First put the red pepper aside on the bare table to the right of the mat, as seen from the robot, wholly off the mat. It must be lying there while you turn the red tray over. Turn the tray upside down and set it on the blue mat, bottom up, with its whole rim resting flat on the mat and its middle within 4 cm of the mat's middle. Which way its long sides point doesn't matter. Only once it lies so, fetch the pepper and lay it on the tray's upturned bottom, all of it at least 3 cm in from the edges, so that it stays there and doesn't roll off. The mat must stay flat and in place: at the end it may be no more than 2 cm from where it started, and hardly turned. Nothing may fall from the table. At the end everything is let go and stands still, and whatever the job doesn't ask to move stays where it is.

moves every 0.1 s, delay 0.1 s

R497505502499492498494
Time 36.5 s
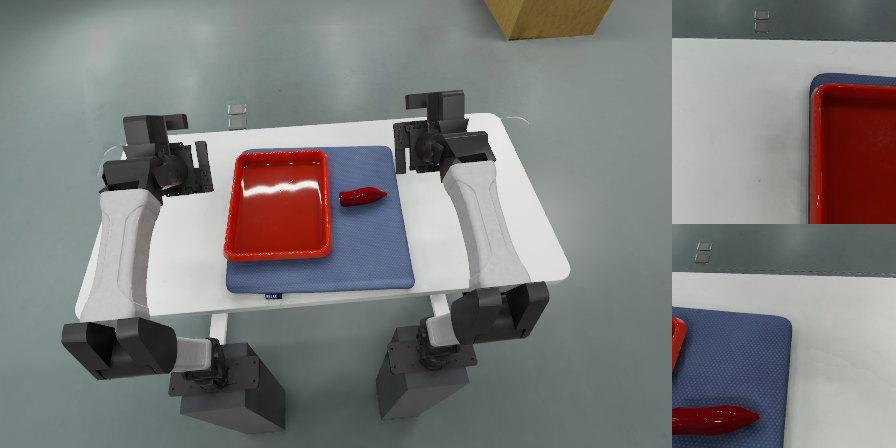C557 R542651392490568573599501513072 L419654379492570571599499512074

R494511504499484497494
R491516506498478495500
R490522508497474495506
R488529508495472494500
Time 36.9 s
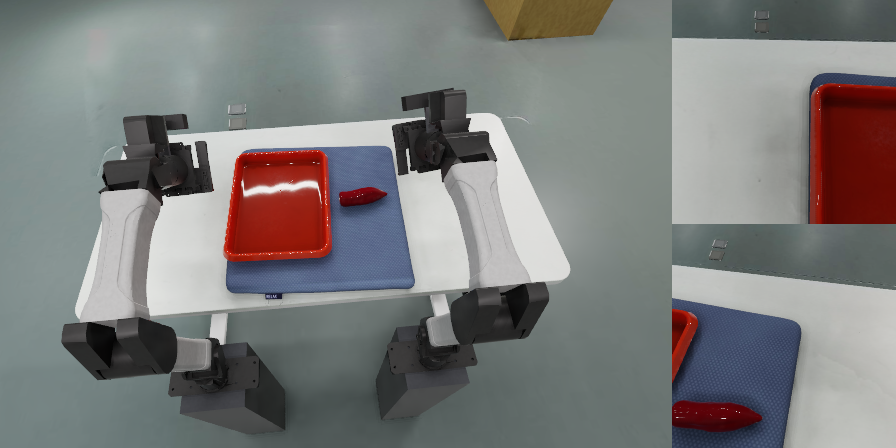C557 R540650393483567573597497525066 L419654379492570571599499512074

R488534509493471494500
R487536508492470493500
R488534506493470493500
R488532504493470494500
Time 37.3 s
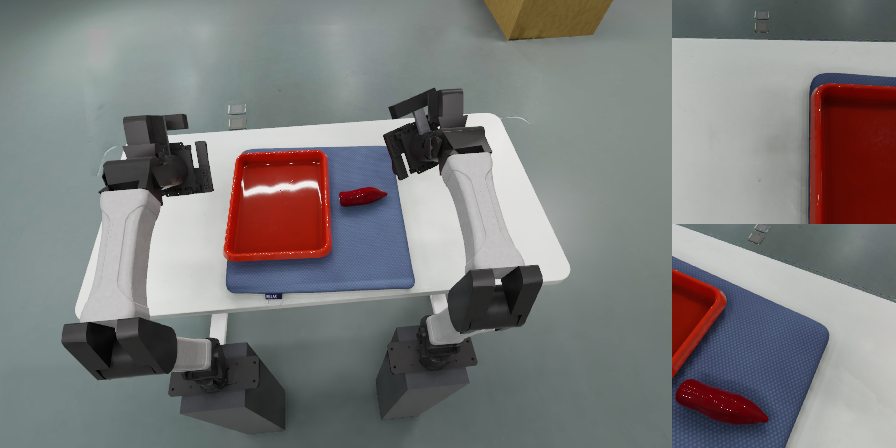C557 R537656396469570565587492549066 L419654379492570571599499512074

R489529502493470494500
R490528501493471494500 L513503503501501501469
R490529500492471494500 L526506506501501501469
R491529498492473494500 L538510508501501501482
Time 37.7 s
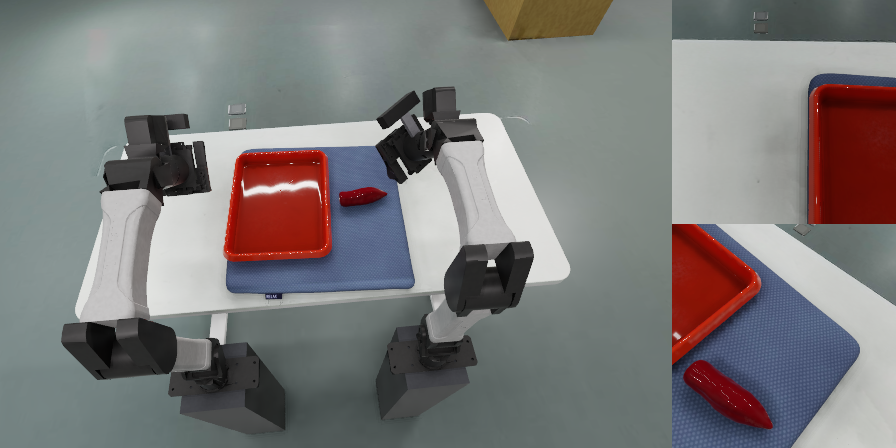C557 R534662400457574552567487573066 L423653380493569572600500509039

R492528497492474495500 L539515507500499501500
R493526495492478496500 L531520506499496502500
R493524494492479496500 L529523506498495502500
R493524494492480496500 L531525508498495503500
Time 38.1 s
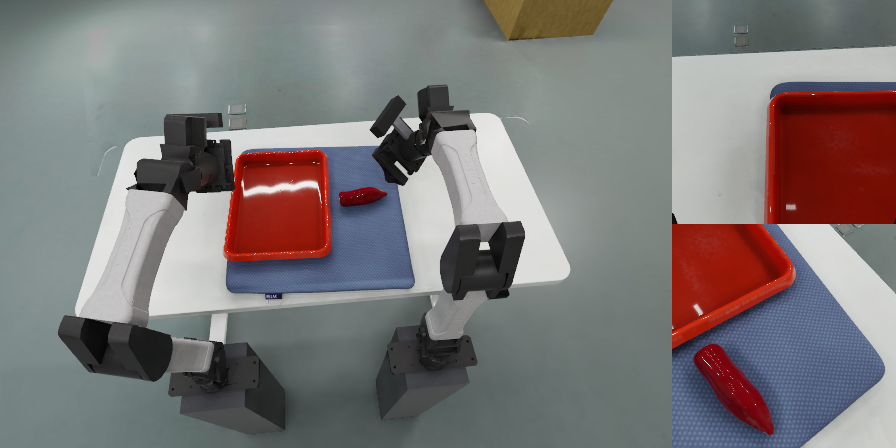C557 R532666401451577541549485586066 L438653382497566575600501504043

R492524494491480496500 L534527510498495503500
R494522493491485498500 L522528509496495503500
R494522493491485498500 L520531509496494503500
R493522492491484498500 L519530508496494503500
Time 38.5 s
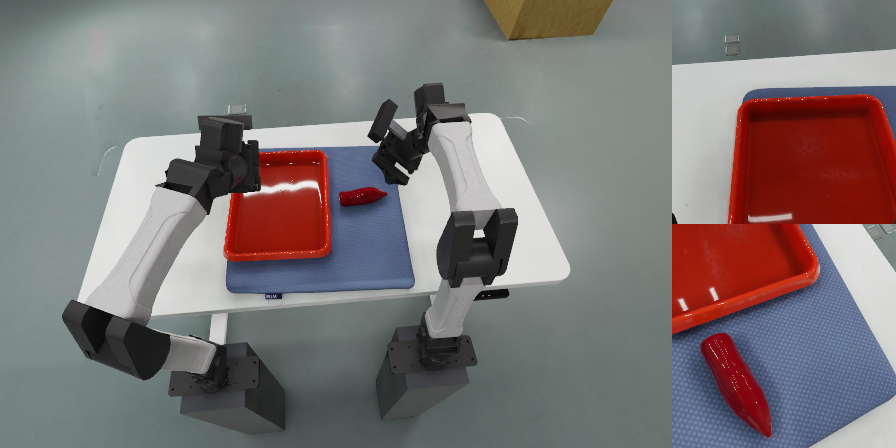C557 R531669403449579534537485592066 L448654384498564577600501502043

R493522493492484497500 L522530508496495503500
R493522493492485498500 L522529507496497503500
R493520490491489499500 L511526506495496503500
R492518491492489499500 L507523505496496503500
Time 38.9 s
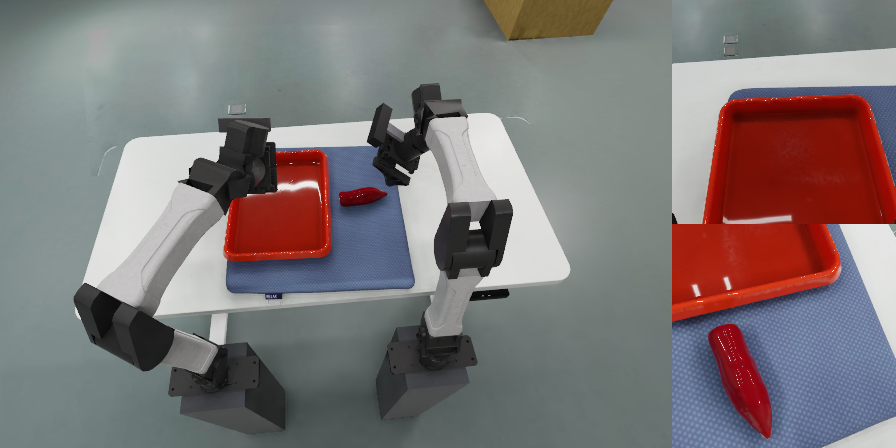C557 R531672403448581527525485596066 L456657385497563577600502503043

R491517491492489499500 L507522504496496503500
R491518492492489499500 L509521504497497503500
R492519492491490499500 L510521504496497503500
R493519492491491499500 L508520505497497503500
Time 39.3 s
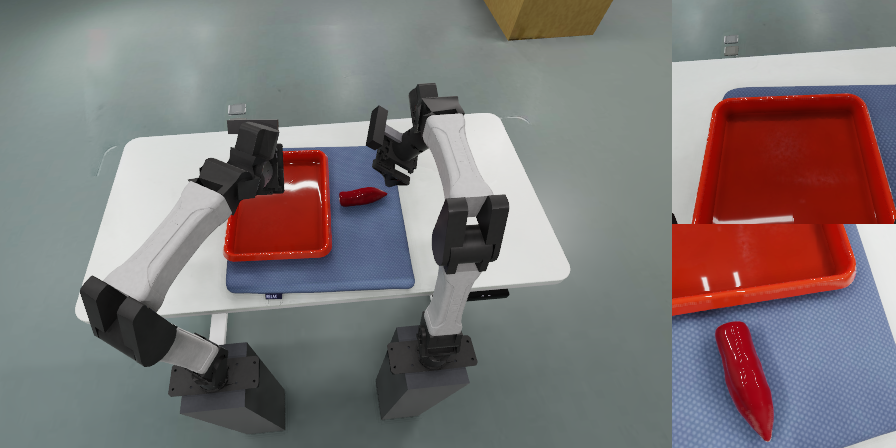C557 R530673404448582522517485597066 L459659386496563577600503503043

R493518491491491499500 L507520505496497503500
R493517491492491499500 L507518505497497503500
R493517491492492499500 L507516505497497502500
R493516491492494500500 L505514504498497502500
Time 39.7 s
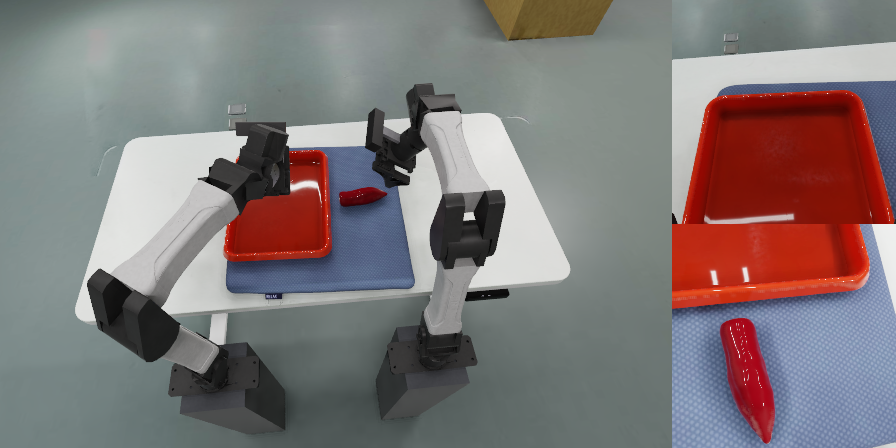C557 R530674404448583518511485598066 L462661386495564577600504503043

R494515491492496500500 L502512504498497502500
R494515491492497500500 L500511504498497502500
R495514492492497500500 L500511504498498502500
R495514492492497500500 L500511504498498502500
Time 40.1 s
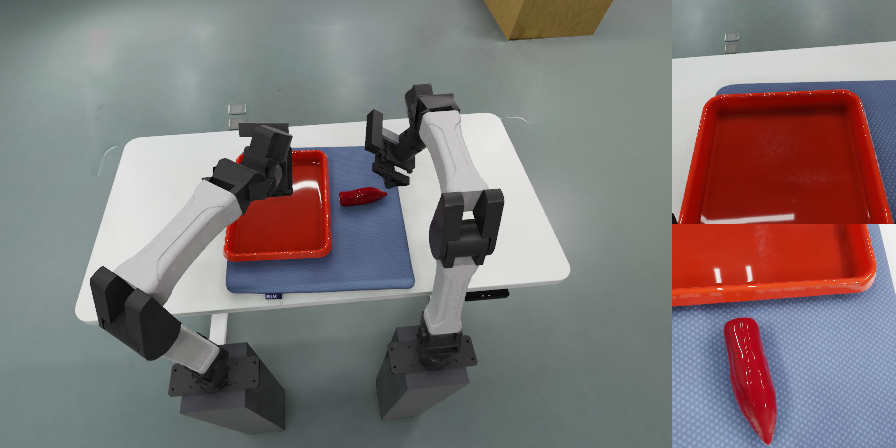C557 R529674404448584517509486599066 L462661386494564577600504504043

R495514492492497500500 L500511504498498502500
R495515491492498500500 L500512503497498502500
R495515491492498500500 L500512503497498502500
R495515492492498500500 L500512503497498502500
R495515492492498500500 L500512503497498502500
R496515492492498500500 L500512503497498502500
R495515492492498500500 L500512503497498502500
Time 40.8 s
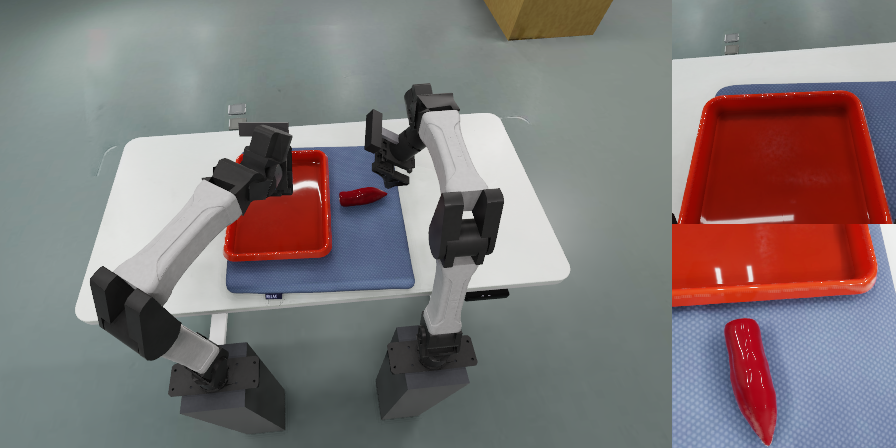C557 R529674404448584516508485599066 L462661387494564577600504504043

R495515492492498500500 L500510502498498502500
R495515492492498500500 L500506501
R496515492492498500500
R496515492492498500500
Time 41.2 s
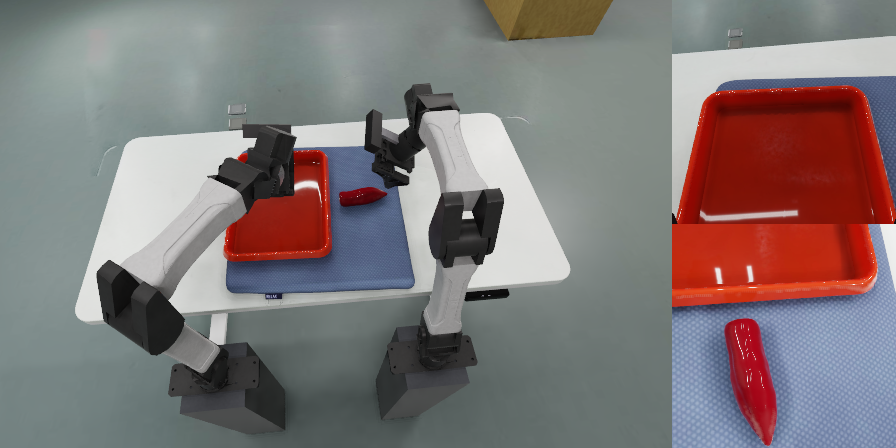C557 R529675404448584516508486599066 L462664387492565576600506505043

R496513492493498500500
R496509493494498501500
R496508493495498501500
R497508494495499501500
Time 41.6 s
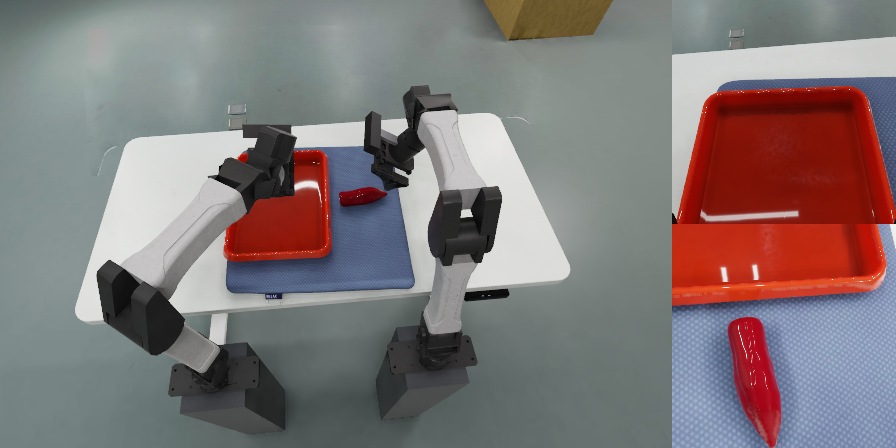C557 R529676403448584514507488599066 L462664387492565576600506506043

R497508494495499501500
R497508494495499501500
R497508494495499501500
R497508494495499501500
R497508494495499501500
R497508495496499500500
R498506496497499500500
R498504497
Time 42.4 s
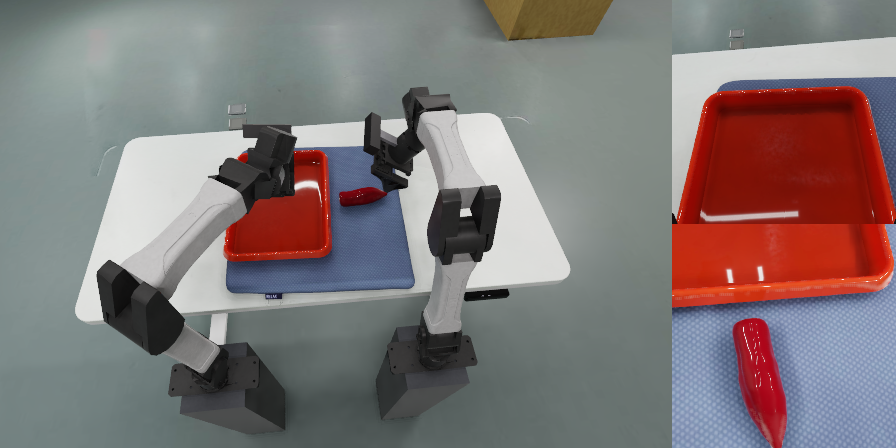C557 R528677402447584511507491599066 L462664387492565576600506506043

R499503498
R500503498
R499503498
R487511495498495499500
R475519493498490498500
R473521493498489497500
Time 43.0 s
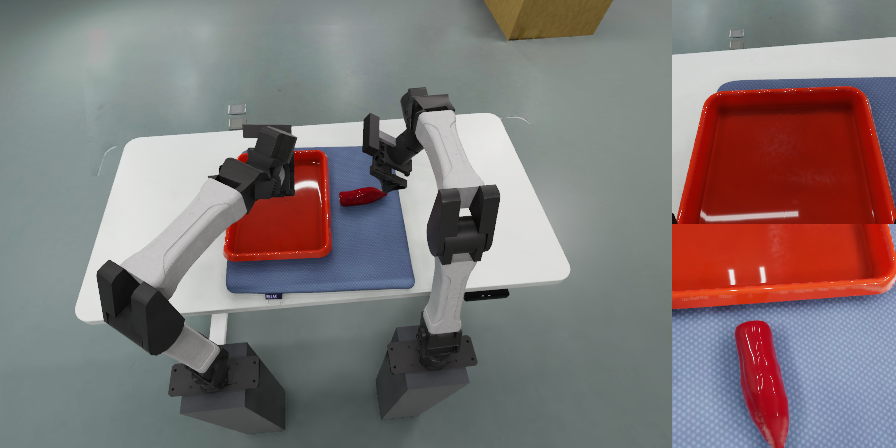C557 R525678402447584509503491600066 L462664387492565576600506506043

R472529493498488496500
R476534496498488496500
R485529500500491496500
R488530502501493496500
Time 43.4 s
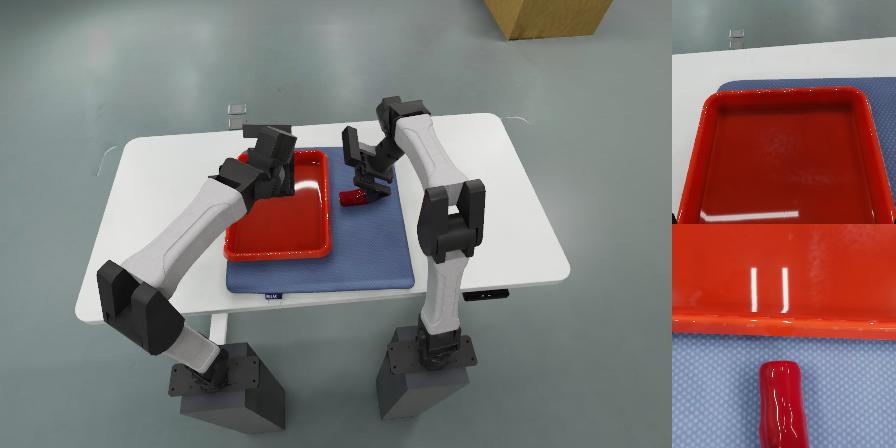C557 R516684398447585499491495599066 L462664387492565576600506506043

R490531503502494496500
R495529504503496497500
R498527505503497497500
R502519507503499497500
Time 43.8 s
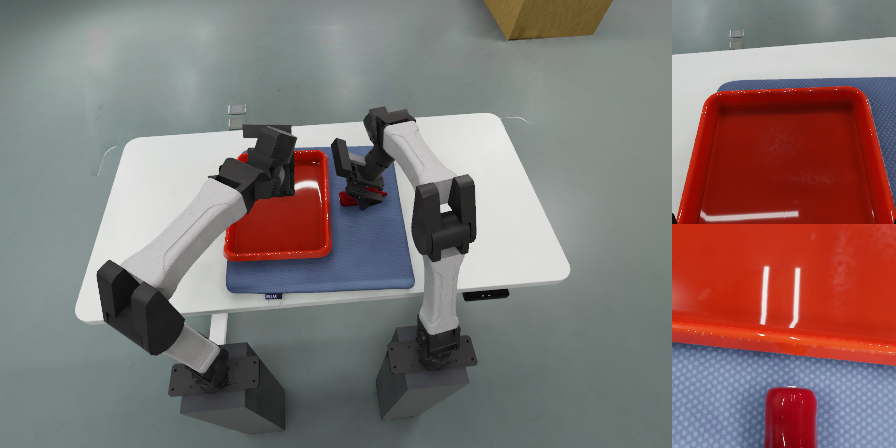C557 R511691397448585494484497599066 L462664387492565576600506506043

R504512508503500497500
R504509508503500497460
R504509506503500497460
R504509506503500497469
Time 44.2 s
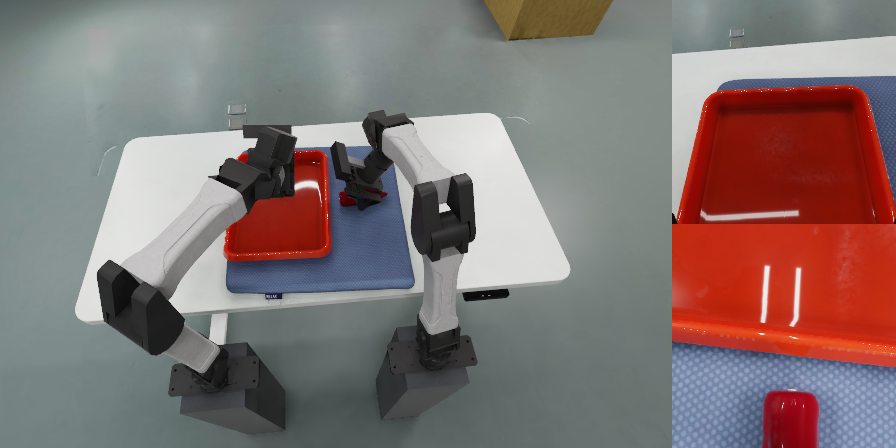C557 R511692397448585494484497599046 L462664387492565576600506506043

R504508506503501497486
R505509505502501497487
R505509504502501497487
R505509503502500497488
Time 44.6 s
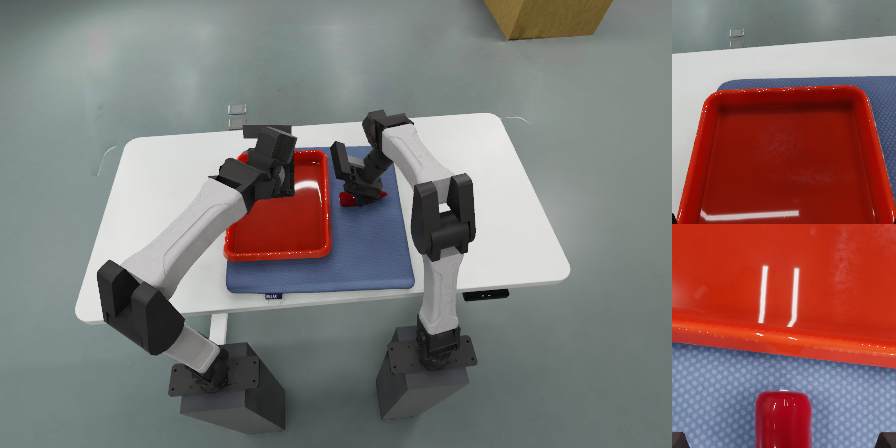C557 R511692398448585495484496599036 L462664387491565576600506506043

R509494503502504497490
R513479503501508497490
R513478503502509497490
R523470503502515497490
R534468501502522496490
R533470500502520496490
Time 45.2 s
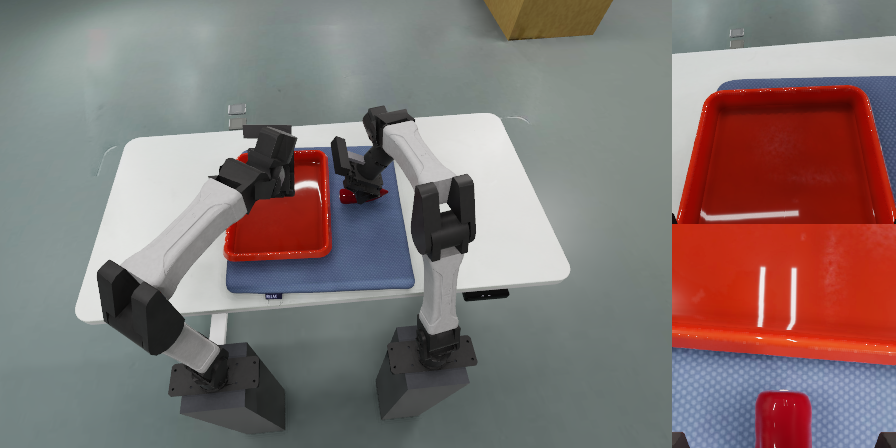C557 R512689398448585497489498599036 L462664387492565576600506506043

R540468501504523497490
R544471499504525497490
R537479498503520497490
R543486497502523497490
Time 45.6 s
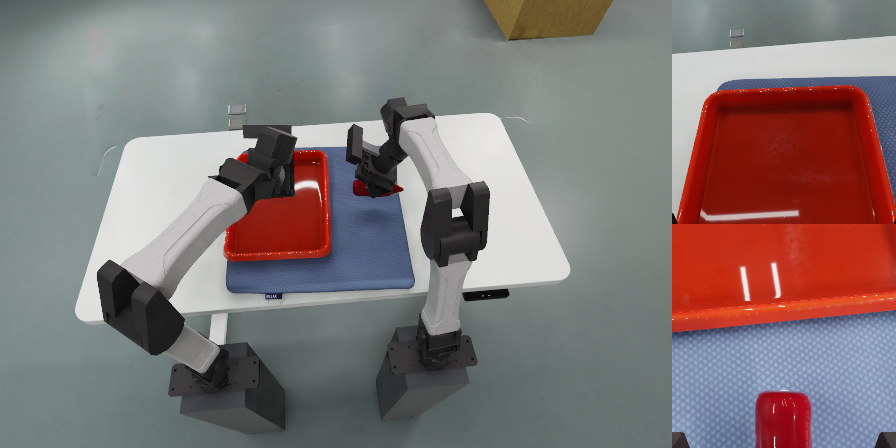C557 R522682399449586507509497600036 L462664387492565576600506506043

R545492497502524497490
R538495498502520497490
R543493501504523497490
R544492503505524497490
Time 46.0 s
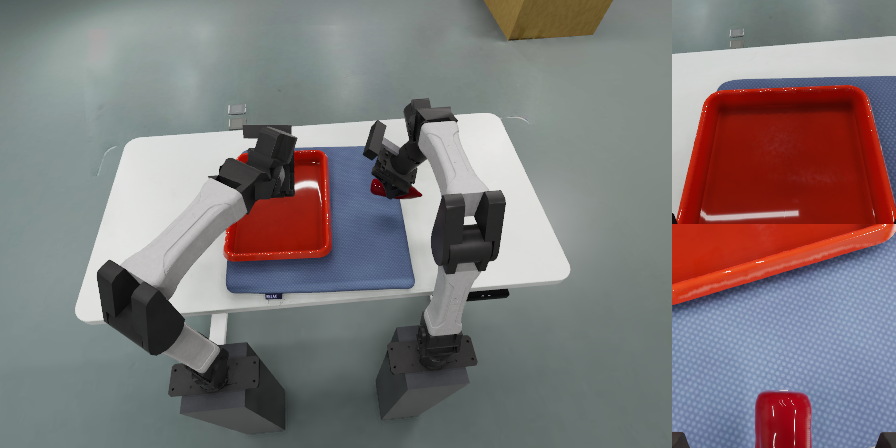C557 R533682397453587515529500596036 L462664387492565576600506506043

R536493502505520497490
R539494503505521497490 L514501504
R539497503505522497490 L528501509
R537498501505520497490 L532501511
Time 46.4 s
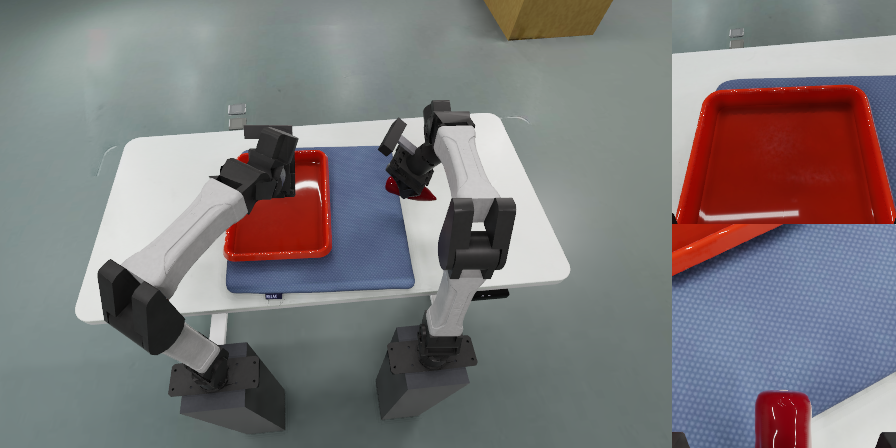C557 R542682396456587522546500589036 L466666387492565575600507505043

R539499501505521496490 L535497514501499500500
R537499502506520496490 L533493514502497501500
R537500502506521496490 L536491515502496501500
R530498503506517496490 L524494509500497502500
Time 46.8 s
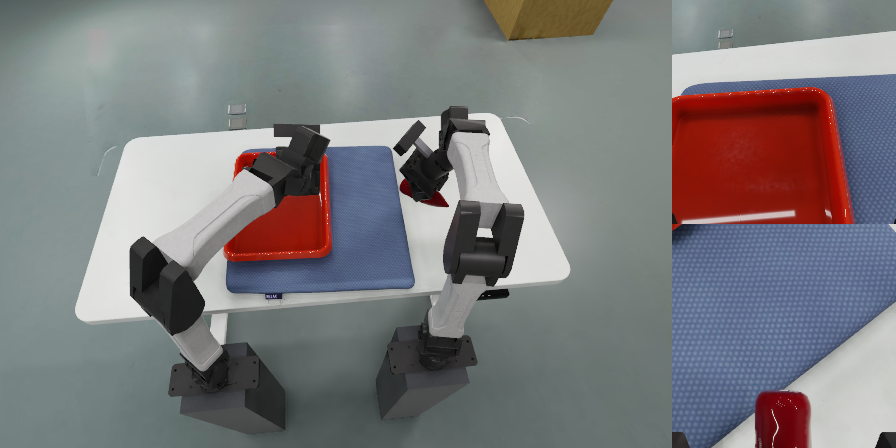C557 R550684396460587528558500581036 L478667392493565576600507503043

R531502503505518496490 L520504507498497503500
R530505503505519496490 L515509506498496504500
R532508502505520496490 L518511508498496504500
R528504502505517496490 L515509505498497503500
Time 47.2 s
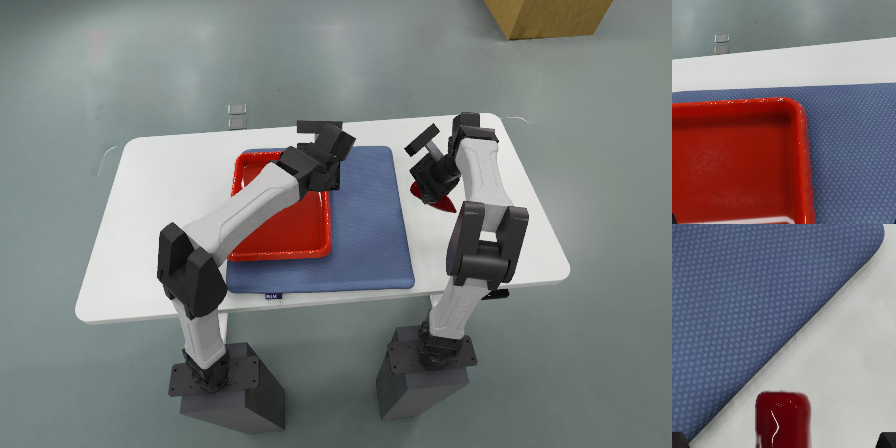C557 R557687395465588533569500572036 L487669395492564577600508504043

R522503504506514496490 L506510502498498503500
R517502504507512496490 L497509501499498502500
R516504503506511496490 L494509501
R516503502506510496490 L494512501
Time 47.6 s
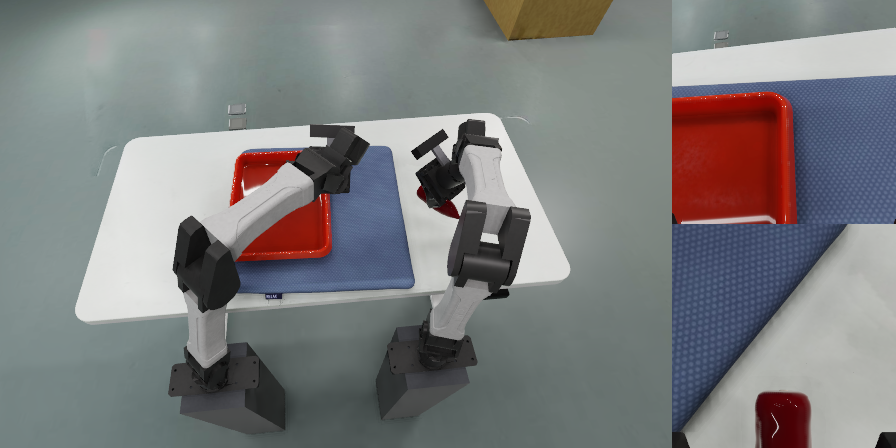C557 R561692395469588536576500565036 L491673396491565576599510504043

R516501503506509496490 L496511502
R515500503506509496490 L497507504
R514499503506508496490 L498505505
R514499502506508496490 L498506505
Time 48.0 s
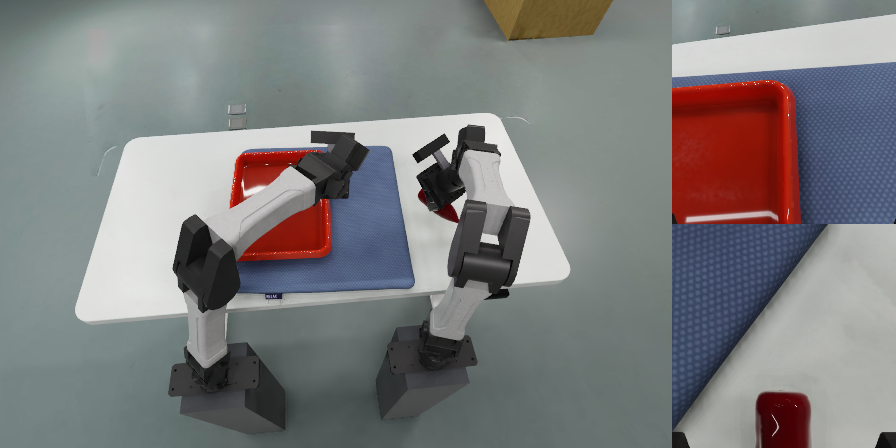C557 R562695395471588537579500562036 L491677396489566575599511504043

R515498502505508496490 L498506505502499501500
R514496501505508496490 L498502505
R513494502505507496490 L497500504
R512494501505506496490 L497499504
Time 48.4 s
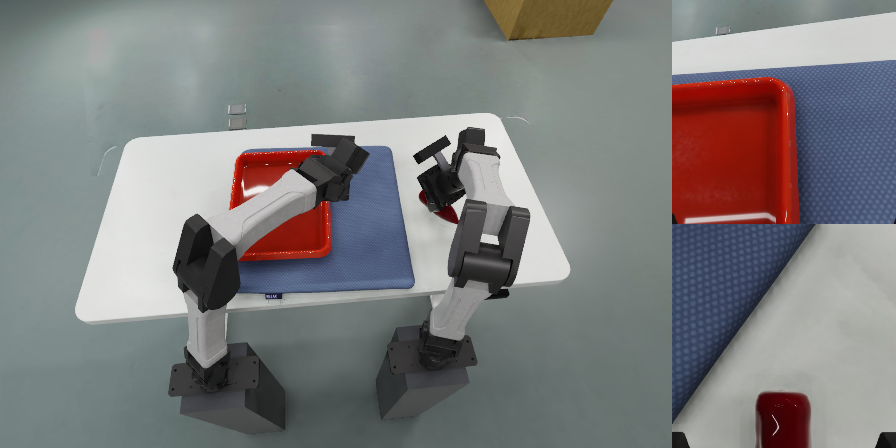C557 R562696396472588538580499560036 L491679396489565575599511505043

R512494500504505496490 L496500503
R511494499504505497490 L496500502
R511494499504505497490 L496500502
R511494499504505497490 L496500502
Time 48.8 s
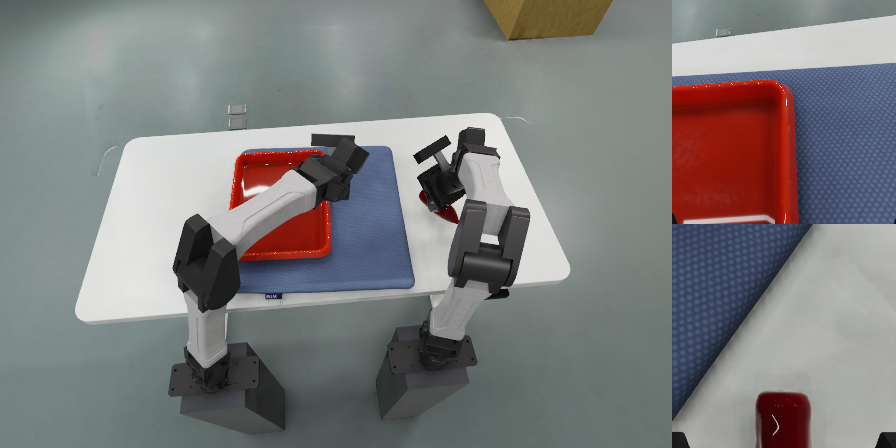C557 R563696396473588539580499559036 L491679396489565575599511505043

R511494499504505497490 L496499502
R511494499504505497490 L497499502
R511494499504505497490 L496499502
R510494500504504497490 L496499502
R506495501503503497490 L496500502
R503498502 L497499502
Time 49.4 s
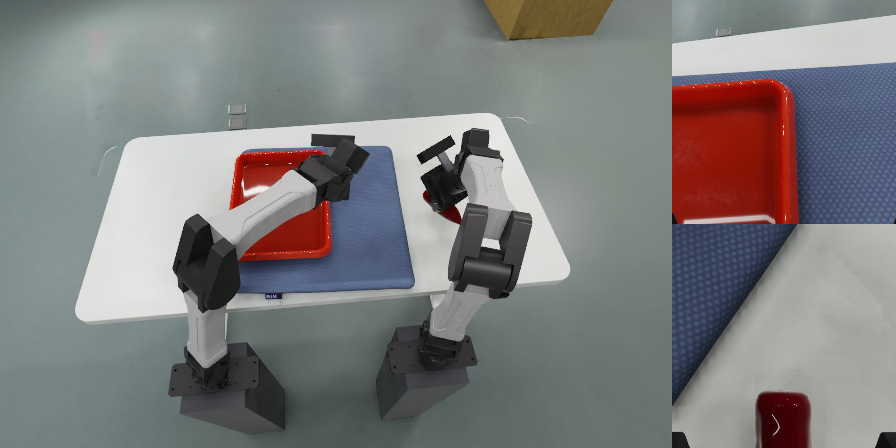C557 R565695396476587543583495556036 L491679396489565575599511505043

L496499502
L496499502
L496499502
L496500502
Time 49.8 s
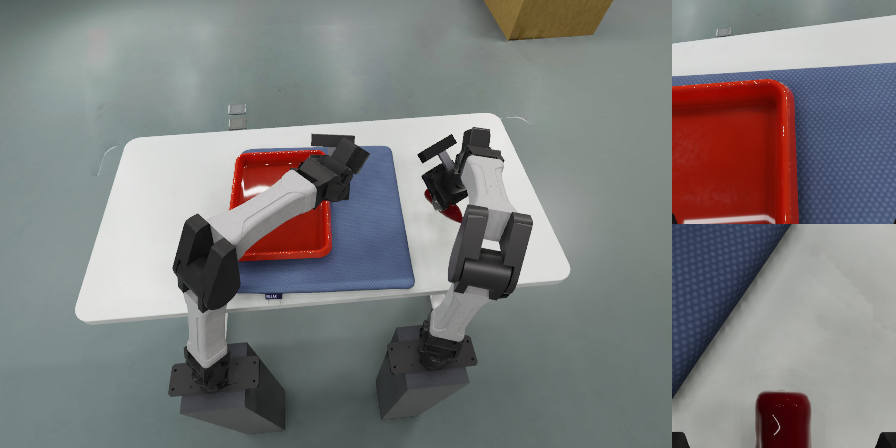C557 R566694396477587543583494556036 L491679396489565575599511505043

L496500502
L497500502
L497500501
L497500501
L498500501
L498500501
L498500502
L497499502
R500511500 L497500502
R500522500 L498499501
R499524499 L498499501
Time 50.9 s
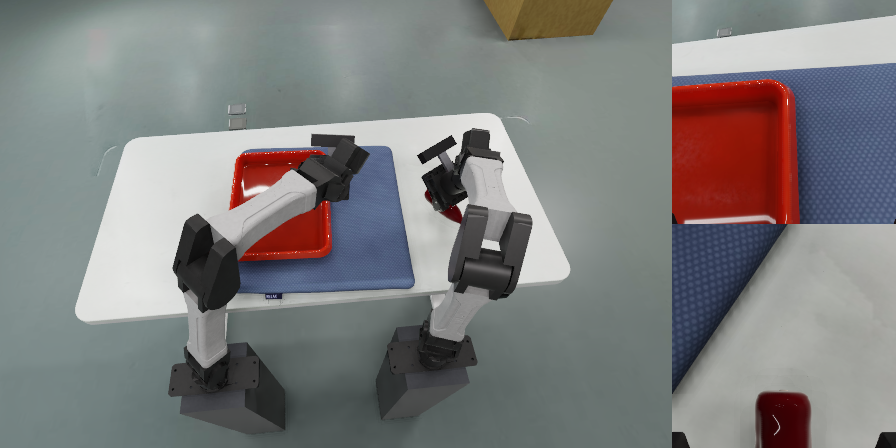C557 R566697395478588543583494555036 L491679396489565576599511505043

R500519502 L498499501
R501509506 L497499502
R501506506 L497499502
R501505503500500500532 L497514505
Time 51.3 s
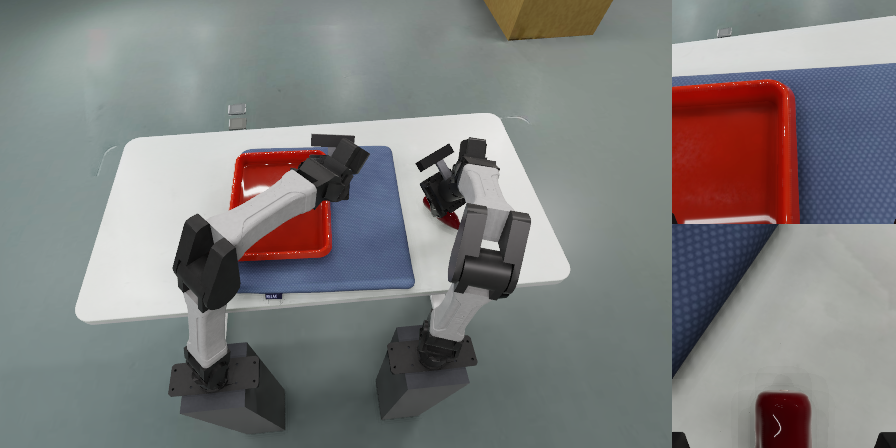C557 R566701395478587544583494555035 L491679396489565576599511505043

R500505502499500501532 L496528509
R500505500499500501526 L495537510
R502494497 L495536512
R504483493 L498532514
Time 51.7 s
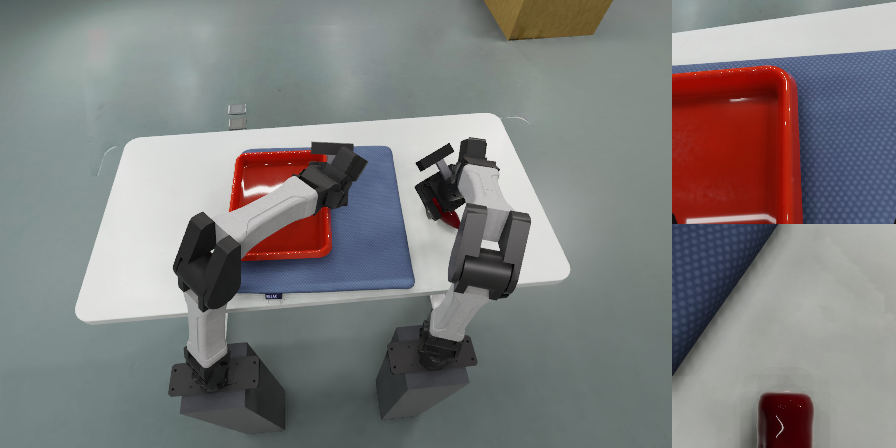C557 R566701396478587544583493555068 L489689397487565575599513506043

R509472485497499502500 L501525511
R514461478497499504500 L502522506
R513462482498499504500 L502515504
R512465477498497505500 L501512503
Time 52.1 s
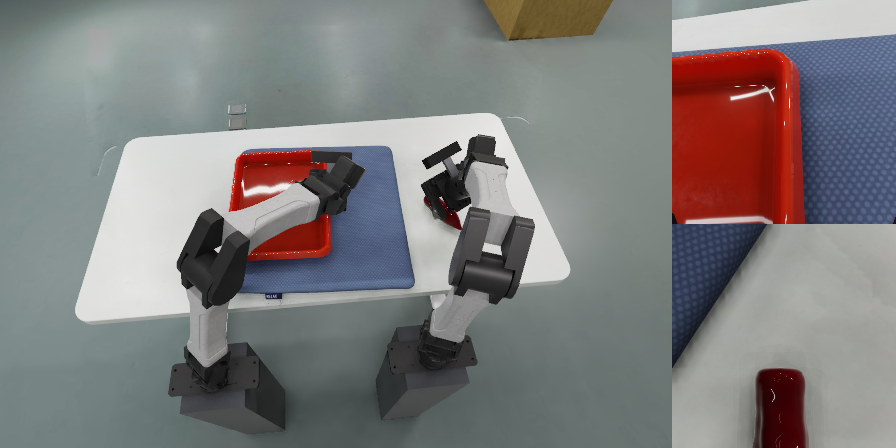C557 R570695392479588543585494553066 L489694399487564576599512506043

R510470471496496506500 L501512501
R508475471495496507500 L500512499497501499500
R503480479497496506500 L500512498496501500460
R496486489499495505500 L500512498496501500460
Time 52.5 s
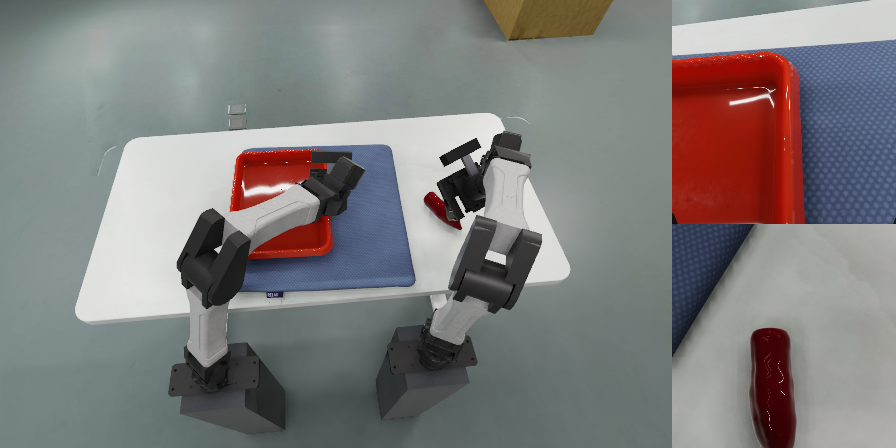C557 R575688385477588541586498552066 L490694400488562578599511507036

R492490495500495504500 L499513497495501500471
R494491498500496503500 L500514496495501500476
R495491499501496503500 L500514496495501499476
R496490500501496502500 L500514496495501499476
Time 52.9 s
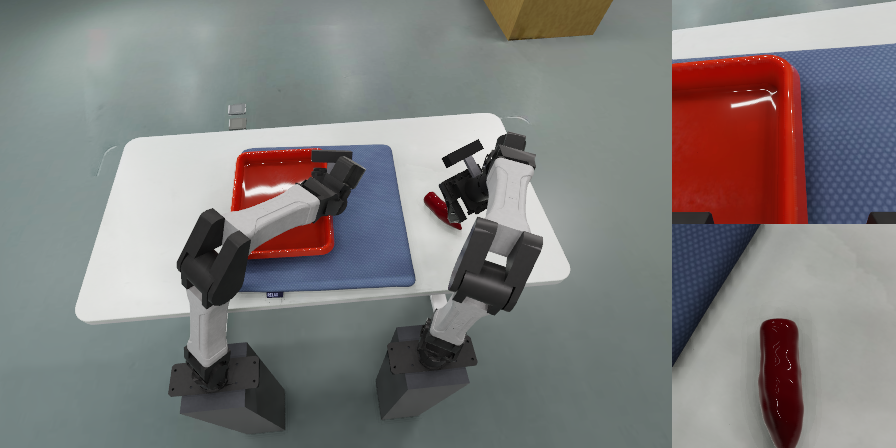C557 R575687383475588540585500553066 L490693400487561578599512507025

R496490501501497502500 L500499496495501499490
R496490501501497502500 L500484496495501499490
R496490501502497502500 L500472496495501499490
R496490501502497502500 L500470497496500498490
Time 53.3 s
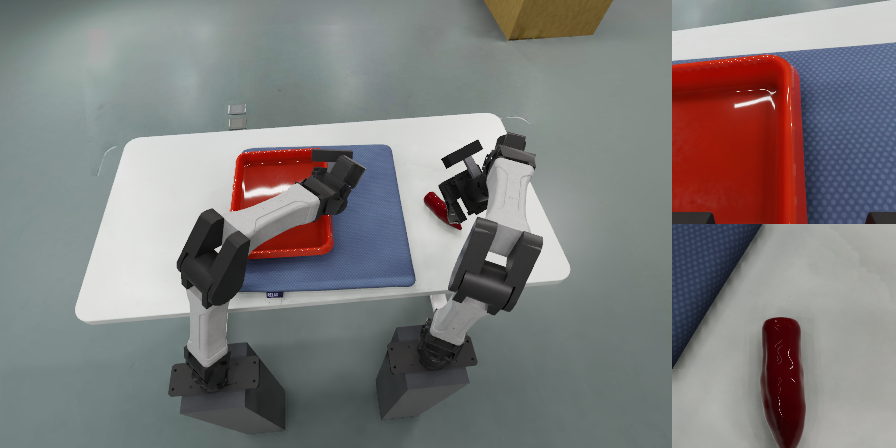C557 R574688383475589539585501553066 L489692400487562577599513506024

R496490502502497502500 L501469497497500497478
R496490501502497502500 L501472496497500497480
R496490501502497502500 L502471497497501497481
R496490501502497502500 L502473497497501496481
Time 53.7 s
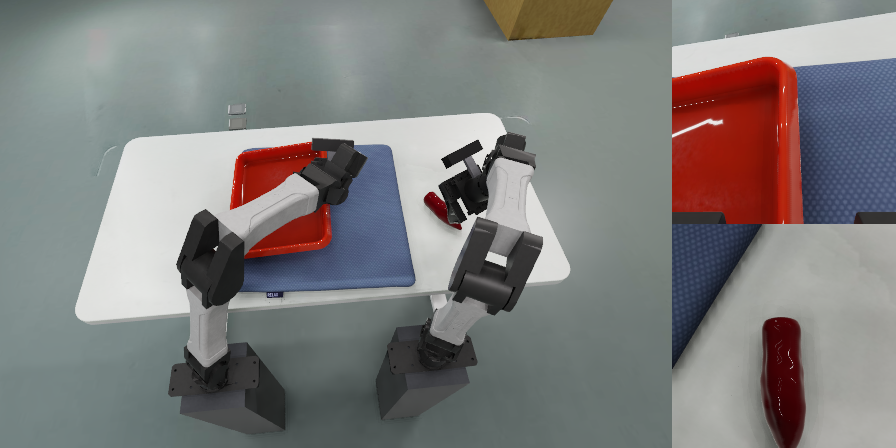C557 R574688383475589539585501553066 L489684400485562577599515507019

R496490502502497502500 L503477497497501496490
R496490502502497502500 L503481497498501496490
R497491502502498502500 L503483497498501496490
R497492501501498502500 L504484498498501496490
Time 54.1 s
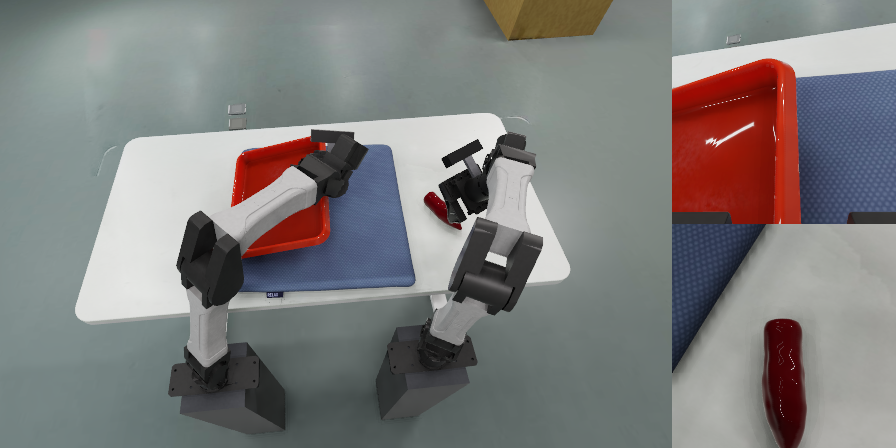C557 R574687383474588539584501554066 L489679400485563577599515507017

R498492501 L503482498498501496490
R498492501 L503482499498501496490
R498492502 L500486498
R498493502 L499490498
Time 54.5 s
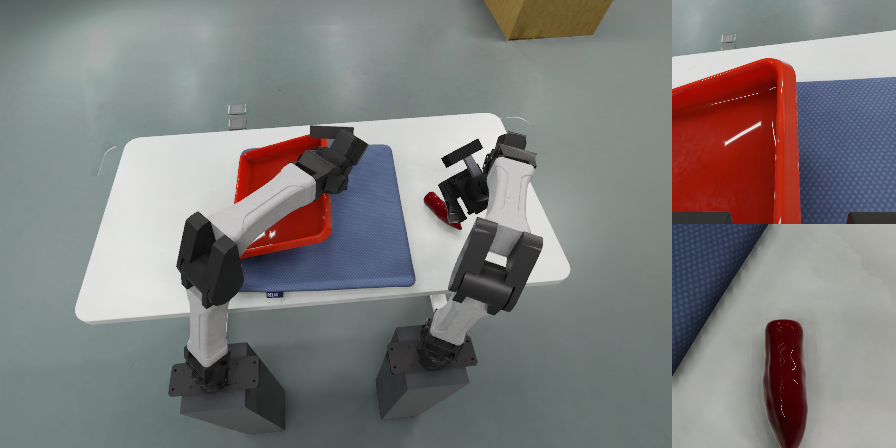C557 R574687383474588539584501554066 L490675400488563577599511507016

R498493501 L498492498
R498494501 L497492499
R498494501 L498491500
R498494501 L498491500
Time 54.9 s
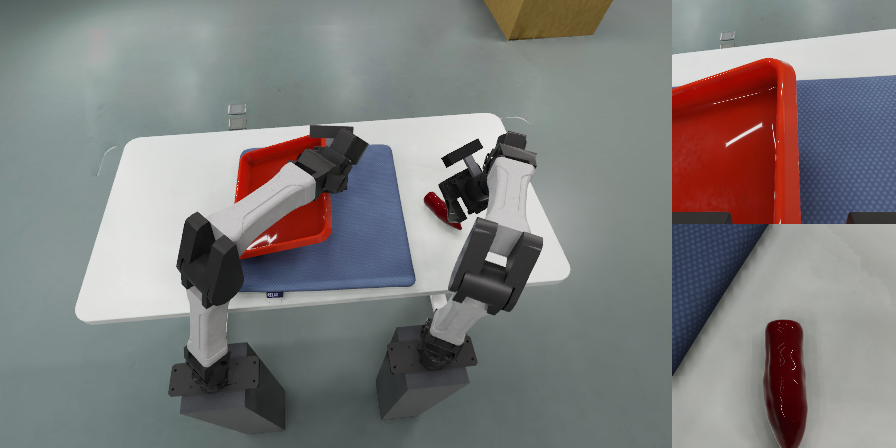C557 R574687383474588539584501554066 L490676400488564576599511506016

R498494501 L498491500
R498494501 L498491500
R499494502 L498491500
R499496501 L498491500
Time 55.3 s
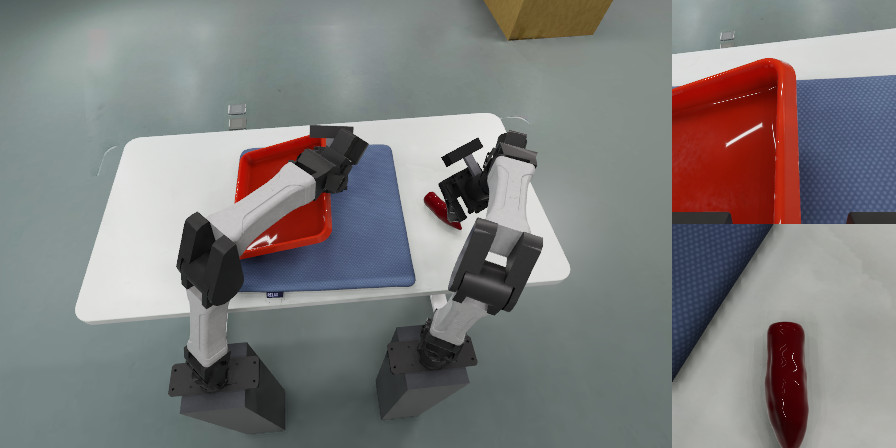C557 R574686383473588540584501555066 L490676399488564576599511506016

L498492501
L498496501
L497499500
L498500500
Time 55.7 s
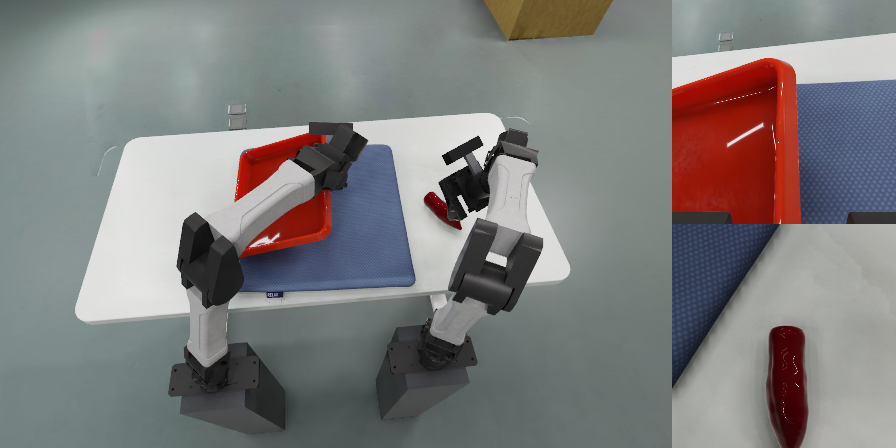C557 R573685383472587540583501556066 L490674400489564576599510506016

L498499500
L498499500
L498499500
L498499500
L498499501
L498499501
L498499500
L498499501
L498499501
L498499500
L498499501
L498499501
L500477499500500496490
L501455499500500490490
L503437498502500482490
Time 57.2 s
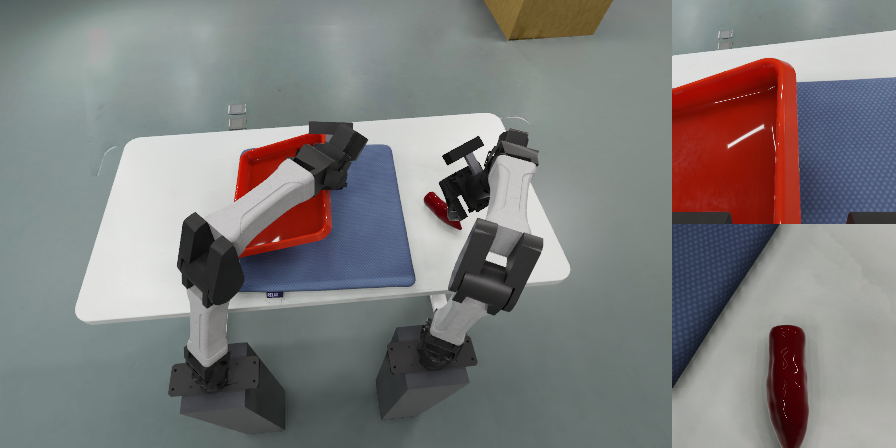C557 R573685383472587540583501555066 L491670400491565575600508506016

L503431495502501477490
L502443490500501476490
L503449485498502475490
L505452483499503473490
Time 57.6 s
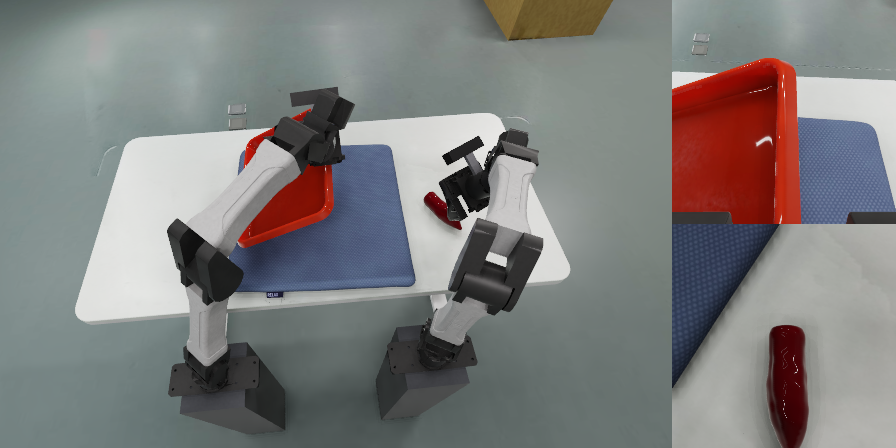C557 R573685383472587540583501555066 L493652401504563577599485507016

L507448482500503471490
L507445483502503469490
L508439483504503467490
L509437483506502466490
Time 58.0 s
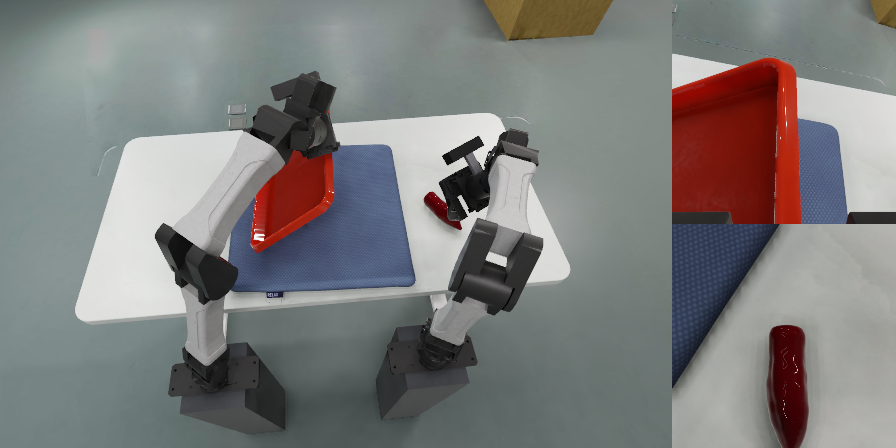C557 R573685383472587540583501555066 L494645400519564574592462508016

L510437485507502465490
L512443487508502465490
L514450490508503465490
L516456492507503464490
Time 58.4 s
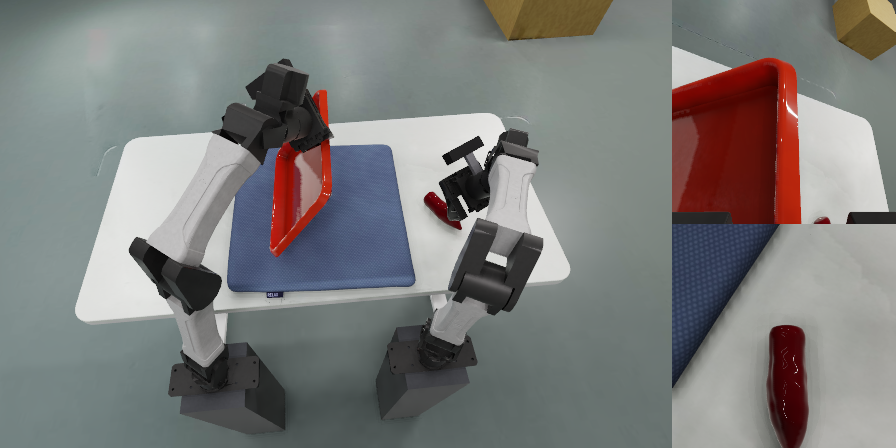C557 R573685383472587540583501555066 L494634396534556576579439509016

L517456494508503464490
L516456494510503463490
L515454493511503462490
L515456492512503461490
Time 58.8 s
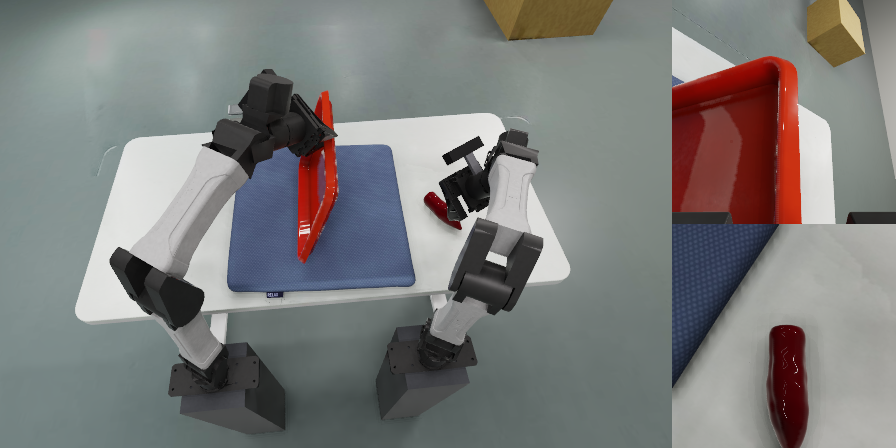C557 R573685383472587540583502555066 L496633395544548576563423511016

L516460490511503460490
L517469490510504461490
L516476489509504461490
L514485488508505461490
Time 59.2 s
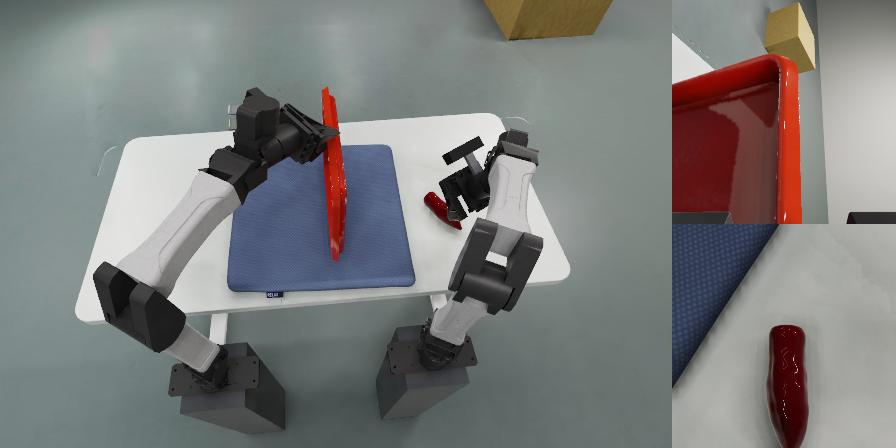C557 R573685383472587540583502555066 L499632395554529579538408508016

L512492487507505461490
L500500487505505465490
L487507488504506469490
L479511488503506475490
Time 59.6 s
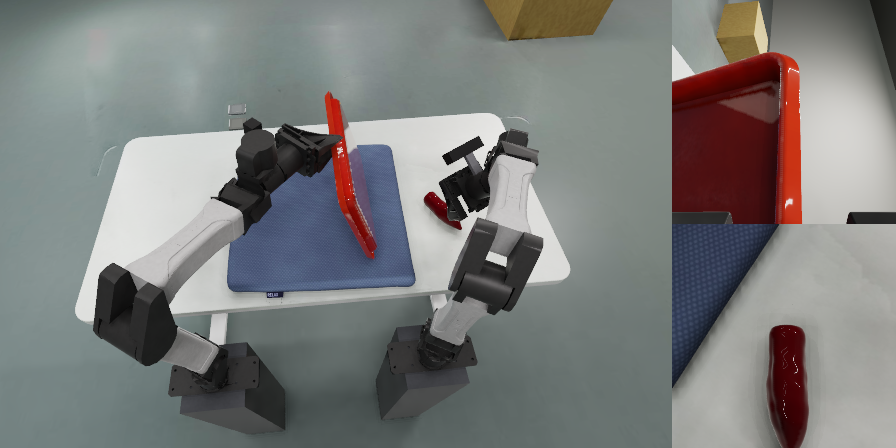C557 R573685383472587540583502555066 L500635394559508581508400504016

L476516488503505478490
L478521487502505480490
L474522486502506487514
L471522487501506494509
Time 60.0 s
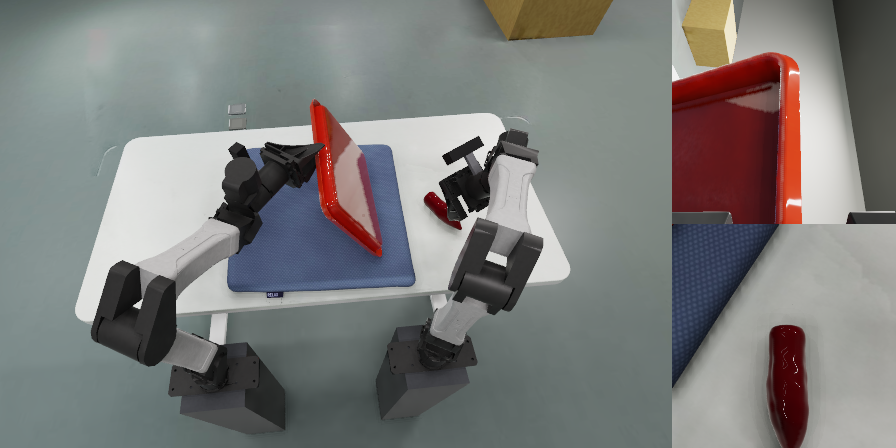C557 R573685383472587540583502555066 L490640394558493581486401501016

L472526489500506507518
L475526488500506515505
L480525486501507521516
L482530483500507525508
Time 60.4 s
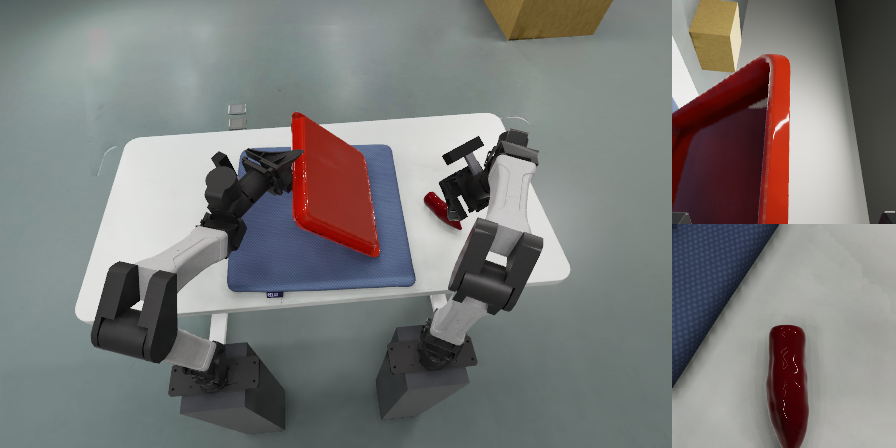C557 R573685383472587540583502555066 L478650395558499581494400503039

L484532483500507526515
L485535484499507527508
L487537485500506527515
L488537486500506528508
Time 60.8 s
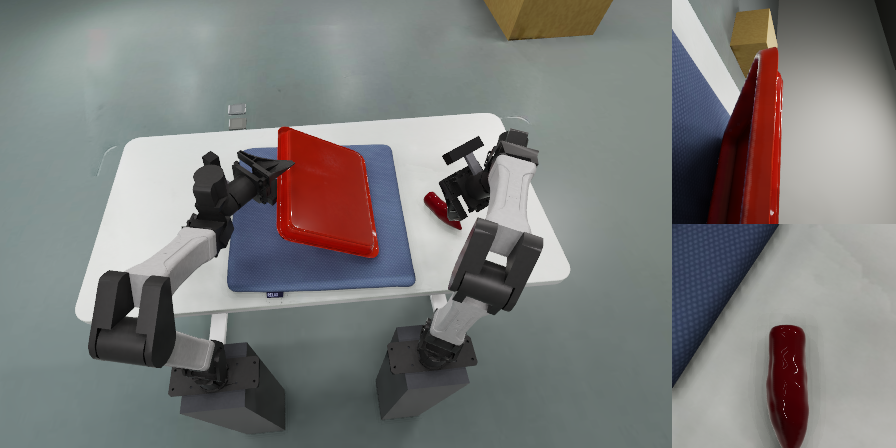C557 R573685383472587540583502555066 L472660394558514580516401505057

L491536488501506528516
L493536489502505528509
L493537493502504527506
L493540496503502526500
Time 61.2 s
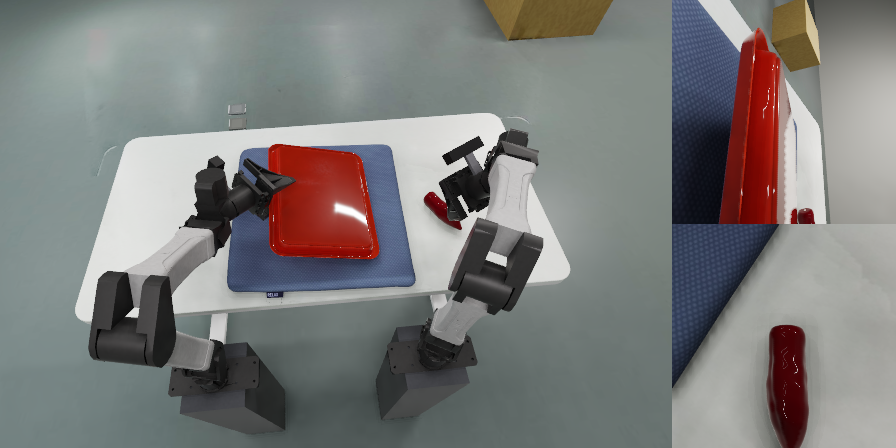C557 R573685383472587540583502555066 L469674391556532577544410505075

L495530498502501520500
L496532498501501515500
L496535497499500511500
L489529496499500507500
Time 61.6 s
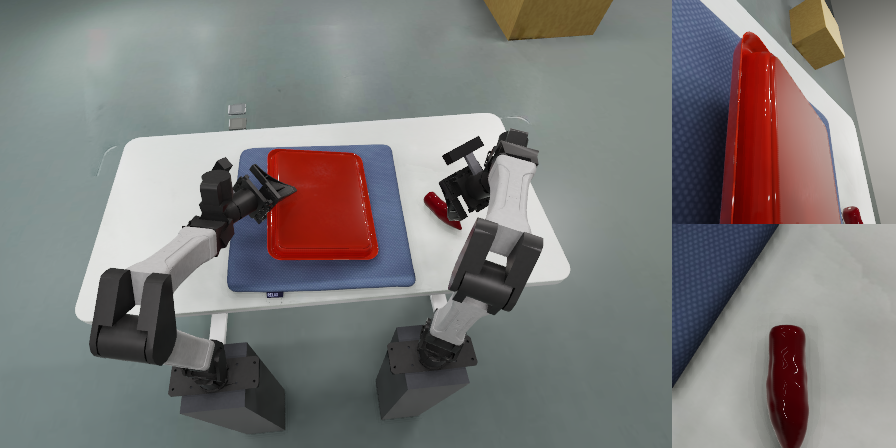C557 R573685383472587540583502555066 L467680391551538577557418502075

L483522495499500505500
L476510496501500503500
L470505497
L466498492
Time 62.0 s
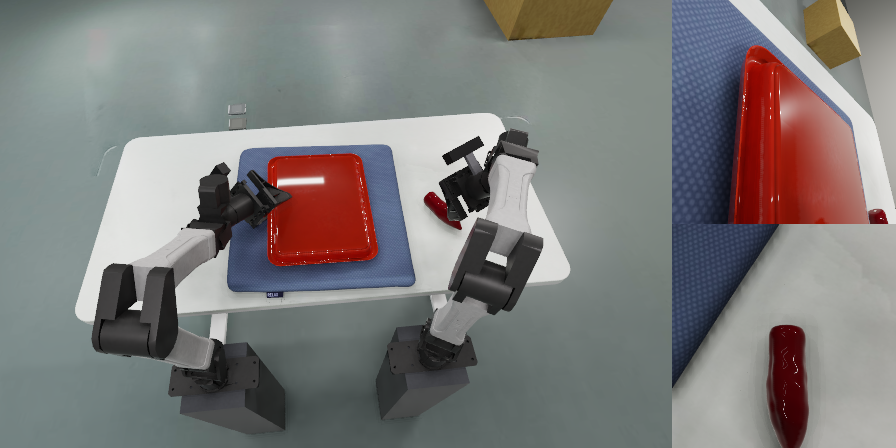C557 R573685383472587540583502555066 L462686392548541578561421505074

L466492487501504501500
L474490484500505500500
L474476480499506507500
L473463478498507514500
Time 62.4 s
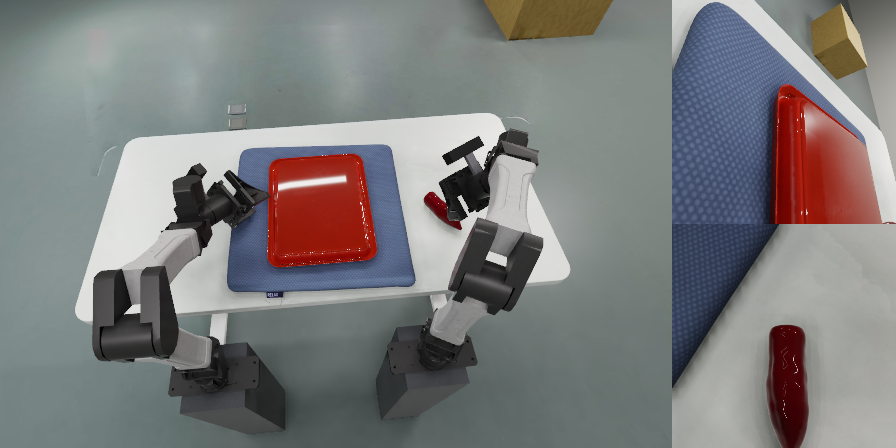C557 R573685383472587540583502555066 L447686391544543579563423508074

L470449475498507520500
L469446470498506523500
L482471470495505516500
L493497473492504509500
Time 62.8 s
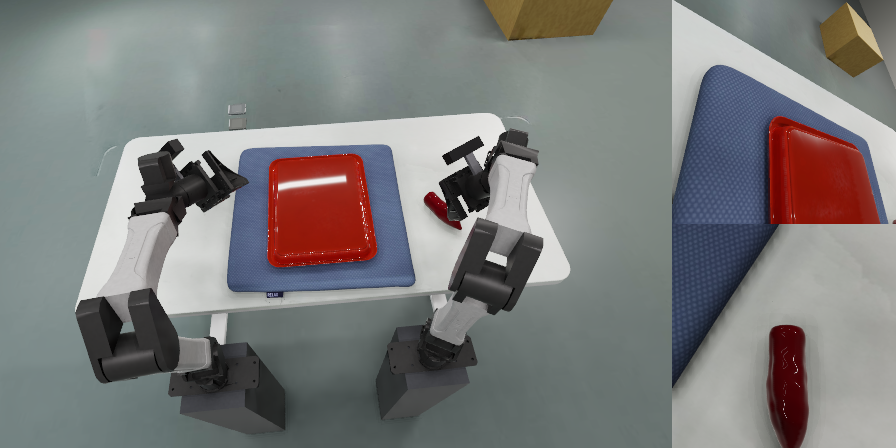C557 R573685383472587540583502555066 L437664389538546581577437500074

L500516478490502504500
L501517483491501502500
L500510489494500501500
L499507492496500501500
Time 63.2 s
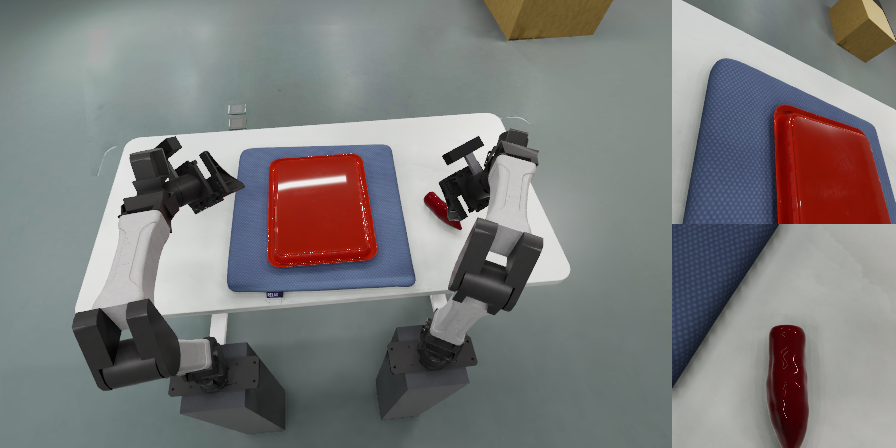C557 R573685383472587540583502555066 L437667385538552577579439502074

L499505494
L499504495
L499504495
L499503496
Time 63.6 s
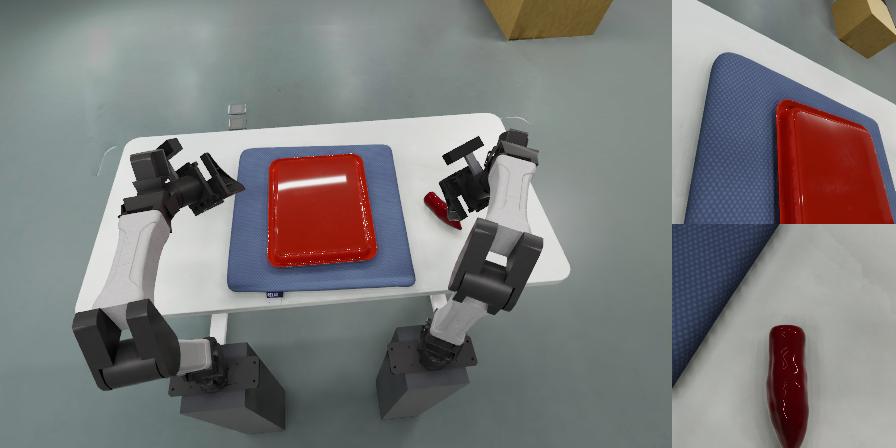C557 R573685383472587540583502555066 L437668385538553576579439503074

L499503496
L499503496
L499503496
L499503496
L499503496
L499502497
L499501498
hold
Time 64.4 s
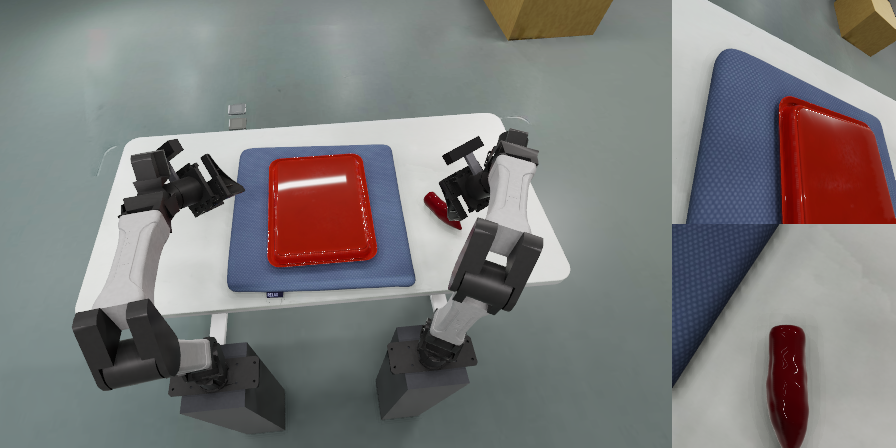C557 R573685383472587540583502555066 L437668384538554575579439504074

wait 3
R495511510
R489521519
R489522521
R486529523501499499500
R486534522
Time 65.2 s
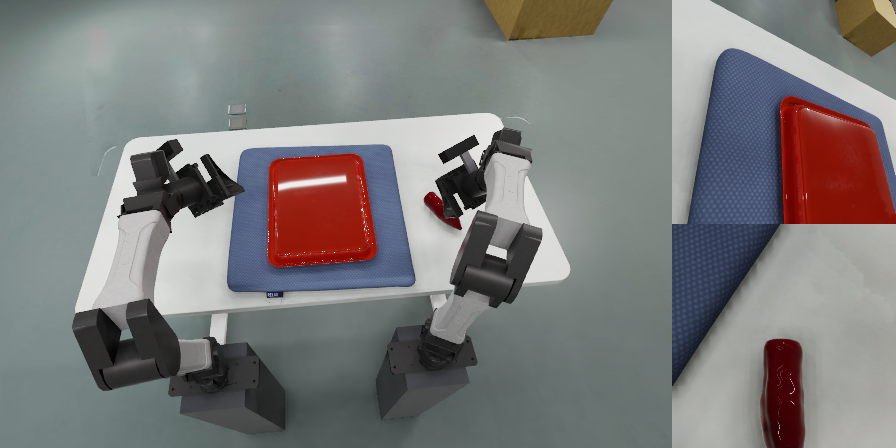C557 R572688388471587540583502556066 L437668384538554575580440504074

R487539520
R488540518
R493533511
R497525507
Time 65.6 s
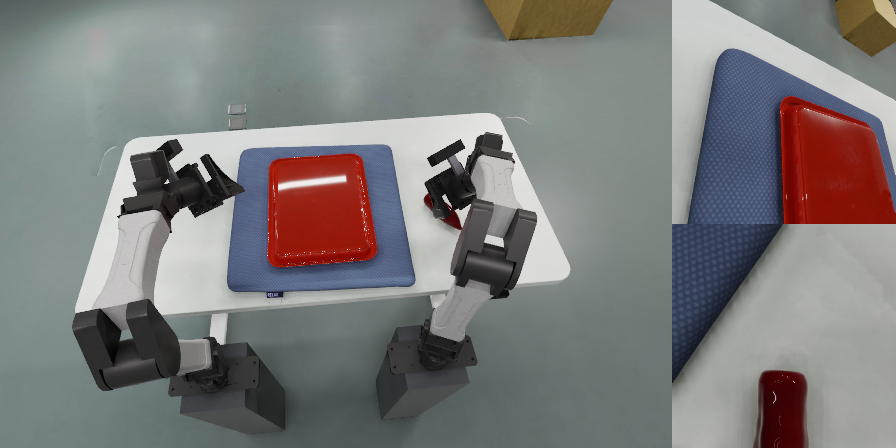C557 R568699394470587539582503558066 L437668384538554575580440504074

R499516503
R499512502
R498510499499501499460
R497511497498501499460
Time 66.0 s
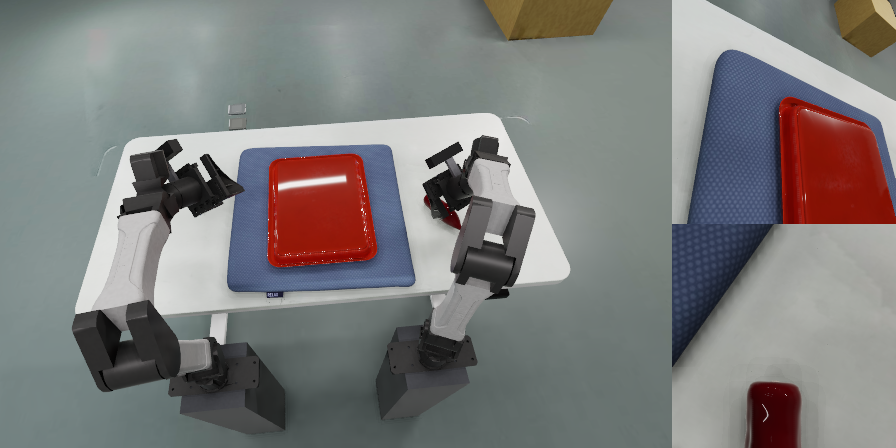C557 R568700396471586541582501557060 L437668384538554575580440504074

R497511496497501499469
R497511496497501499485
R497511496497501499487
R497511496497501499487
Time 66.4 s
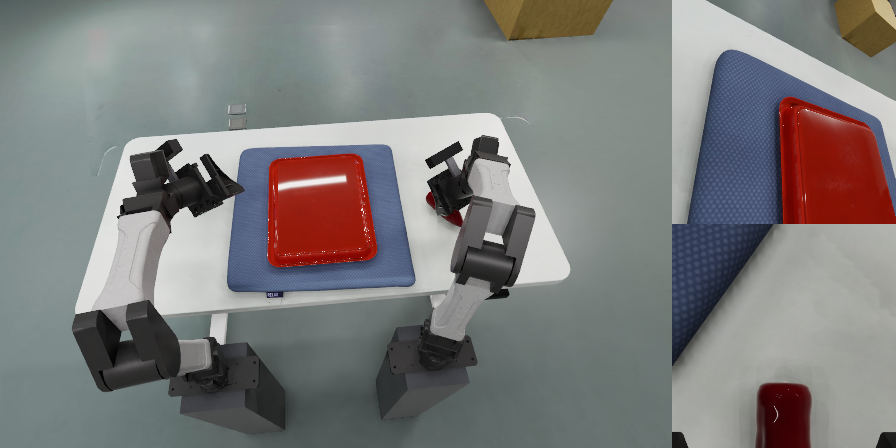C557 R568700396471586542582500557036 L437668384538554575580440504074

R497511496497501499487
R497495495
R497480495
R497461494
R498442496
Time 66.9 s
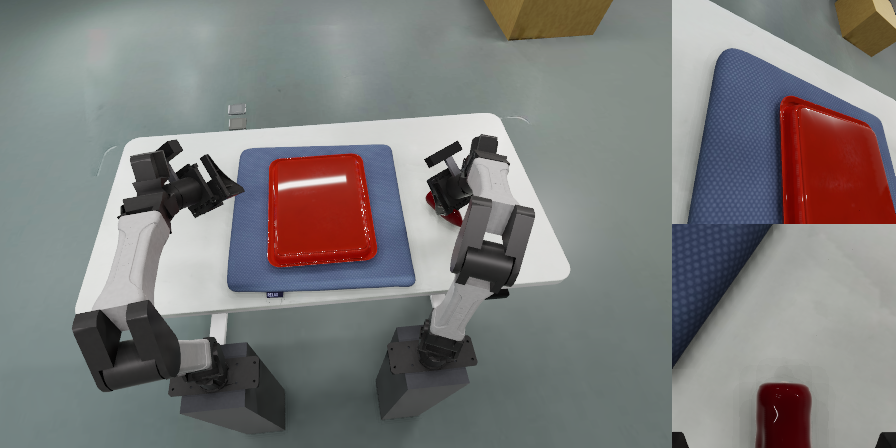C557 R568699396472587540583501556036 L437668384538554575580440504074

R498452497
R497472492
R495492485495500501490
R495496485495500501490
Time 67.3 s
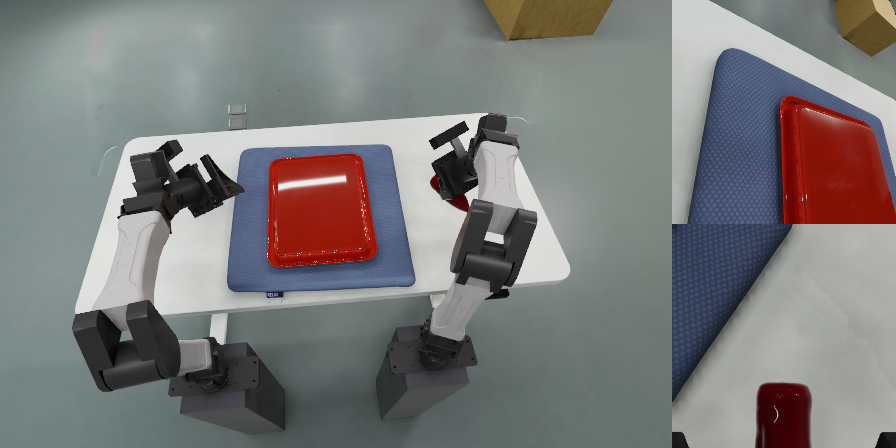C557 R569687398472586542583499556036 L437668384538554575580440504074

R496494490
R497494493
R497493494
R497493494
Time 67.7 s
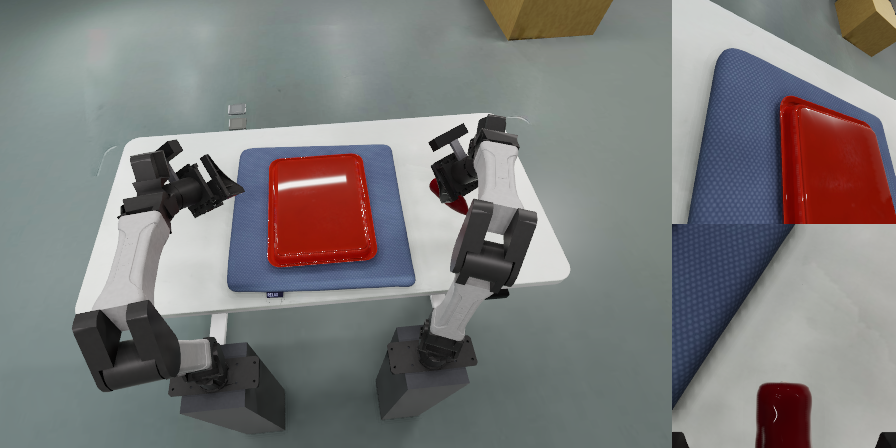C557 R568687396472587540583501556036 L437668384538554575580440504074

R497493495
R497493495
R497493495
R497493495
R498493495
R498493495
R498493496
R498493497
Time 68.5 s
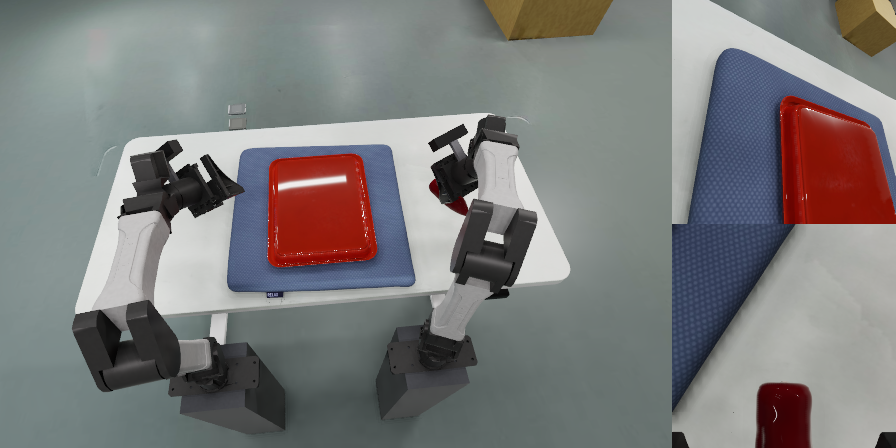C557 R568687395471588539583502556036 L437668384538554575580440504074

R498493497
R499493498
R499492498
R499492499
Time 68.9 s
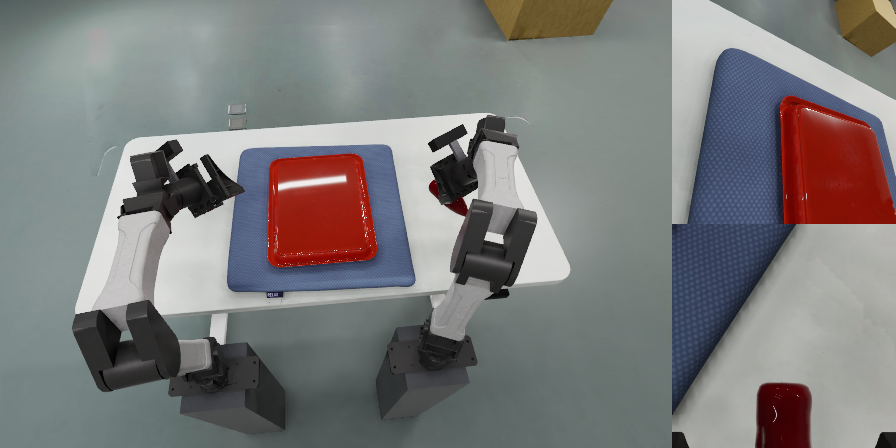C557 R568688395471588538583503556036 L437668384538554575580440504074

R499492499
R499492499
R499492500
R499492499
R499492499
R491478500
R483464500502501499490
R471459501503503499490
R463462500503505500490
R461470495501507500490
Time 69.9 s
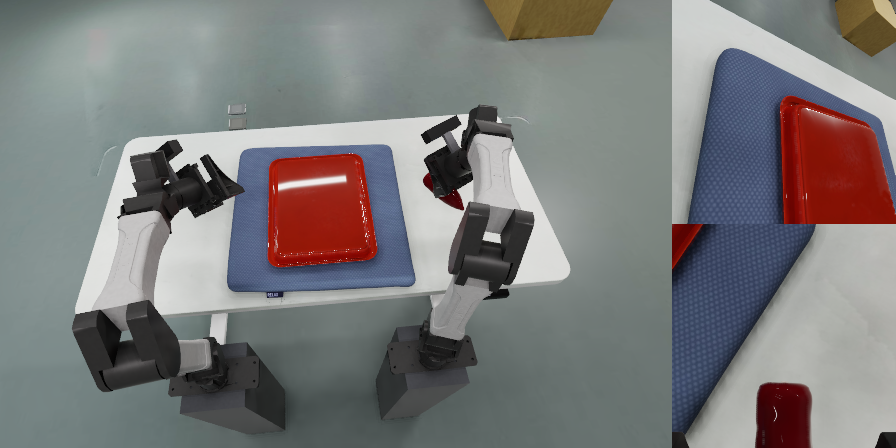C557 R562681397472588539582502557036 L437668384538554575580440504074

R461475494501509500490
R462477497502510500490
R462478498503510500490
R461479501504510500490
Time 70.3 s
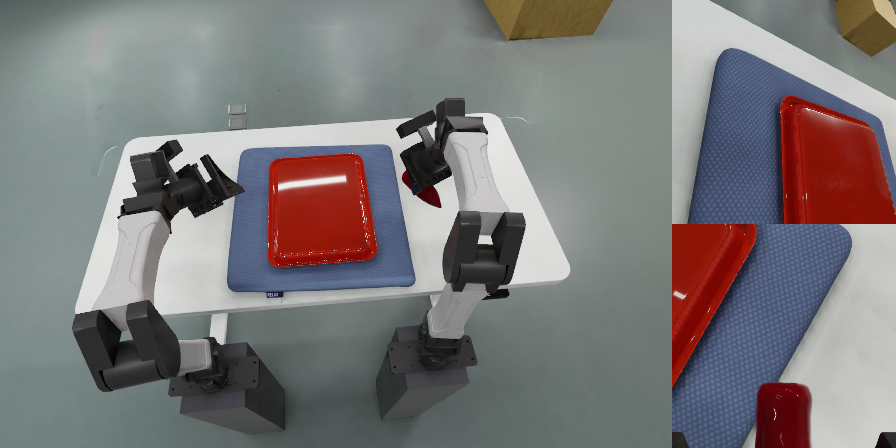C557 R547678395473589537584503553036 L437668384538554575580440504074

R461479503505511500490
R462479505506511500490
R461481507507511500490
R460483510507511501490
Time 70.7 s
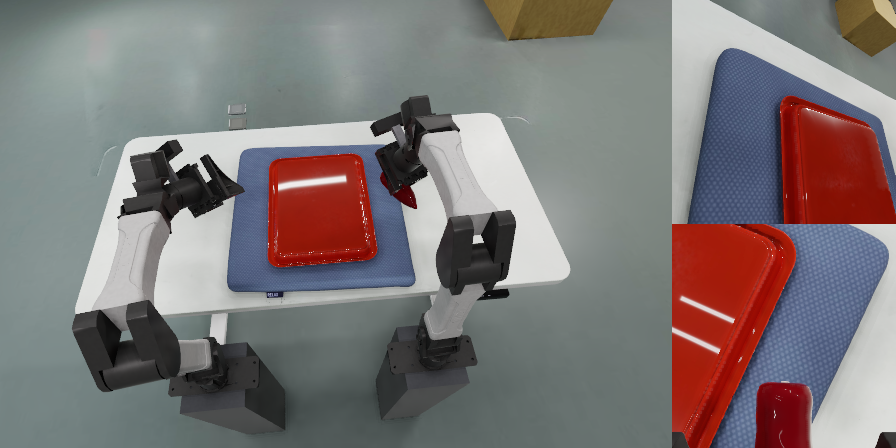C557 R533676394476590536587503549036 L437668384538554575580440504074

R460486511507511501490
R459490513506511501490
R458495513505511501490
R459498513503511501490
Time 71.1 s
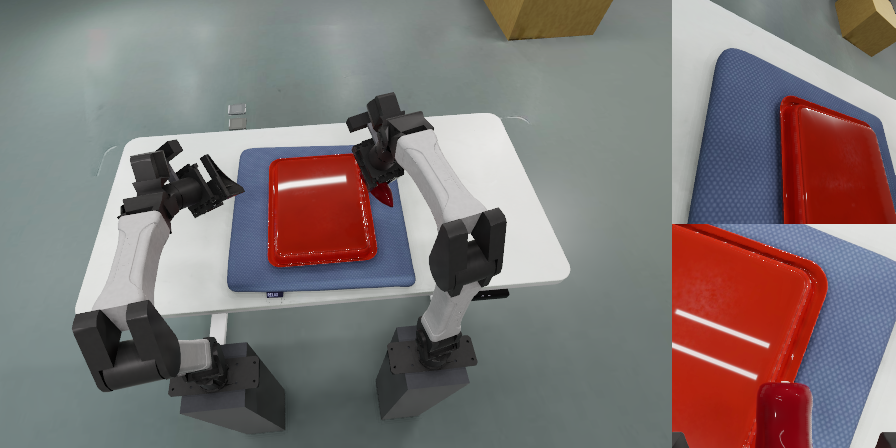C557 R518673394480589541590501543036 L437668384538554575580440504074

R458499512503511501490
R458498512504511501490
R458499509503510501490
R458502508503510501490
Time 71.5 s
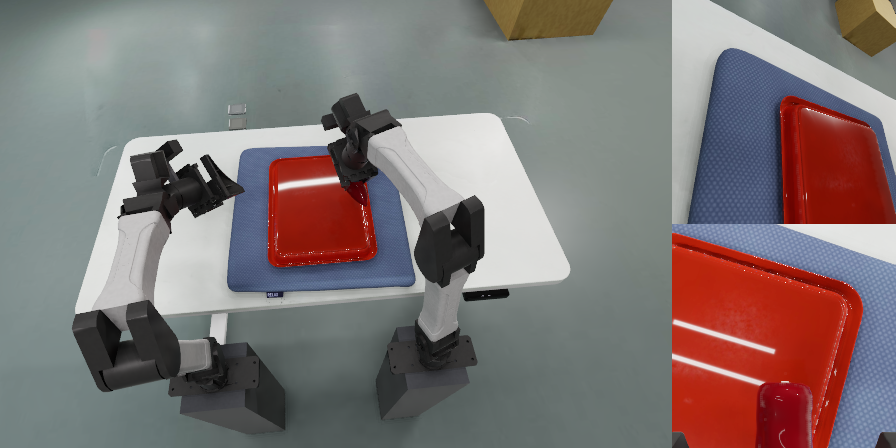C557 R503674396483589543593500537036 L437668384538554575580440504074

R458505508502510501490
R464506506501510500490
R468513505501509500490
R472519503500508500490
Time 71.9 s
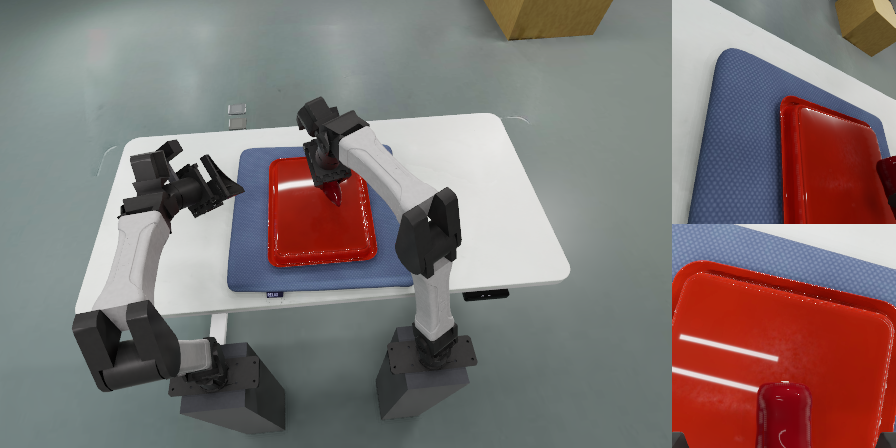C557 R490676398485588546595500531036 L437668384538554575580440504074

R483524503500506500490
R489525506501504501490
R495521508502503501490
R498520507502502501490
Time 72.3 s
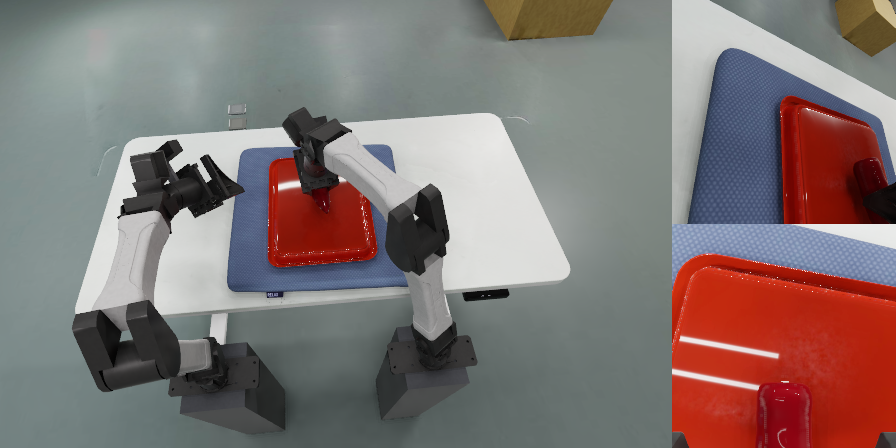C557 R486682397488589544596500527036 L437668384538554575580440504074

R497512507503502501490
R497508506
R498507505502501501532
R499507503501500501532
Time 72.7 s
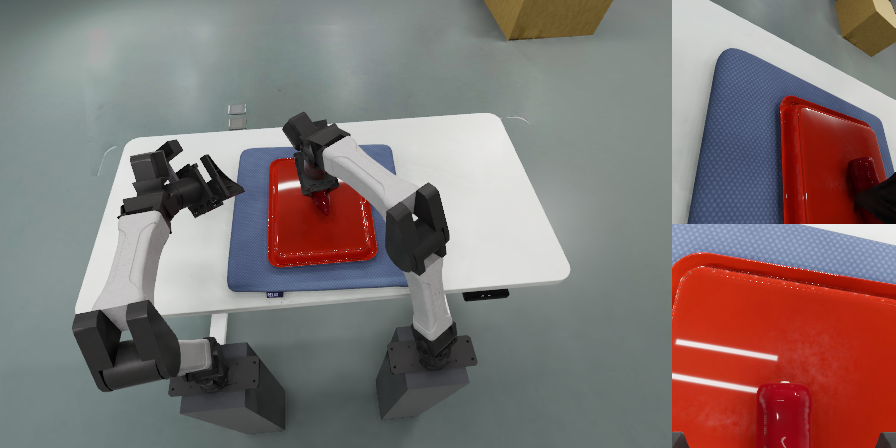C557 R486684398488588546597499526039 L437668384538554575580440504074

R499507502500500501525
R499505502
R498503503
R498503503
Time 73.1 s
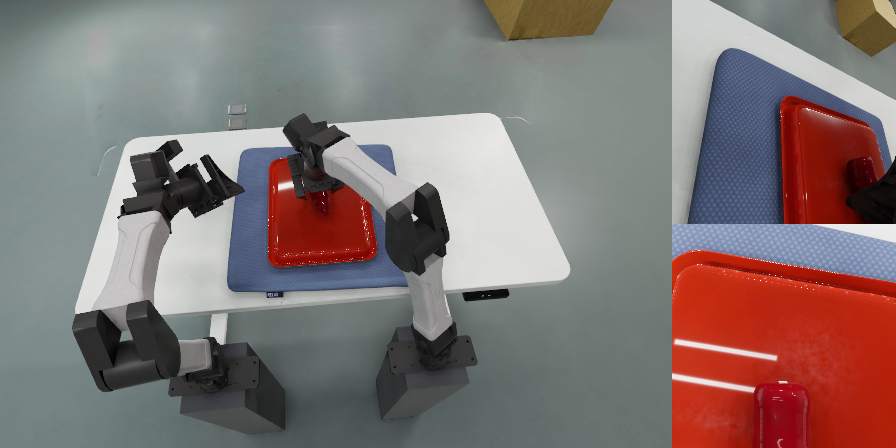C557 R486685398489588546597499526066 L437668384538554575580440504074

R498504503
R498503503
R498503503
R500488498
R501473493
R504454483503500502500
R506438474505500503500
R511430462506500503500
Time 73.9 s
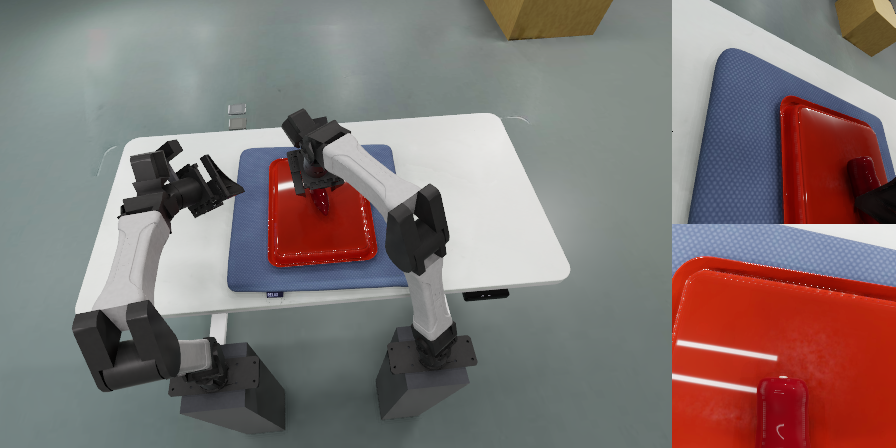C557 R486679395488588546597499526066 L437668384538554575580440504074

R516422456508500503500
R515439467507501503500
R513462480504502502500
R511485491
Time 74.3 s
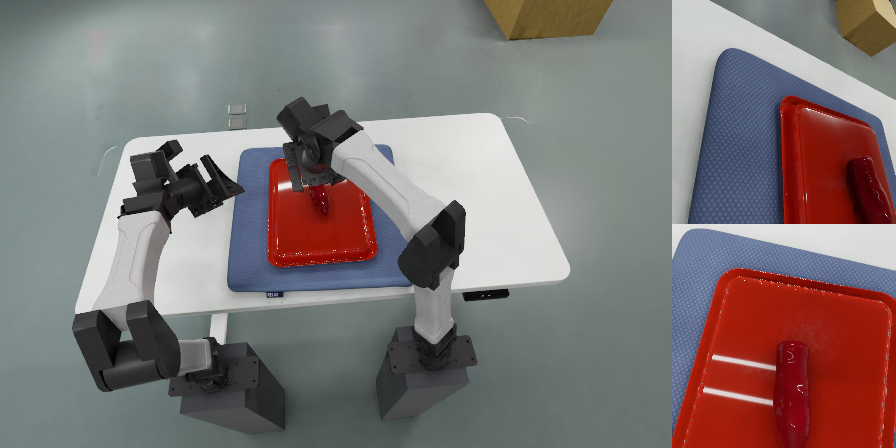C557 R487661386484584552596501528066 L437668384538554575580440504074

R508497496
R506497498
R505496499
R504496500
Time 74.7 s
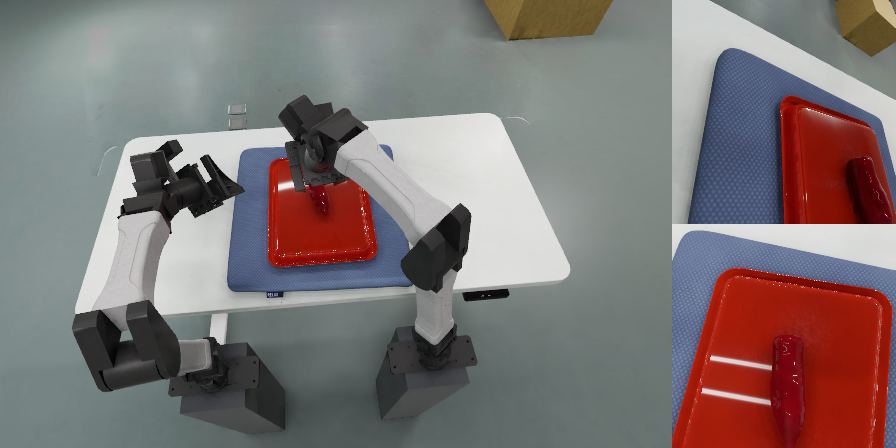C557 R488660384486584552596500527066 L437668384538554575580440504074

R504496500
R504496500
R504496500
R504496500
R504496500
R504496500
R503496500
R502496500
R501495500
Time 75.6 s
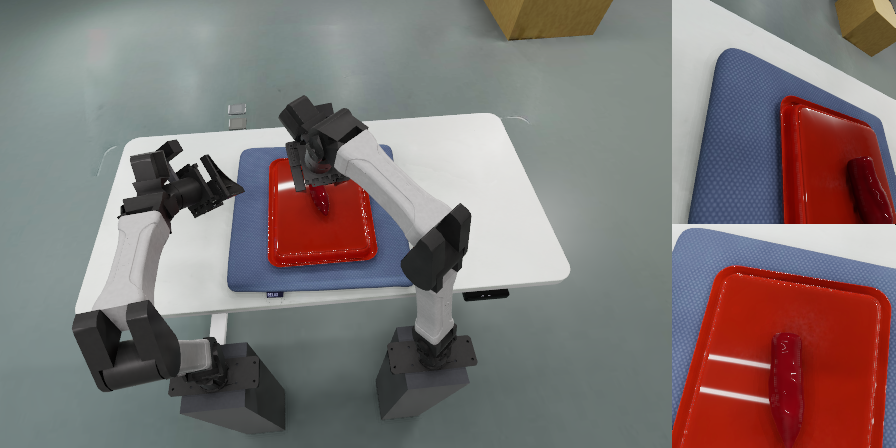C557 R488660384486585551596500526066 L437668384538554575580440504074

R501495500
R501495500
R500495500
R500495500
R500495500
R500495501
R500495501
R500495501
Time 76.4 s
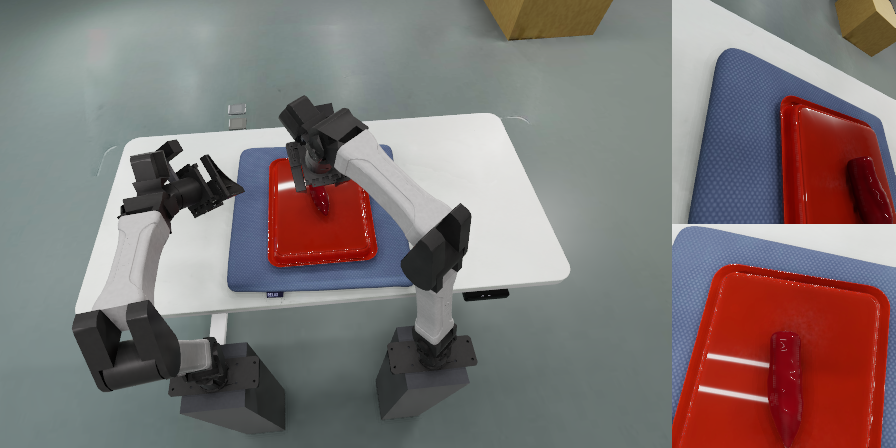C557 R489660384486585551597500526066 L437668384538554575580440504074

R500496500
R500497500
R500497500
R500497500
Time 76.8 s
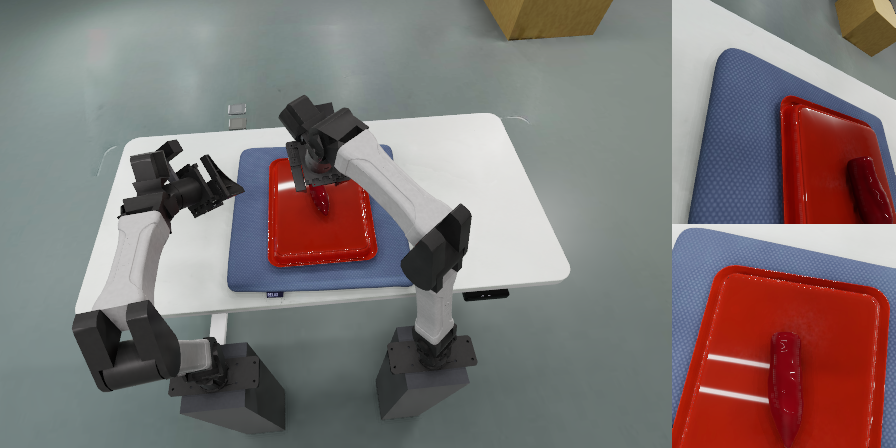C557 R489660384486585551597500526066 L437668384538554575580440504074

R500497500
R500497500
R501497500
R500497500
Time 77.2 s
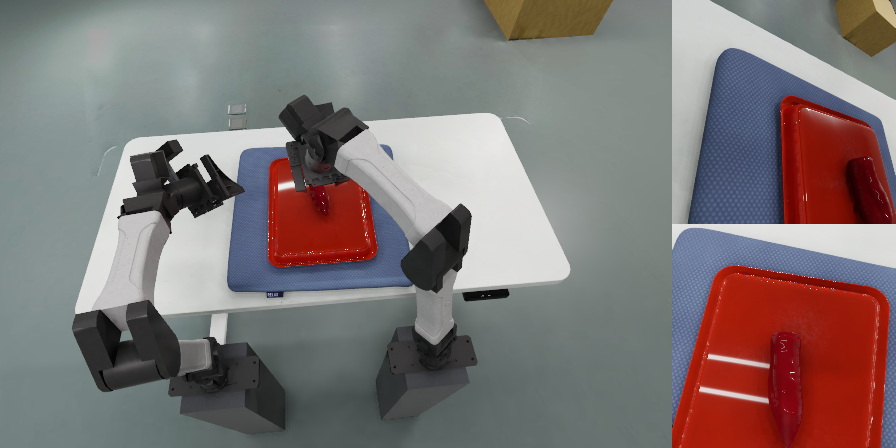C557 R489660384486585551597500526066 L437668384538554575580440504074

R500497500
R500497500
R500497500
R500497500
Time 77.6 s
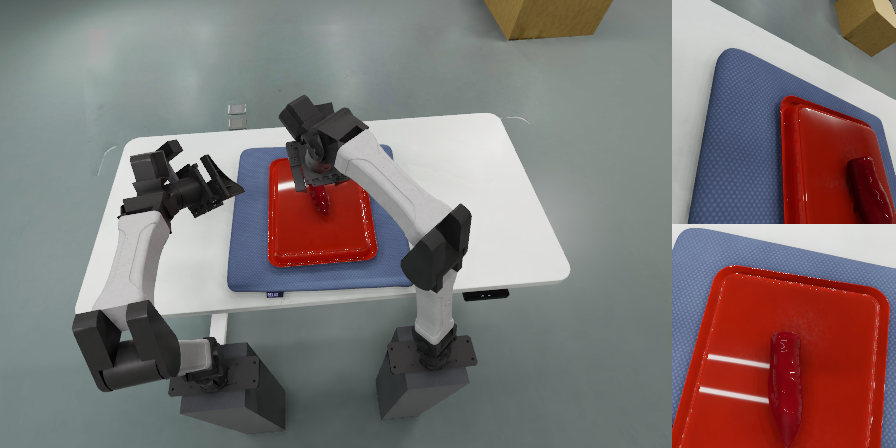C557 R489660384486585551597500526066 L437668384538554575580440504074

R500497500
done
